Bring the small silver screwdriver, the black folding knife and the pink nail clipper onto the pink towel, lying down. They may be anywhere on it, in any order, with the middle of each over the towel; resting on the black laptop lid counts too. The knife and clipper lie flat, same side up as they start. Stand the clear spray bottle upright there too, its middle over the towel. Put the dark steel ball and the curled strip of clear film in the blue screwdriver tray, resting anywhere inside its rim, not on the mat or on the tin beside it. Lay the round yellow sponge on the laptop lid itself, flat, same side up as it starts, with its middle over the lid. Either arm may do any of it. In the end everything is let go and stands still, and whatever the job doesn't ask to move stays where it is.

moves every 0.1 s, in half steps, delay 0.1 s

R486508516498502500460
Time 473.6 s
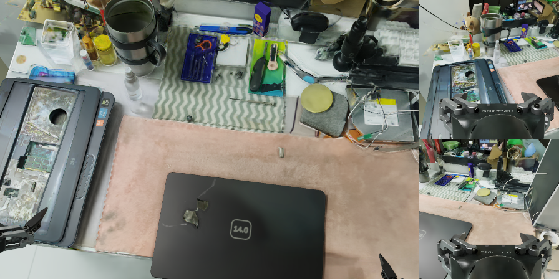C568 R579716287488560579599502513102e561676144 L419711310532559574591505458102e396668163

R470516531496502499460
R443524555494502499460e541532534
R429532569490504499464e628498544
R414534575490502501476
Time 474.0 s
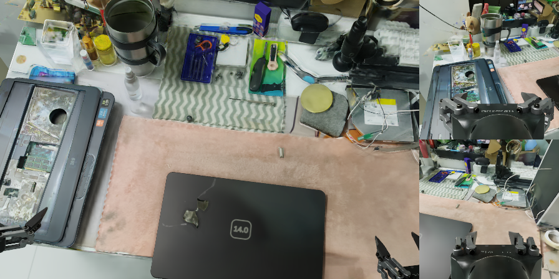C568 R574720295492563577600502508056e568679149 L419711310532559574591505458102e396668163

R411544572488500498487
R411548572486500498500e676498656
R415546571486500498500e629520675
R424542574489500496500
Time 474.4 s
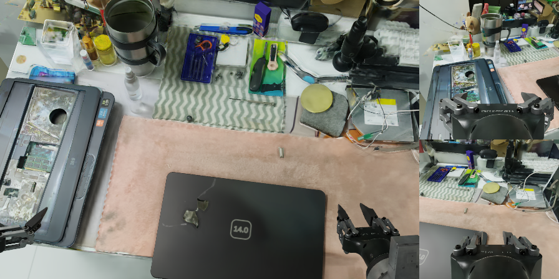C568 R558728310495569572600503504038e600678171 L419711310532559574591505458102e396668163

R424538578490502497500
R425540580490504499500e504554663
R429538581492504497500
R436546574490504497500
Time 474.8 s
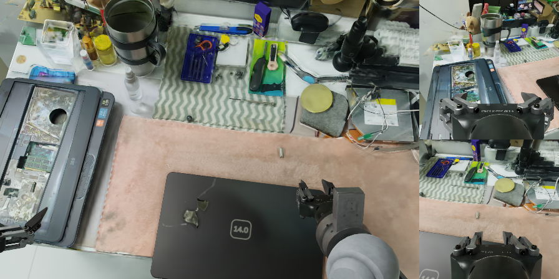C568 R544737325499575566600502500038e606688203 L419711310532559574591505458102e396668163

R441554569490504499500e458538611
R467548551494502499500
R485538533496502499500
R496522513
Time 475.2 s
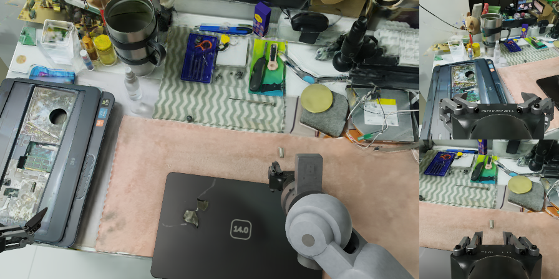C568 R534747337501579561600501498038e599695222 L419711310532559574591505458102e396668163

R499508504e509490517
Re514488514
R504500501
hold
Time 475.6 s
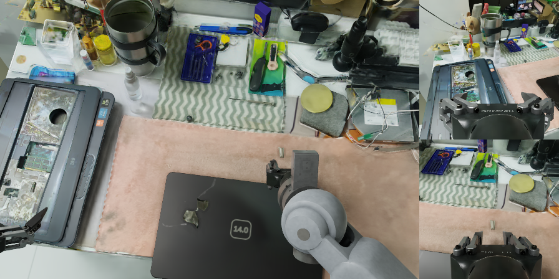C568 R534748338501579561600501497038e599695224 L419711310532559574591505458102e396668163

hold
R501502504
R501504508
R499504510e522476529
R496504513500498500500e530468536
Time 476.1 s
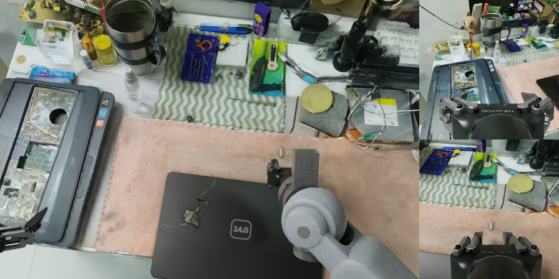C568 R533749339500580560600502497038e600694226 L419711310532559574591505458102e396668163

R506502515
R502504512
R499504510500498500500e520476525
R497504510e525468533
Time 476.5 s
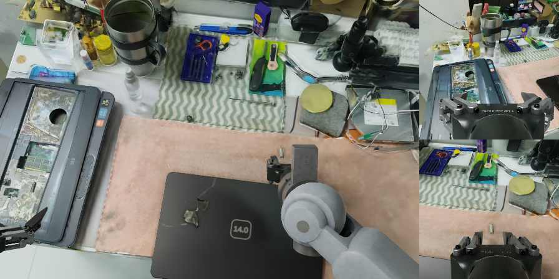C568 R534750341501580561600501498038e603691230 L419711310532559574591505458102e396668163

R504502514
R502506512500496500500
R499506510e516476524
R503506510e517472530
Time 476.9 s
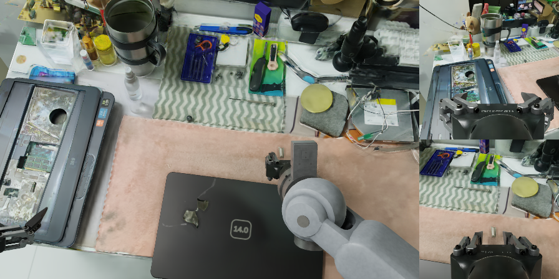C568 R534750343499579561600501499038e606687235 L419711310532559574591505458102e396668163

R503508510
R501512506
R501512504
R496508503e511480519
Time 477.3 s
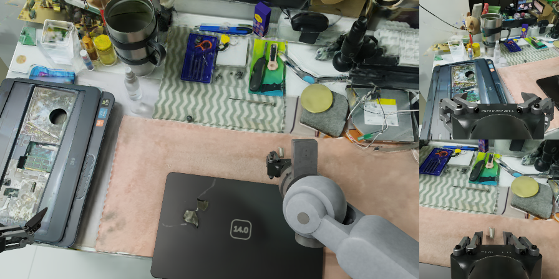C568 R535752344500579561600500500038e608684238 L419711310532559574591505458102e396668163

R496508501e513476522
R502508502
R502512500
R502510500
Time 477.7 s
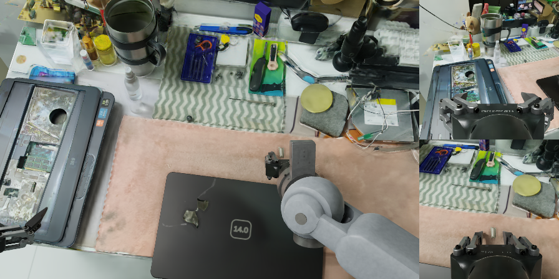C568 R534754345500579561600501500038e609681241 L419711310532559574591505458102e396668163

R500510500e505488509
R498512498e506486511
R500500500
R500500500500500500500
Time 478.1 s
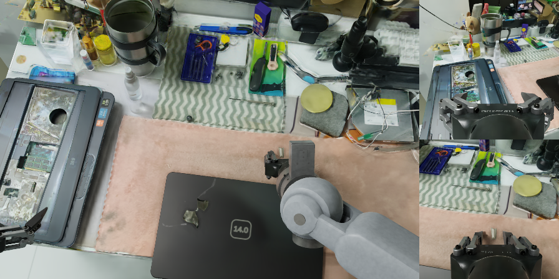C568 R534755345499579562600501500038e609680243 L419711310532559574591505458102e396668163

hold
hold
hold
hold
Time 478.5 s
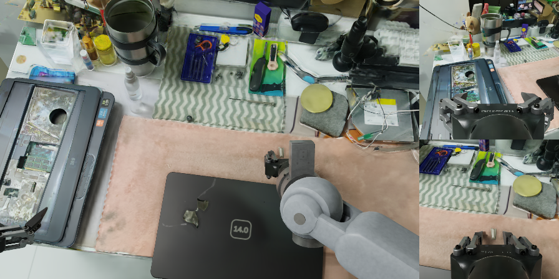C568 R534755346500579562600501500038e609680243 L419711310532559574591505458102e396668163

R500500498498498500468
R500498498496498501468
R502498500498498498478
R502498502500500498495
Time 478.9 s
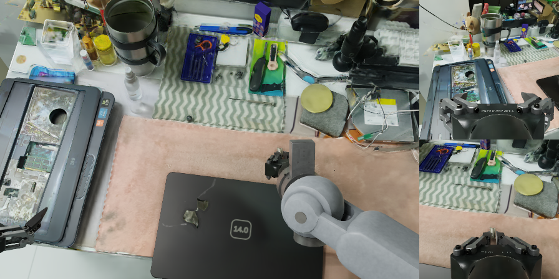C568 R533755345499580560600501501010e609679243 L419711310532559574591505458102e396668163

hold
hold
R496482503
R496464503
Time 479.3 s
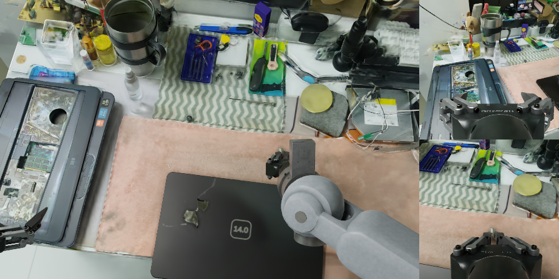C568 R534755345500580560600500500010e609679244 L419711310532559574591505458102e396668163

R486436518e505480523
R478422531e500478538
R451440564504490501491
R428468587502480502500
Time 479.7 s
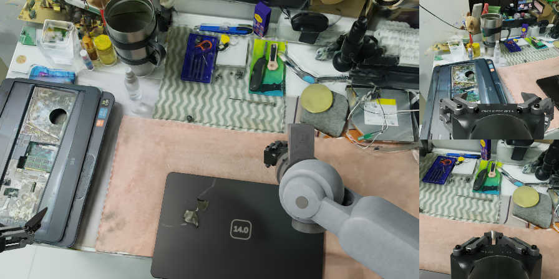C568 R530744349499580560600500502003e608676249 L419711310532559574591505458102e396668163

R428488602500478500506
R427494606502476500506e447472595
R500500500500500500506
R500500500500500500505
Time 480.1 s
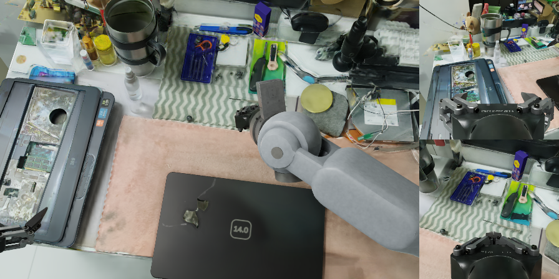C568 R518740365491579560599501514001e600674264 L419711310532559574591505458102e396668163

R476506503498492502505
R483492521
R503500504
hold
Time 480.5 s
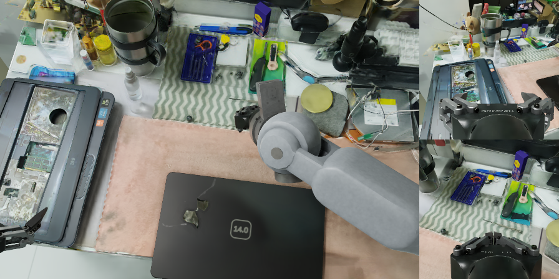C568 R515741365488580559599502517002e601673264 L419711310532559574591505458102e396668163

hold
hold
R510502486500504500535
R522506471500510500535
R541510437500520500526
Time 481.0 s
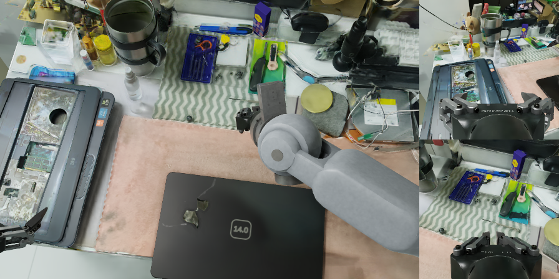C568 R517742363490580560599502515020e602674262 L419711310532559574591505458102e396668163

R556512415500526500509e539498450
R553514407500524500500e539496448
R552514414500522498500
R535512434498516500500
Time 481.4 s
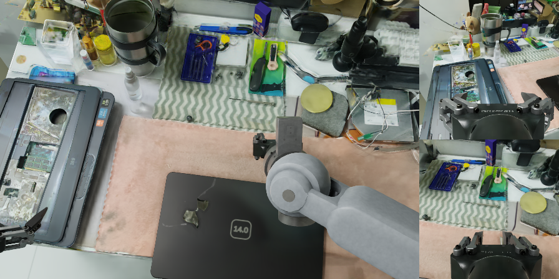C568 R529744349501579561600501497038e608674253 L419711310532559574591505458102e396668163

R522508454500510500500
R511502478
R503502490
hold
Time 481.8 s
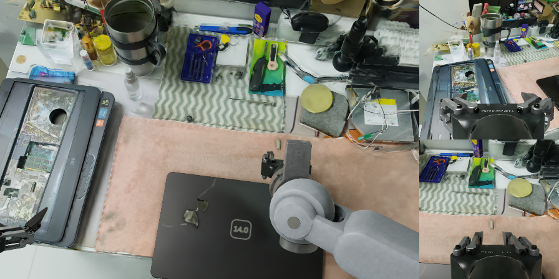C568 R533746341505579561600501491038e610675248 L419711310532559574591505458102e396668163

hold
R502504514500502500500
R504512530
R504522544500504500500
R505530548
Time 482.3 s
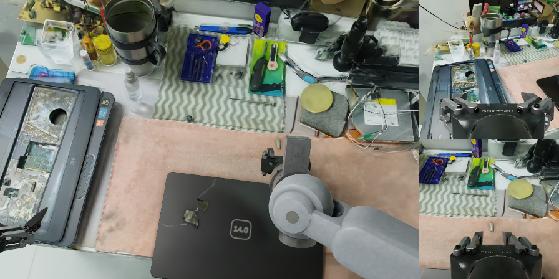C568 R533747345506579561599500490038e609675249 L419711310532559574591505458102e396668163

R503530534
R505528518
R501522504
R498518500
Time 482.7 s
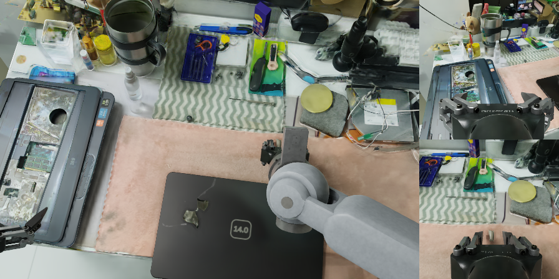C568 R534753351507579561599500488038e606677252 L419711310532559574591505458102e396668163

R498510500e493512495
R498504500e495510495
hold
hold
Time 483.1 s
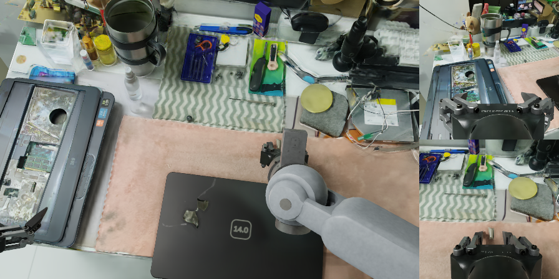C568 R534754350507579561599500488038e606679251 L419711310532559574591505458102e396668163

hold
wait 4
R500500500500500500468
R500500500500500500468
R500502500500500500478
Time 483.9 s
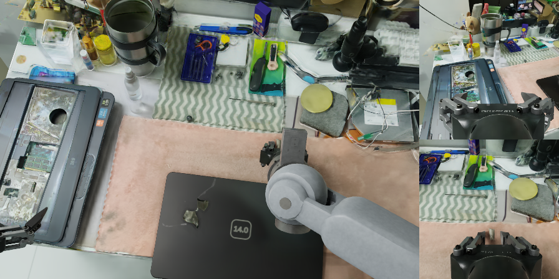C568 R534754351507579561599500488019e606679251 L419711310532559574591505458102e396668163

R500502500500500500495
hold
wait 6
R500484500
R500468500
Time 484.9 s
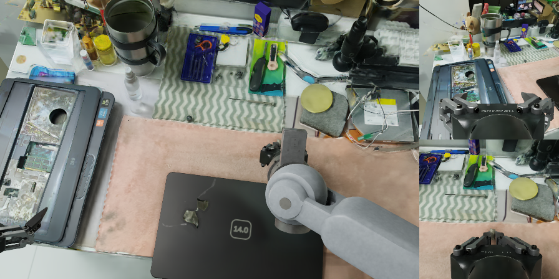C568 R534754351507579560599500488010e606678251 L419711310532559574591505458102e396668163

R490440514
R482422527
R452436558502488502491
R431462581502476502491
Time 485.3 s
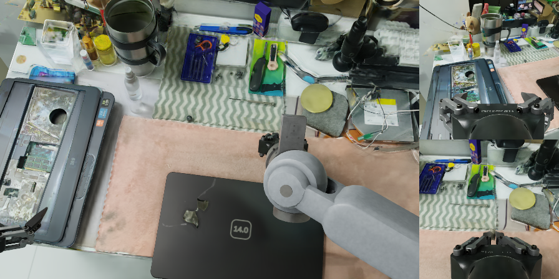C568 R528743355504580560600501492010e603676257 L419711310532559574591505458102e396668163

R427486594500472500491
R427496598500470498491
R428498600502468498491
R432498599502468498491
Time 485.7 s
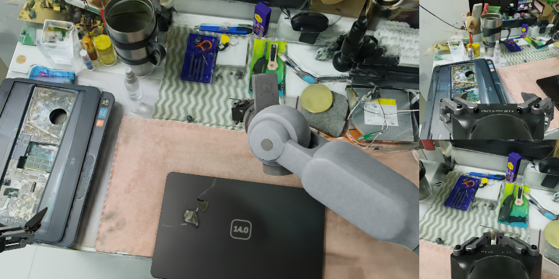C568 R511741373489579560599501516009e594672271 L419711310532559574591505458102e396668163

R432500599500470498491e439442584
R432500601500470498491e430432587
R440504600501474496491
R447512593501478496491
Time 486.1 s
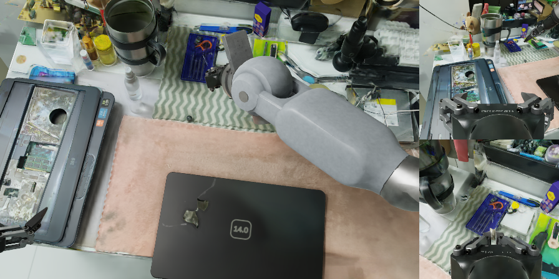C568 R495741391475579556592502538009e580664285 L419711310532559574591505458102e396668163

R467530561501488496491
R490540540e441486525
R499542518e464490515
R501530510
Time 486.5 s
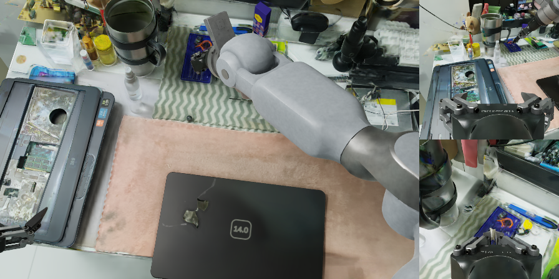C568 R489747399473579555590501543009e568660292 L419711310532559574591505458102e396668163

R503518506
R500516502
R500508500
Re499492504
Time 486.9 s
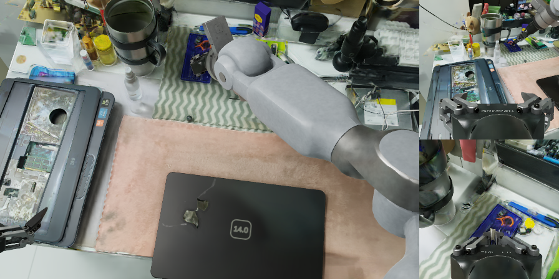C568 R489751400474579555590500543009e565660293 L419711310532559574591505458102e396668163

Re499490504
R503498504
R498496502
hold
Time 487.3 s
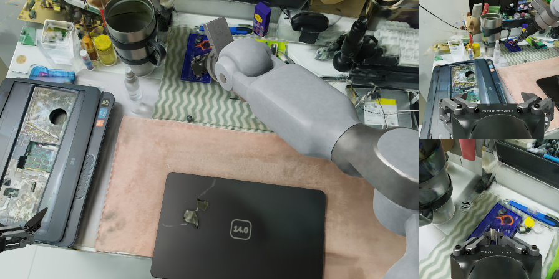C568 R489752400474580555590500543009e565660293 L419711310532559574591505458102e396668163

hold
hold
hold
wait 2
R500500500500500500527
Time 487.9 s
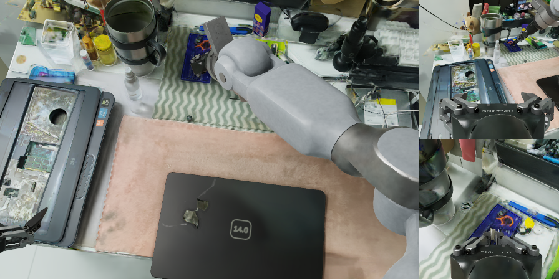C568 R489751400474579555590500543009e565659293 L419711310532559574591505458102e396668163

R500498500500500500527
R500496500500500500522
R500496500500500500507
R502482498
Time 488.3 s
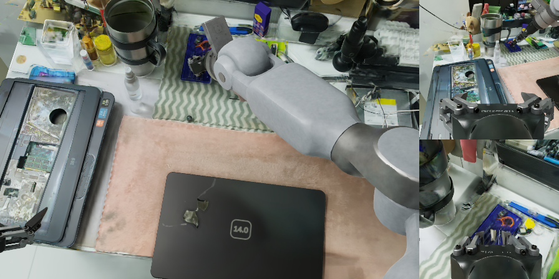C568 R489751400474579555590500543034e566659294 L419711310532559574591505458102e396668163

R503466495e519468507
R502454469e544464500
R504452447502500500500
R494478406498502500500
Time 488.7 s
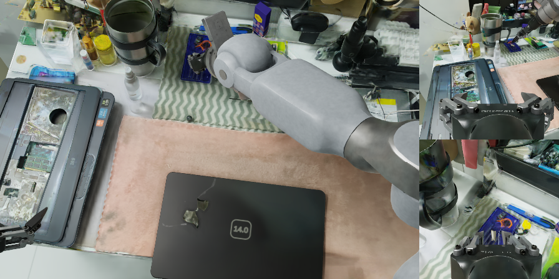C568 R490744397475579556591500542035e571655293 L419711310532559574591505458102e396668163

R489496384498504502500
R483510369498504502500
R487514369498504502500
R483508385498504502500
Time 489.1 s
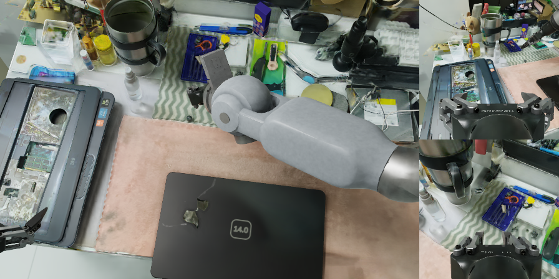C568 R490744375478579557593499537035e584658287 L419711310532559574591505458102e396668163

R489508398
R491504426498502502500
R496506448
R499504476
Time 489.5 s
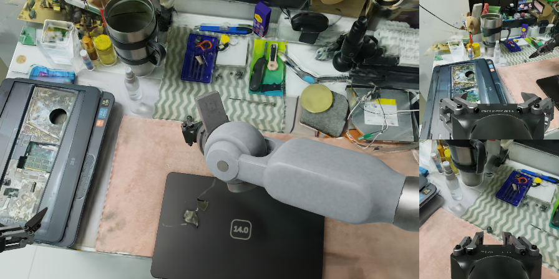C568 R488745358479580557594500535035e589662282 L419711310532559574591505458102e396668163

R501504492
R504502499
R504502499
R504502499
hold
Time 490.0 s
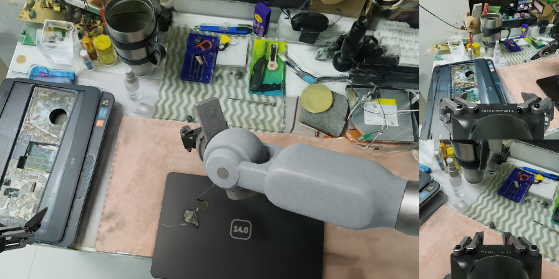C568 R487745356478580556594501535035e590662281 L419711310532559574591505458102e396668163

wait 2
R496506515
R490512528
R485524539
R484532541
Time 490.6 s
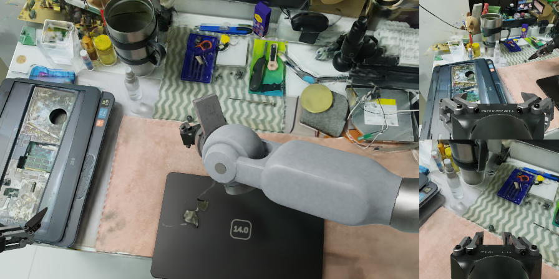C568 R486747359478580557594501535035e588663282 L419711310532559574591505458102e396668163

R492534527
R496530513
R499524504
R498518500
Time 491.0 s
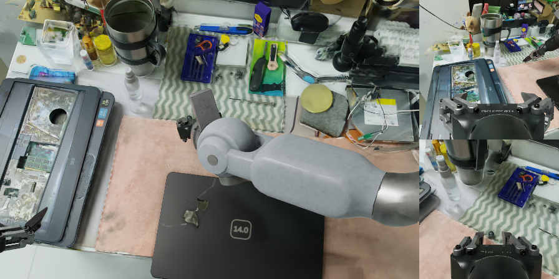C568 R485753364479580556594500535035e583665284 L419711310532559574591505458102e396668163

R498508500
R496502501
hold
hold
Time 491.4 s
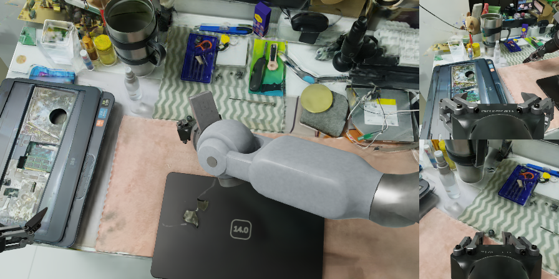C568 R485754364479580556594500535035e583665284 L419711310532559574591505458102e396668163

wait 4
R500500500502500500465
R500500500502500500465
R500502498500500500476
R500502498500500500489
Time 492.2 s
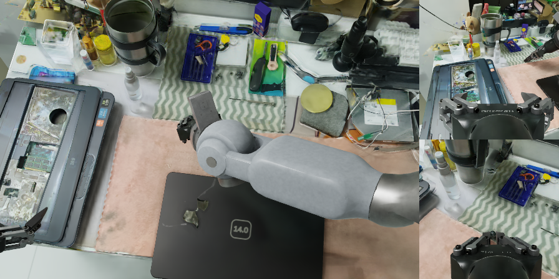C568 R484754364479579557594500535011e582665284 L419711310532559574591505458102e396668163

R500502498500500500489
R500500498500500500489
R500486500
R500472500
R503450520
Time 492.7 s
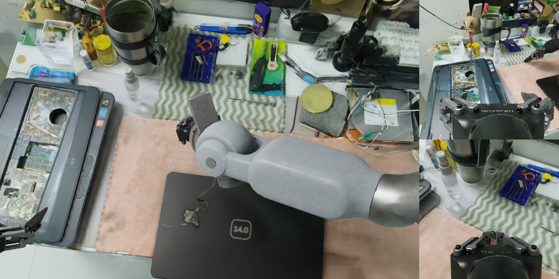C568 R484753364479580557594500535011e582665284 L419711310532559574591505458102e396668163

R506438538
R511452575502496502490
R515478601500492500490
R527494615502492498490
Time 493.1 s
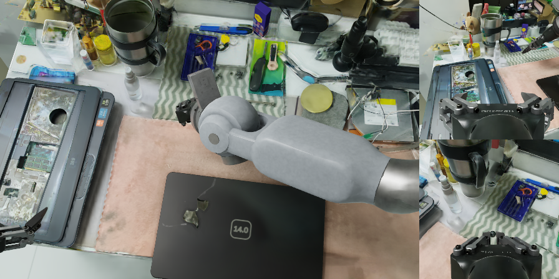C568 R484745372476580555592502539011e582660287 L419711310532559574591505458102e396668163

R525498614502492498490
R524516583
R519526558
R510532527
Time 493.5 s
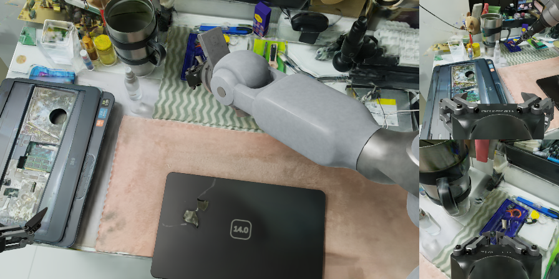C568 R487746390473580554590501543011e574656292 L419711310532559574591505458102e396668163

R506528513e483494509
R505520507e489490508
R503512506
R503504504
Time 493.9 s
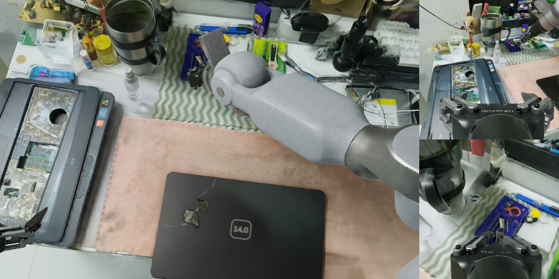C568 R488751393474580554590500543011e571656293 L419711310532559574591505458102e396668163

hold
hold
hold
R500500502500500502537
R500498502500500502537
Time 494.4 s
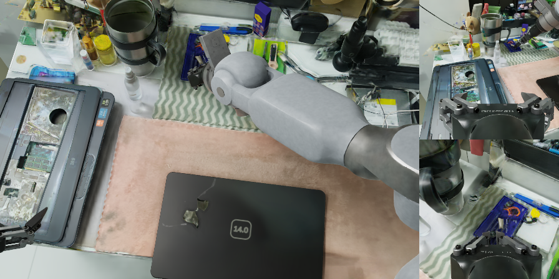C568 R487751393473580555590501543017e570656293 L419711310532559574591505458102e396668163

R504496501500500500531
R504494501500500500512
R504476499
R506458497
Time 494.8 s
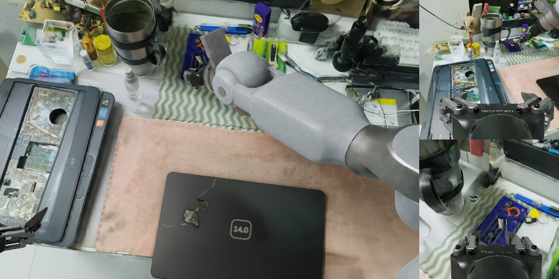C568 R488751393474580554590501543047e571655293 L419711310532559574591505458102e396668163

R529450492500510500500e540468496
R552454484500518500500e553470488
R563476477500530500500
R565494474498542500500
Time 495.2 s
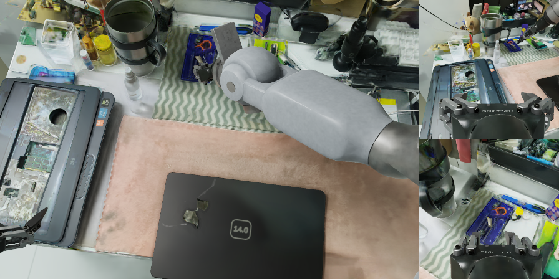C568 R497743391481580557595500532047e578651292 L419711310532559574591505458102e396668163

R558504467496546503500
R558504471496546503500
R561506473496546503500
R563504473496548503500
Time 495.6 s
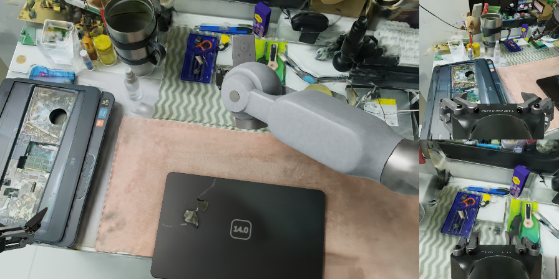C568 R511743387501581558600500498047e583656288 L419711310532559574591505458102e396668163

R549504477496538501500
R536502485498528500500e500528488
R515500494500514502500e499522490
hold
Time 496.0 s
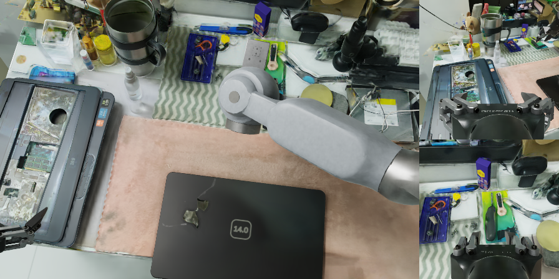C568 R522745384515582555596499474047e583660286 L419711310532559574591505458102e396668163

hold
R500496502
R500496502
hold
hold
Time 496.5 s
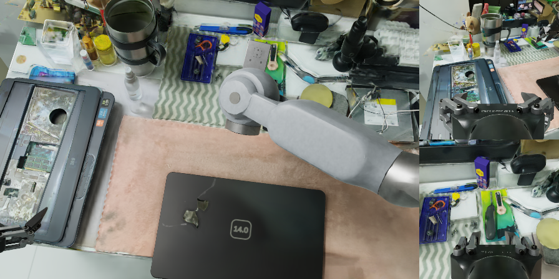C568 R522744384515582555596500473047e583661286 L419711310532559574591505458102e396668163

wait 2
R502506516
R507512531
R513524545
R515530550
R513534532
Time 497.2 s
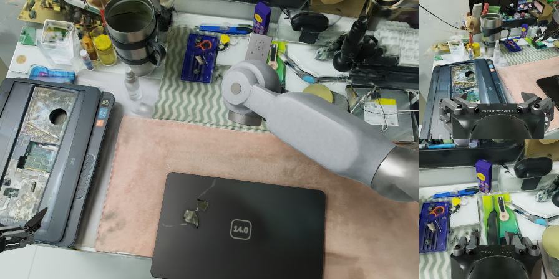C568 R522747391514582555596502473047e580662287 L419711310532559574591505458102e396668163

R510532515
R502528502
R502520498e491518495
R500512498e493514495
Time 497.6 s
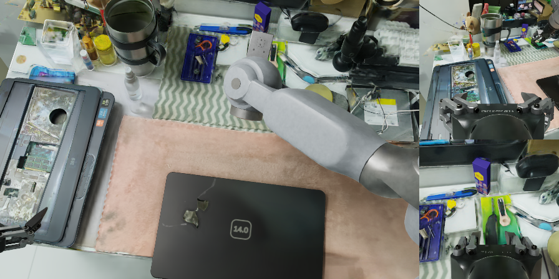C568 R524752394515582555596501473047e577663288 L419711310532559574591505458102e396668163

R499508496
hold
hold
R500500500498500500464
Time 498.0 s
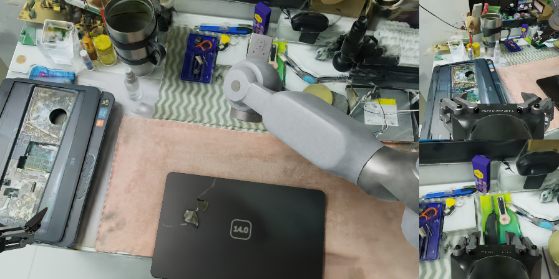C568 R524753394515582555596501473047e576665287 L419711310532559574591505458102e396668163

R500502500498500500464
R500500500500500500474
R498500500500500500487
R498500500500500500487
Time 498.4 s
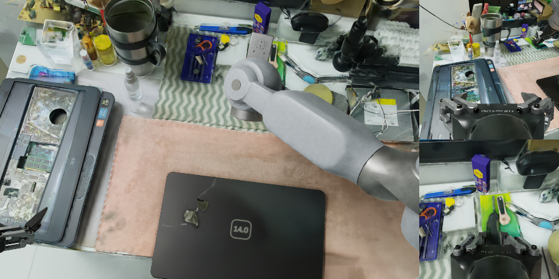C568 R524753394515582555596501473025e576665287 L419711310532559574591505458102e396668163

R498500500500500500487
R502480498
R503460495
R520446471500496500490
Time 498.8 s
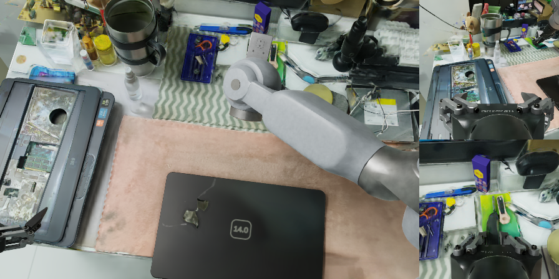C568 R524750393515583554596500473025e580663286 L419711310532559574591505458102e396668163

R534444444500494500490
R554466413500484500490
R559484394500474502490e624498407
R569500381500470500490e623498389
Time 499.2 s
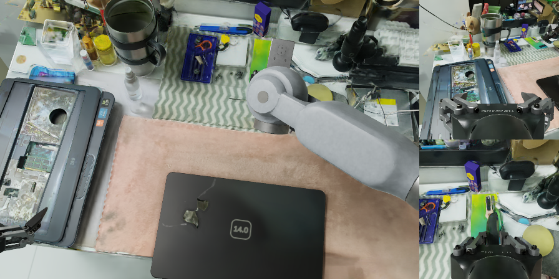C568 R533743381511582556598500480025e594659278 L419711310532559574591505458102e396668163

R565504377498472500490
R565500379498472500490
R565502379498472500490
R571504378498472500490
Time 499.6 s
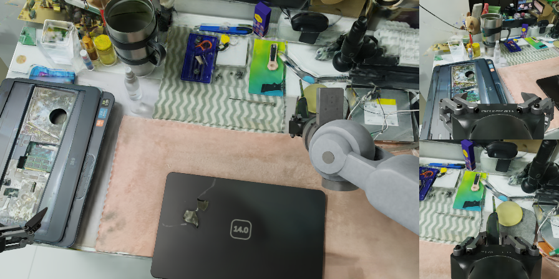C568 R546742357499582557600500501025e617655256 L419711310532559574591505458102e396668163

R569502379498472500490
R571506380498474498490
R570512383498476498490e538450371
R552532412498488500490e520474414
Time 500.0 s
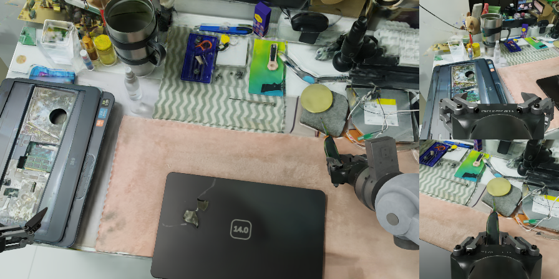C568 R560743334487582556598500522025e629645232 L419711310532559574591505458102e396668163

R536546442
R512544472
R512540484
R503526493
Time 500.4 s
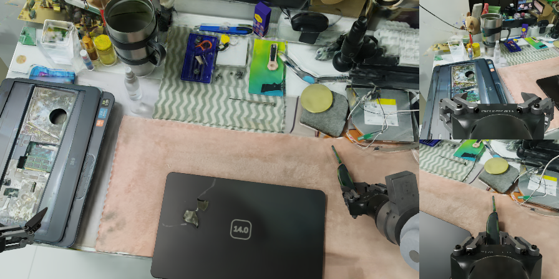C568 R566751324486582555597500525025e631642222 L419711310532559574591505458102e396668163

R501520496
R500512498
R500506498
hold
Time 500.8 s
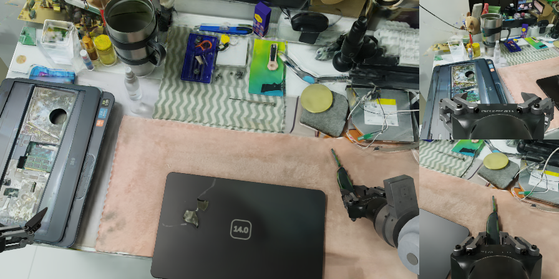C568 R567753323486582555597500524025e631643223 L419711310532559574591505458102e396668163

hold
R500500498500500500520
R500500498500500500520
R500498500500500500516
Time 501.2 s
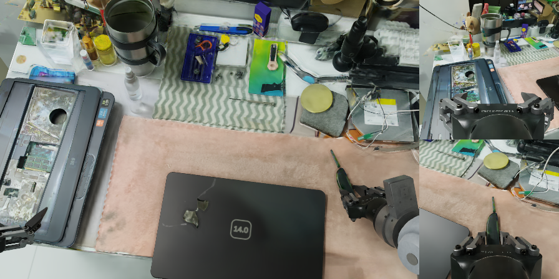C568 R567753323486582555597500524033e631643223 L419711310532559574591505458102e396668163

R500496498500500500505
R498478502
R499462504
R485448537
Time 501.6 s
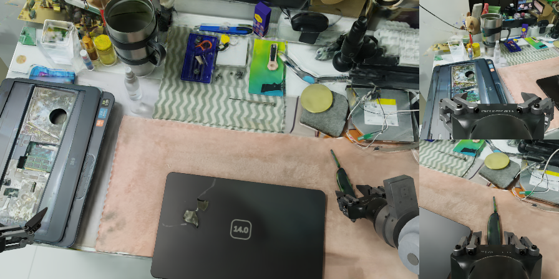C568 R566751323486583554597501525043e631643224 L419711310532559574591505458102e396668163

R471446561500504500500
R449462594502510500500
R442484612504516499500
R436496614502518500500
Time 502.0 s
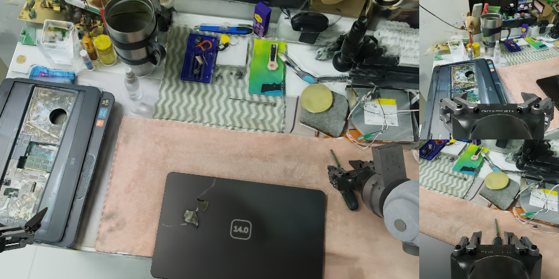C568 R560744336489583555598500519043e628646233 L419711310532559574591505458102e396668163

R440498616500520500500
R440498618502518500500
R440498618502518500500
R440498616500520500500
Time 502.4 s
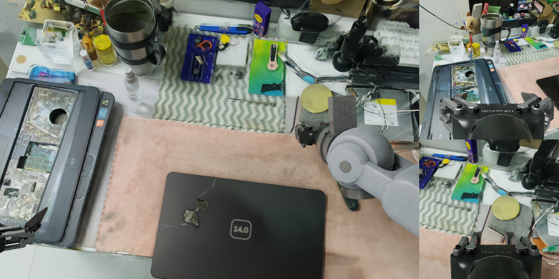C568 R547745359497583556600500505043e616657255 L419711310532559574591505458102e396668163

R442496618502522500500
R449498609502520502500
R455500595500516502500
R472498573500514500500
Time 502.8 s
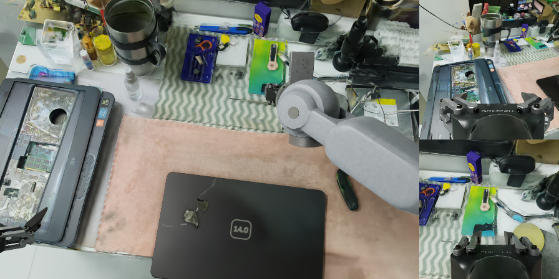C568 R535745381504583556600501492043e599663273 L419711310532559574591505458102e396668163

R479496552500510500500
R494498525
R501498510
R505498503
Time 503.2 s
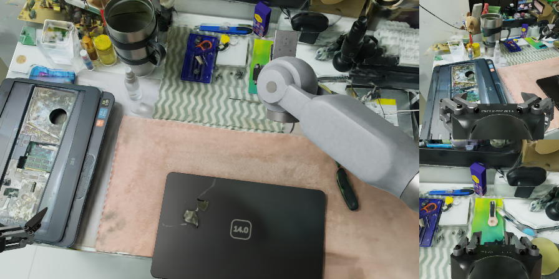C568 R531745390507583556599501487043e590664280 L419711310532559574591505458102e396668163

R502496502
hold
hold
hold
hold
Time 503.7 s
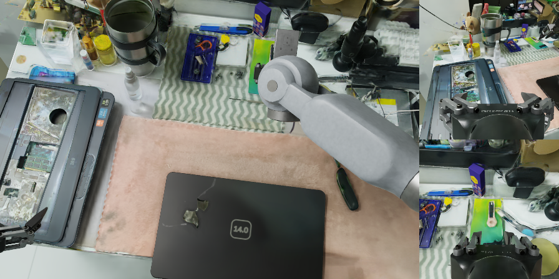C568 R531745390507583556599501487043e590664280 L419711310532559574591505458102e396668163

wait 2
R502506516
R502514530500498500500
R506524544
R509534545500498498500
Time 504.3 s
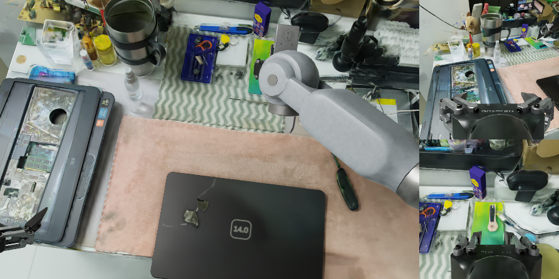C568 R531746394506583556599501488043e588664282 L419711310532559574591505458102e396668163

R509534531
R508532515
R505526505e489492510
R502522500e493490509
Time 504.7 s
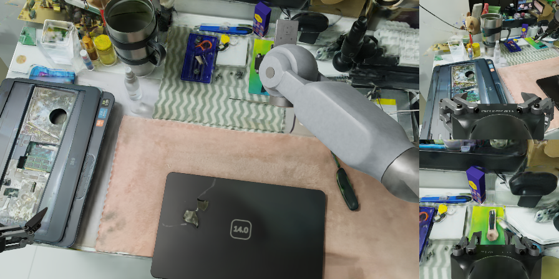C568 R532752399506583556599501488043e583664285 L419711310532559574591505458102e396668163

R502508502
hold
hold
hold
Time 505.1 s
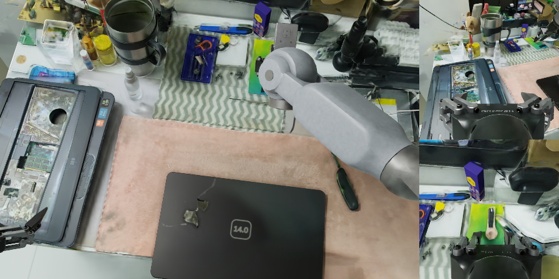C568 R533754399506583556599500488043e582663285 L419711310532559574591505458102e396668163

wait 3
R498500500500500500464
R498500500500500500464
R500500500500500500475
R502500500500500500488
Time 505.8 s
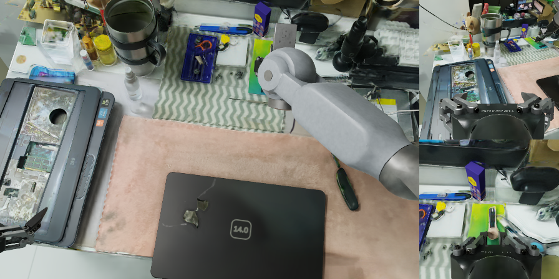C568 R532754399506583556599501488020e582663286 L419711310532559574591505458102e396668163

R502500500500500500488
R502500500500500500488
R502482498
R501462494
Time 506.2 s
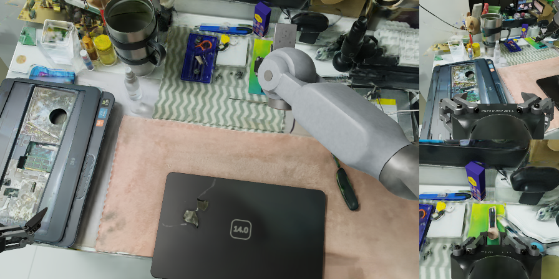C568 R532753399506583556599500488020e584662285 L419711310532559574591505458102e396668163

R503446467
R505440441
R508464404502494500490
R507482380502492502490
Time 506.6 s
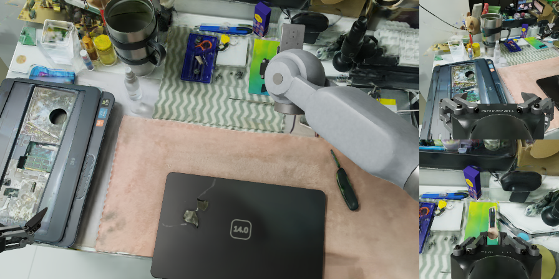C568 R535743389507582557599500488020e594660279 L419711310532559574591505458102e396668163

R508500363498492502490
R510502363498492500490
R511500365500492500490
R510502363500492500490e561512408
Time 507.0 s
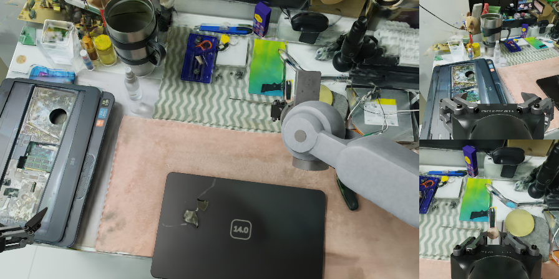C568 R538743365504582557600500492020e608660266 L419711310532559574591505458102e396668163

R511506367498492500490e553514405
R507510372498492502490
R507524410
R503544439
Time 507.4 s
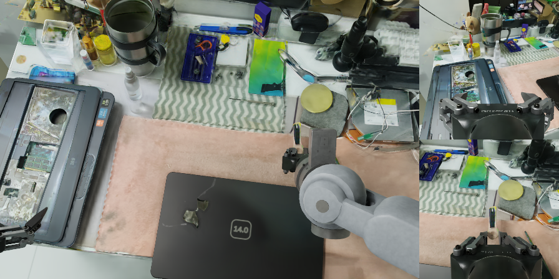C568 R541745341502582557600500496020e618661250 L419711310532559574591505458102e396668163

R502542469
R500536484
R501524496e495520491
R499518496e495518493
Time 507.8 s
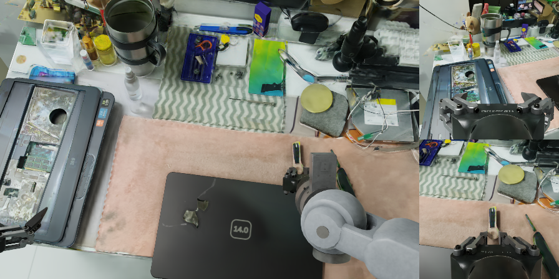C568 R542752335501582557600500497020e619662246 L419711310532559574591505458102e396668163

R498508500
hold
hold
hold
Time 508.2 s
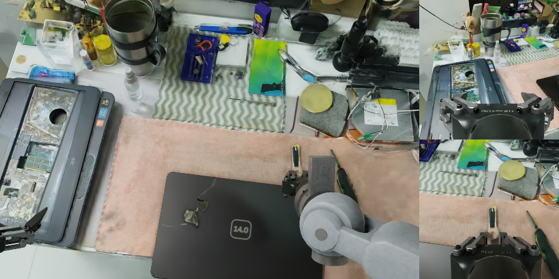C568 R542754334501583556600500497020e619664245 L419711310532559574591505458102e396668163

hold
hold
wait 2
R500498500500500500540
R500498500500500500540
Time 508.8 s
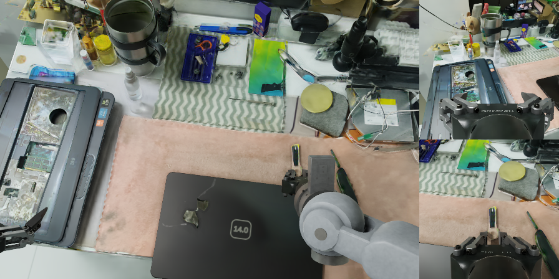C568 R542754335501583556600500497024e618664245 L419711310532559574591505458102e396668163

R500496500500500500540
R500494500500500500540
R503476504500500500535
R505458507500500500523
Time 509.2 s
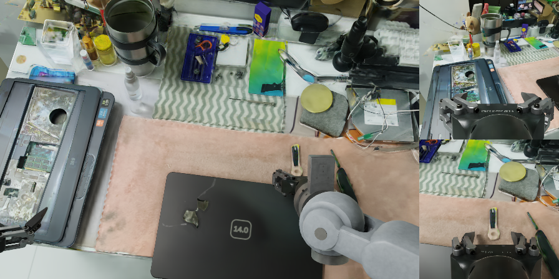C568 R541753334501583556600501497077e619663245 L419711310532559574591505458102e396668163

R522448541500492500510
R536450569498482498500
R564468604497470496500
R572490619493460497500
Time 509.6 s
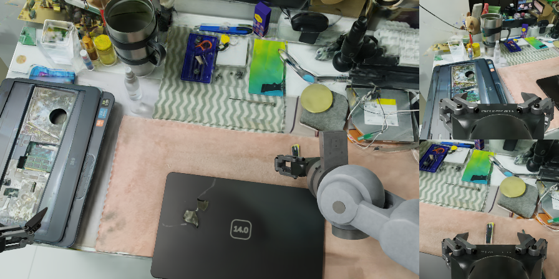C568 R544745343494584554599501510094e621658247 L419711310532559574591505458102e396668163

R584502615493462495500
R576504608493466495500
R556504577495476495500
R545502556497486496500
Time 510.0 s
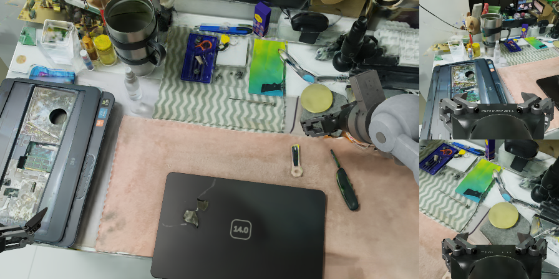C568 R556744363480586546592501538094e619650255 L419711310532559574591505458102e396668163

R520504523498492498500e492468529
R514502510e496474517
R504500501
hold
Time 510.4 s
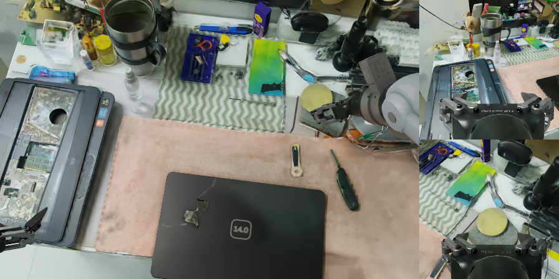C568 R559745367479587544590500543094e618646260 L419711310532559574591505458102e396668163

hold
hold
R494506515
R488512528
R481524537
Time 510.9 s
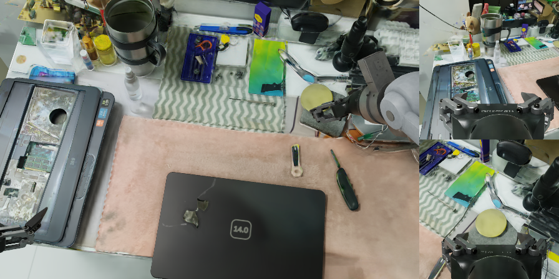C568 R559745369479587545590500543094e616646262 L419711310532559574591505458102e396668163

R484534541e463494552
R490536526e470488543
R502528514
R505522503
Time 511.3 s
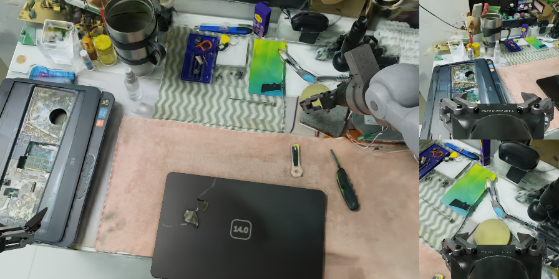C568 R555751376479587545590500543094e611646270 L419711310532559574591505458102e396668163

R500518500
R500512498e494488511
R500506498e495486509
hold
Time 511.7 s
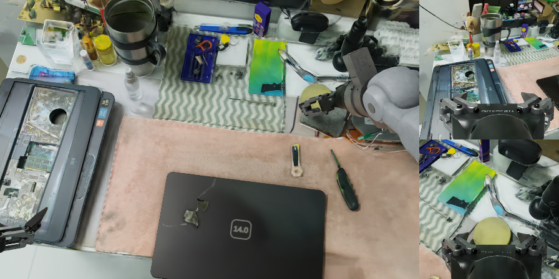C568 R555754376479587545590500543094e609646271 L419711310532559574591505458102e396668163

hold
hold
hold
R500500500500500500461
R500500500500500500461
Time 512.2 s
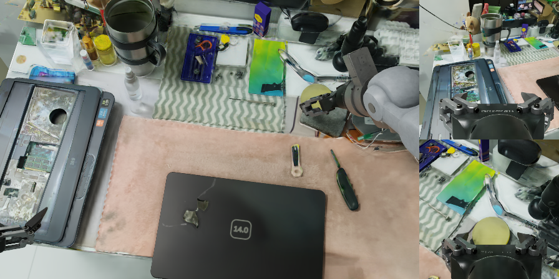C568 R556754376479587545590500543085e609645272 L419711310532559574591505458102e396668163

R500500500500500500471
R500500500500500500484
R500500500500500500484
R500500500500500500484
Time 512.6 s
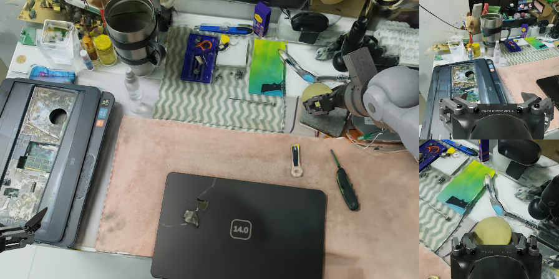C568 R556754376479587545590500543071e609645271 L419711310532559574591505458102e396668163

R500484498
R500470498
R493450481
R486436462e532452473
R473452425500494502490e541452460
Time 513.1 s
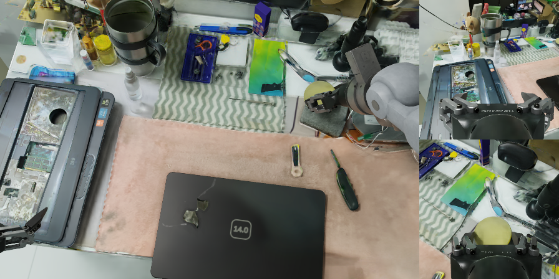C568 R555745373479587545591500542071e613641268 L419711310532559574591505458102e396668163

R469478395500486500490
R463500374498482500490
R459500375498482500490
R459498375498484502490
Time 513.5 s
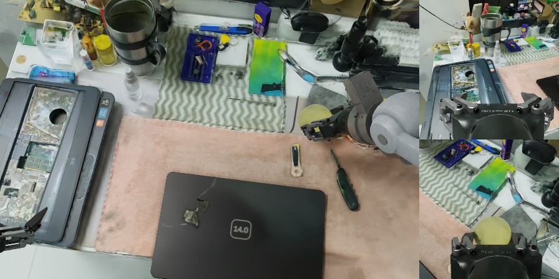C568 R550743354476587543587499550071e620635259 L419711310532559574591505458102e396668163

R459498375500484502490
R461500374500484502490
R459500373498484502490
R464508380498486500490
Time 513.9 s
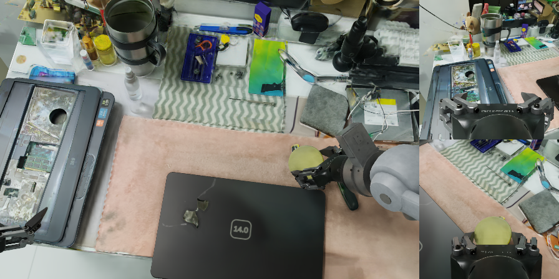C568 R543743329471587540580499559071e626634246 L419711310532559574591505458102e396668163

R466516390498488500490
R474532421498494502490
R485542452
R494538475
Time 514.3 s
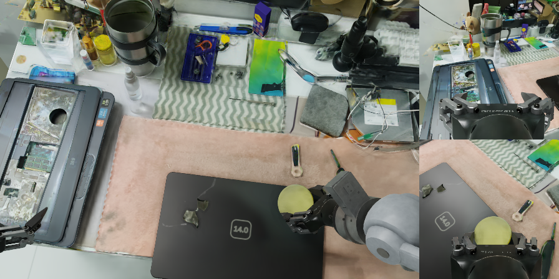C568 R538747311468587538576500564071e629635240 L419711310532559574591505458102e396668163

R496532486e495502519
R499522496e495498519
R504516497
R502508502
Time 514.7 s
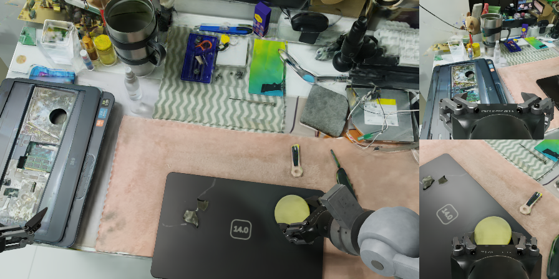C568 R537753309468587538576500565071e628636242 L419711310532559574591505458102e396668163

hold
hold
hold
hold
R500500498500500500517
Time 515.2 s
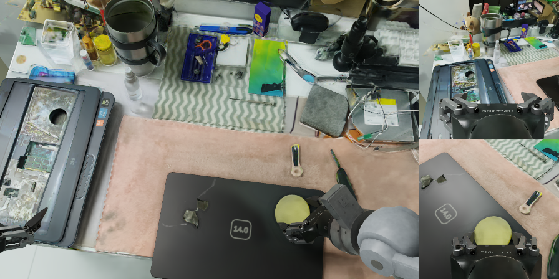C568 R537753309468587538576500564071e628636242 L419711310532559574591505458102e396668163

R500498500500500500517
R500496500500500500514
R500494498
R500476502
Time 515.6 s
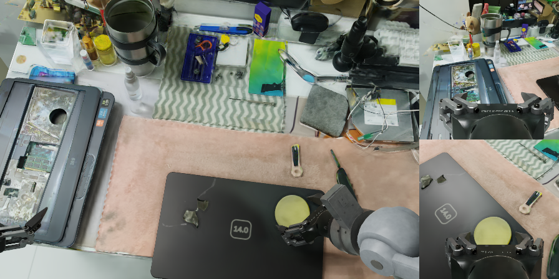C568 R537753309468587538576500565086e628635242 L419711310532559574591505458102e396668163

R501462506e503476495
R496450539500496500500e496472517
R493450564498490498500
R493468604499476494500
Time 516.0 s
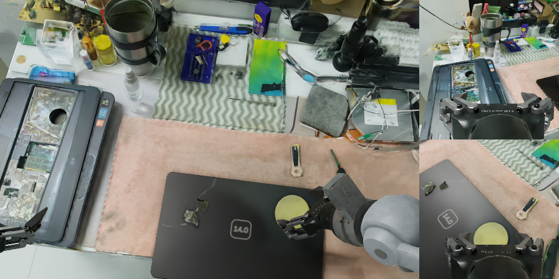C568 R537746312467588535575501566087e627632245 L419711310532559574591505458102e396668163

R494488626499466490500
R500500639498462488500
R501502641498462488500
R502504641498464488500
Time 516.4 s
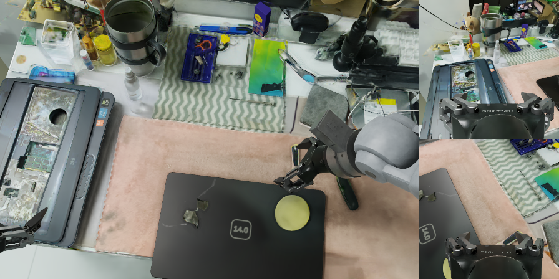C568 R534744334464590524555500583087e617628264 L419711310532559574591505458102e396668163

R502504639496464486500
R505502629498468488500
R506500620501470490500
R509506586499480492500
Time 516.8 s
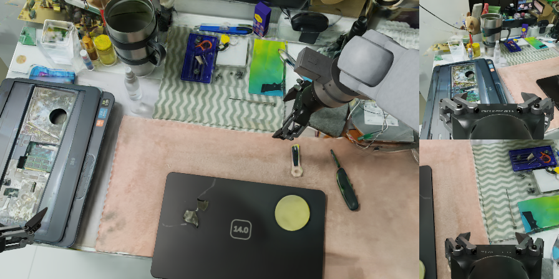C568 R533745358465593511530500595087e597627285 L419711310532559574591505458102e396668163

R507504564499488494500e440534533
R508504529499494496500e474524514
R500500514
hold
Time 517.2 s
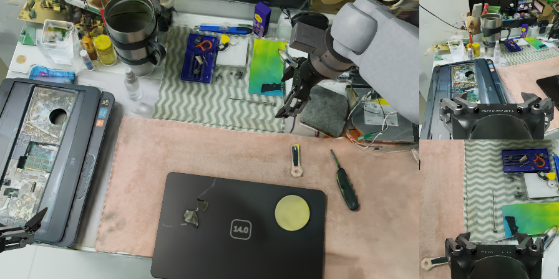C568 R535746368468594508522500598087e586631292 L419711310532559574591505458102e396668163

hold
hold
hold
R484504504500498500460
R471512510500496500460
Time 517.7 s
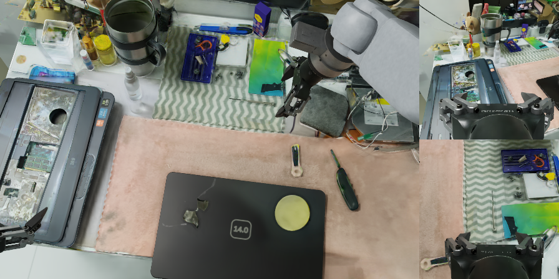C568 R534746368468594508522499598082e585632292 L419711310532559574591505458102e396668163

R459522512500496500460
R460530516500496500471
R473532510500498500483
R489528506500500500492
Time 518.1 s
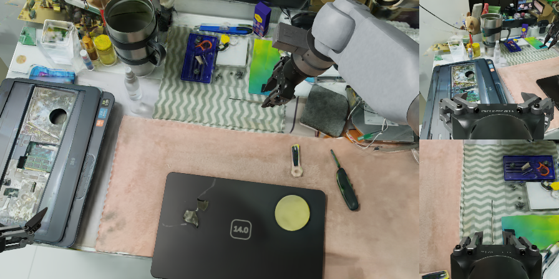C568 R526751370467594506518500598032e578637295 L419711310532559574591505458102e396668163

R499520504e494528499
R501516504e497526496
R498508500
hold
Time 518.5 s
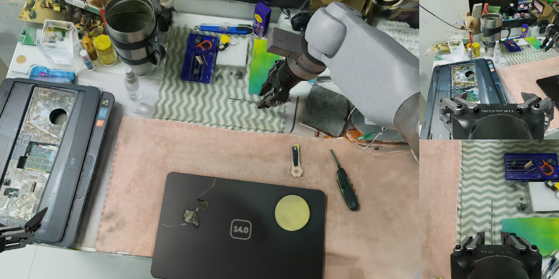C568 R526754371467594507518499598030e576641295 L419711310532559574591505458102e396668163

hold
hold
R502500500500500500470
R502500500500500500470
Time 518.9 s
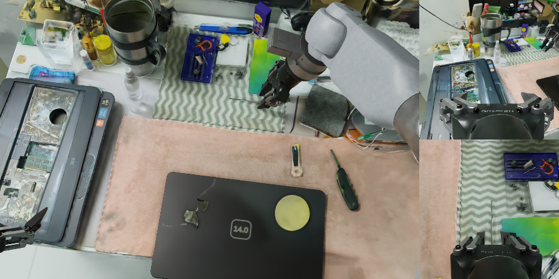C568 R526755371467594507519499598025e576641295 L419711310532559574591505458102e396668163

R502500500500500500481
R502500500500500500494
R500500500500500500494
R500500500500500500494
R500484498
R499470496
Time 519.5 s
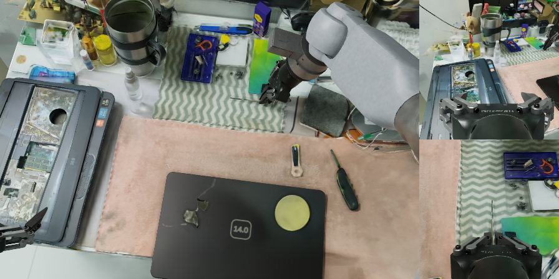C568 R526754371467594507519500598007e577640295 L419711310532559574591505458102e396668163

R496460470
R492460443
R486476407
R481492387e586488451
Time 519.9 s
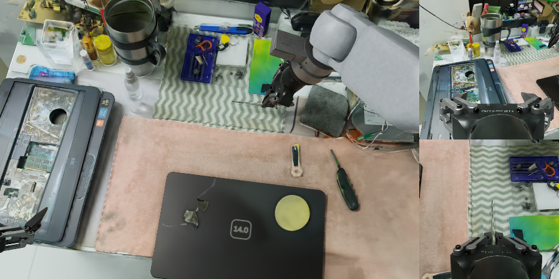C568 R526748364468594508520499598007e586634292 L419711310532559574591505458102e396668163

R481512400e563508458
R481522428
R490526461
R497526480
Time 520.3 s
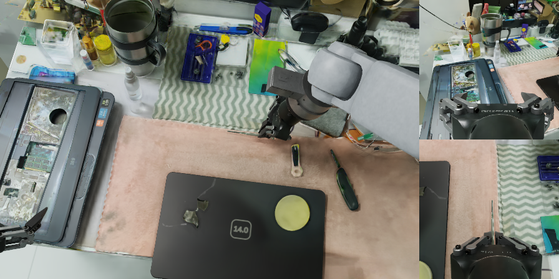C568 R524750347467594507519499598007e597634285 L419711310532559574591505458102e396668163

R499522492
R501518496
R502510500
R500506502
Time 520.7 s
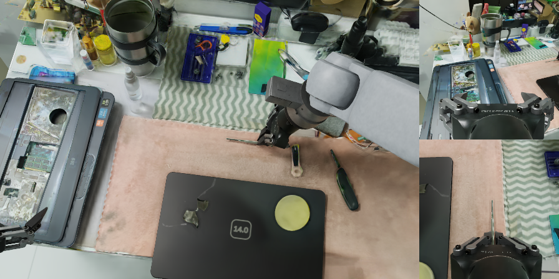C568 R524754345467594507519500598007e597636284 L419711310532559574591505458102e396668163

hold
hold
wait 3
R500500500500500500523 L511504517500500500461
R500498500500500500523 L519510532500498500461
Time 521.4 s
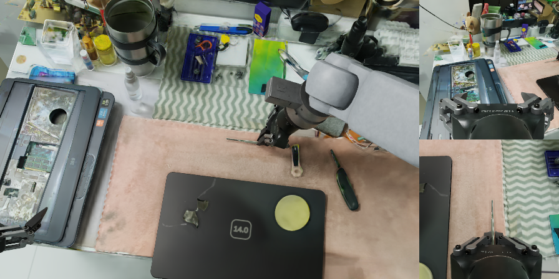C568 R524754346467594507519500598008e597636284 L420711311532559574591505458097e396669164

R500496500500500500518 L537518559500498500471e454538559
R500494500500500500506 L548524578500498500490e442550585
R502476498 L559526588
R505460495 L560530594500498498500
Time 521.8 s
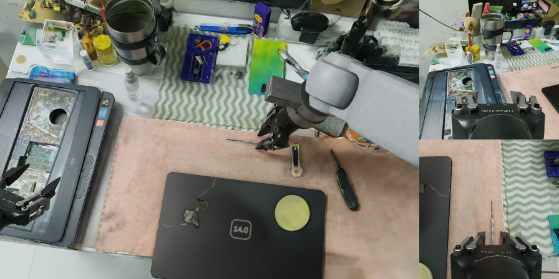C568 R524753346467594507518499598028e599634283 L428716326530559575591505460063e387678180

R529438480500506502500 L561530598e448546629
R547424463501512506500e570448441 L561532596500498500500e431520639
R569434447506526513500 L558536595
R583450435509538517500 L560536594498498500500
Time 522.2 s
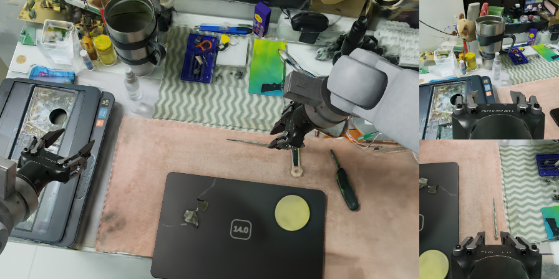C568 R532740341464592513528497596029e610629271 L441721347529558576592505461063e379688206

R590460422507542519500 L551532588e494522622
R582456425507542521500 L544530576498498502500e501516605
R575458432507540519500 L530524556
R570462437507536517500 L524518539
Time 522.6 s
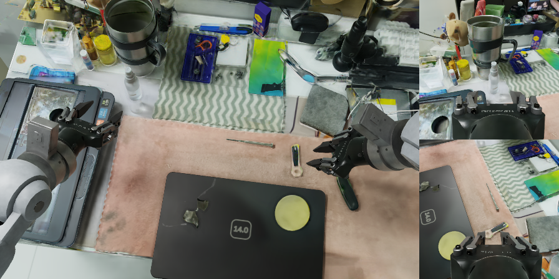C568 R551732327459586530557498582029e627628243 L451726362528558576593505463063e379692226

R548470455506526513500 L509512519e485488535
R532480469503518510500 L501506506e469472525
R510488484501508506500 L496502501
R503494495
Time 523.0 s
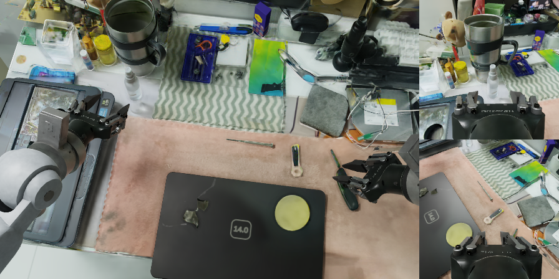C568 R558729321458583538568501574029e632628225 L452727365527559576593505463063e378691231

R498496500
R498496500
R498496500
R498496500
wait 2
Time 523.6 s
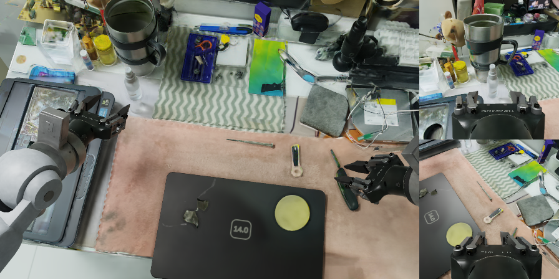C568 R558728321458582538568501574029e632628224 L452727365527559576593505463063e378691233

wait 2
L506510513
L510520527
L517538550e508500555
L524552567e515500575
L515552562
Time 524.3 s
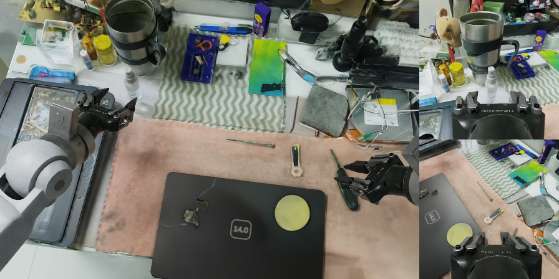C568 R558728321458582538568501574029e632628224 L456733374528558576593505463063e380692240

L513544549
L509532533
L507522523e497488535
L506514515e489480532
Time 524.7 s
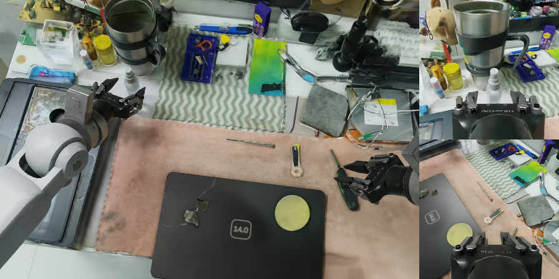C568 R558728321458582538568501574029e632628224 L458739381527559576593504463063e384693248

L502510512
L501506506
L500504502
hold
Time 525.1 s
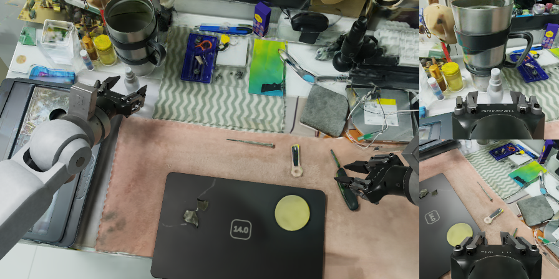C568 R558728321458582538568501574029e632628224 L458741383527559576593505463063e382691252

hold
L504500497
L504500497
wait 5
L500500500500500500460
L500500500500500500460
L500500500500500500464
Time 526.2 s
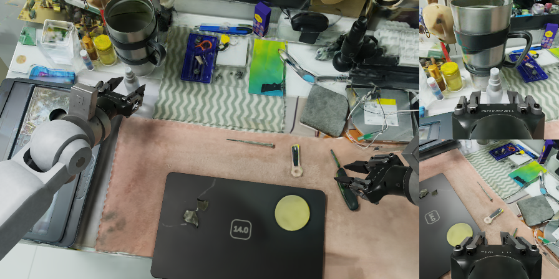C568 R558728321458582538568501574029e632628224 L458741383527559576593505463043e382691252

L500500500500500500483
L500500500500500500486
L500500500500500500486
L500500500500500500486
L502482500
L502466498
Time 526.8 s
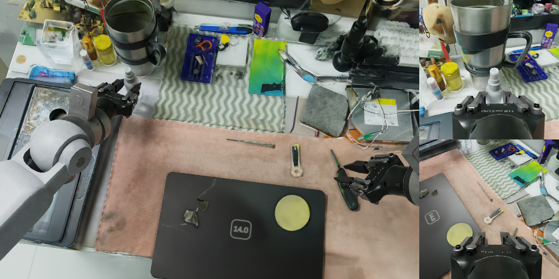C568 R558728321458582538568501574029e632628224 L458741383527559576593505463031e382691251

L504460471
L506466443e462474477
L518484402e453470458
L524490385
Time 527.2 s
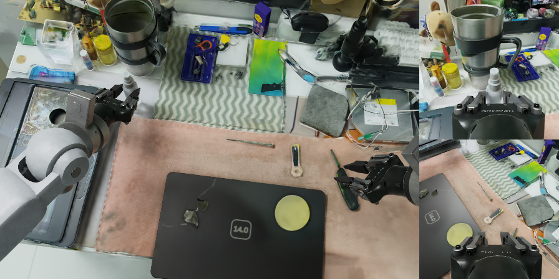C568 R558728321458582538568501574029e632628224 L459735375526559576593505464031e378689248

L527502393
L521502420
L508510456e484484488
L504520475e488486502
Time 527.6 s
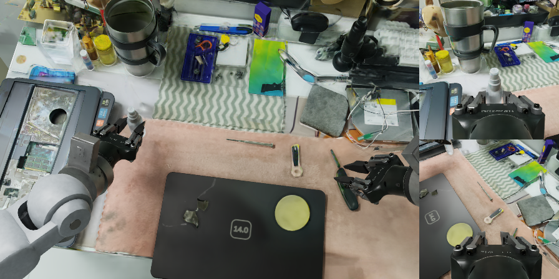C568 R558728321458582538568501574029e632628224 L463736356527559576593505463031e373686238

L499520492
L498516498
L496510503
L498504502
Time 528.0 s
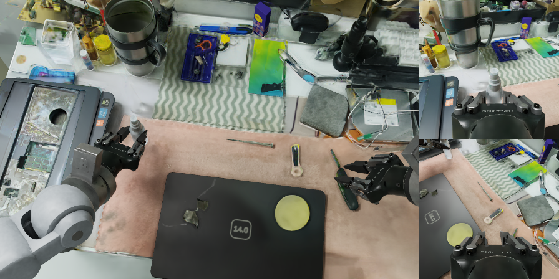C568 R558728321458582538568501574029e632628224 L463739354527559576593505463031e371684238

hold
hold
hold
L498500502500498500533
L498500500500500500533
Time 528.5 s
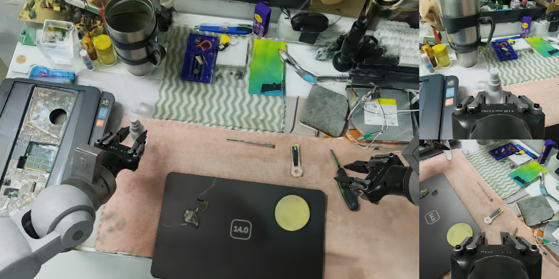C568 R558728321458582538568501574029e632628224 L463739354527559576593505463037e372684238

L498500500500500500526
L498500500500500500508
hold
hold
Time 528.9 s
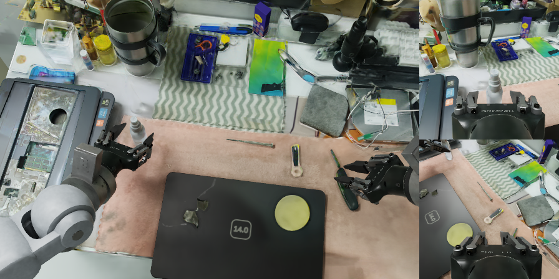C568 R558728321458582538568501574029e632628224 L463739354527559576593505463062e371684238

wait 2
L494494489
L491486479
L485466456
L481450438
L473442423
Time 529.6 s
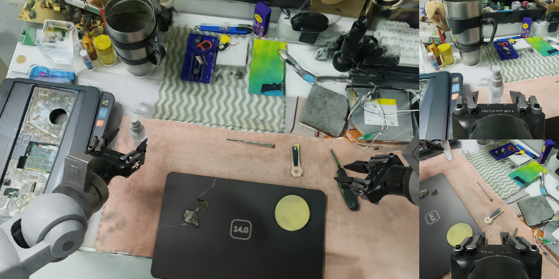C568 R558728321458582538568501574029e632628224 L460736348526559576593505464062e367678235

L466440418
L465452428
L471464438
L478478457
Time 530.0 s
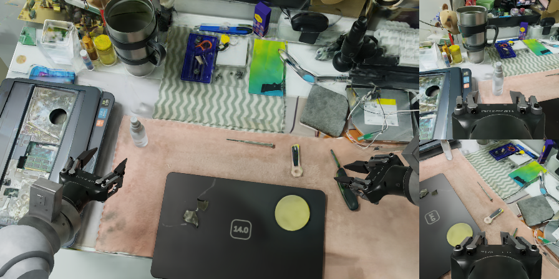C568 R558728321458582538568501574029e632628224 L451726334527559576593505464062e355659230

L488486471
L494492487e494478501
L501496494
L504498497
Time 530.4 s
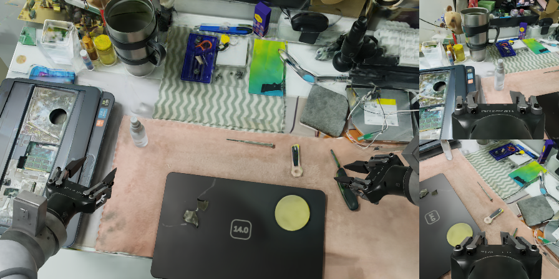C568 R558728321458582538568501574029e632628224 L448723329527559576593505463062e352648231

hold
hold
hold
hold
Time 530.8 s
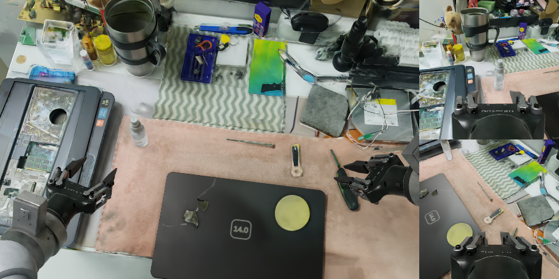C568 R558728321458582538568501574029e632628224 L449723329527559576593505463062e352648230

hold
hold
hold
hold
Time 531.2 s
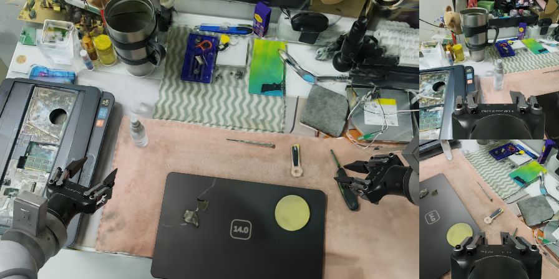C568 R558728321458582538568501574029e632628224 L449723329527559576593505463062e352648230

hold
hold
hold
hold
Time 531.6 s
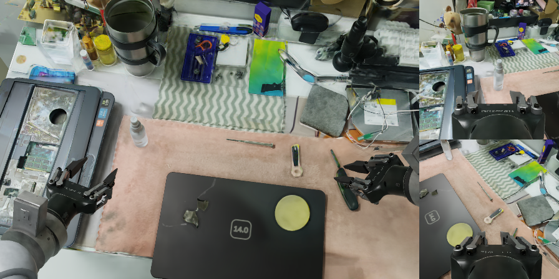C568 R558728321458582538568501574029e632628224 L449723329527559576593505463062e352648230

done
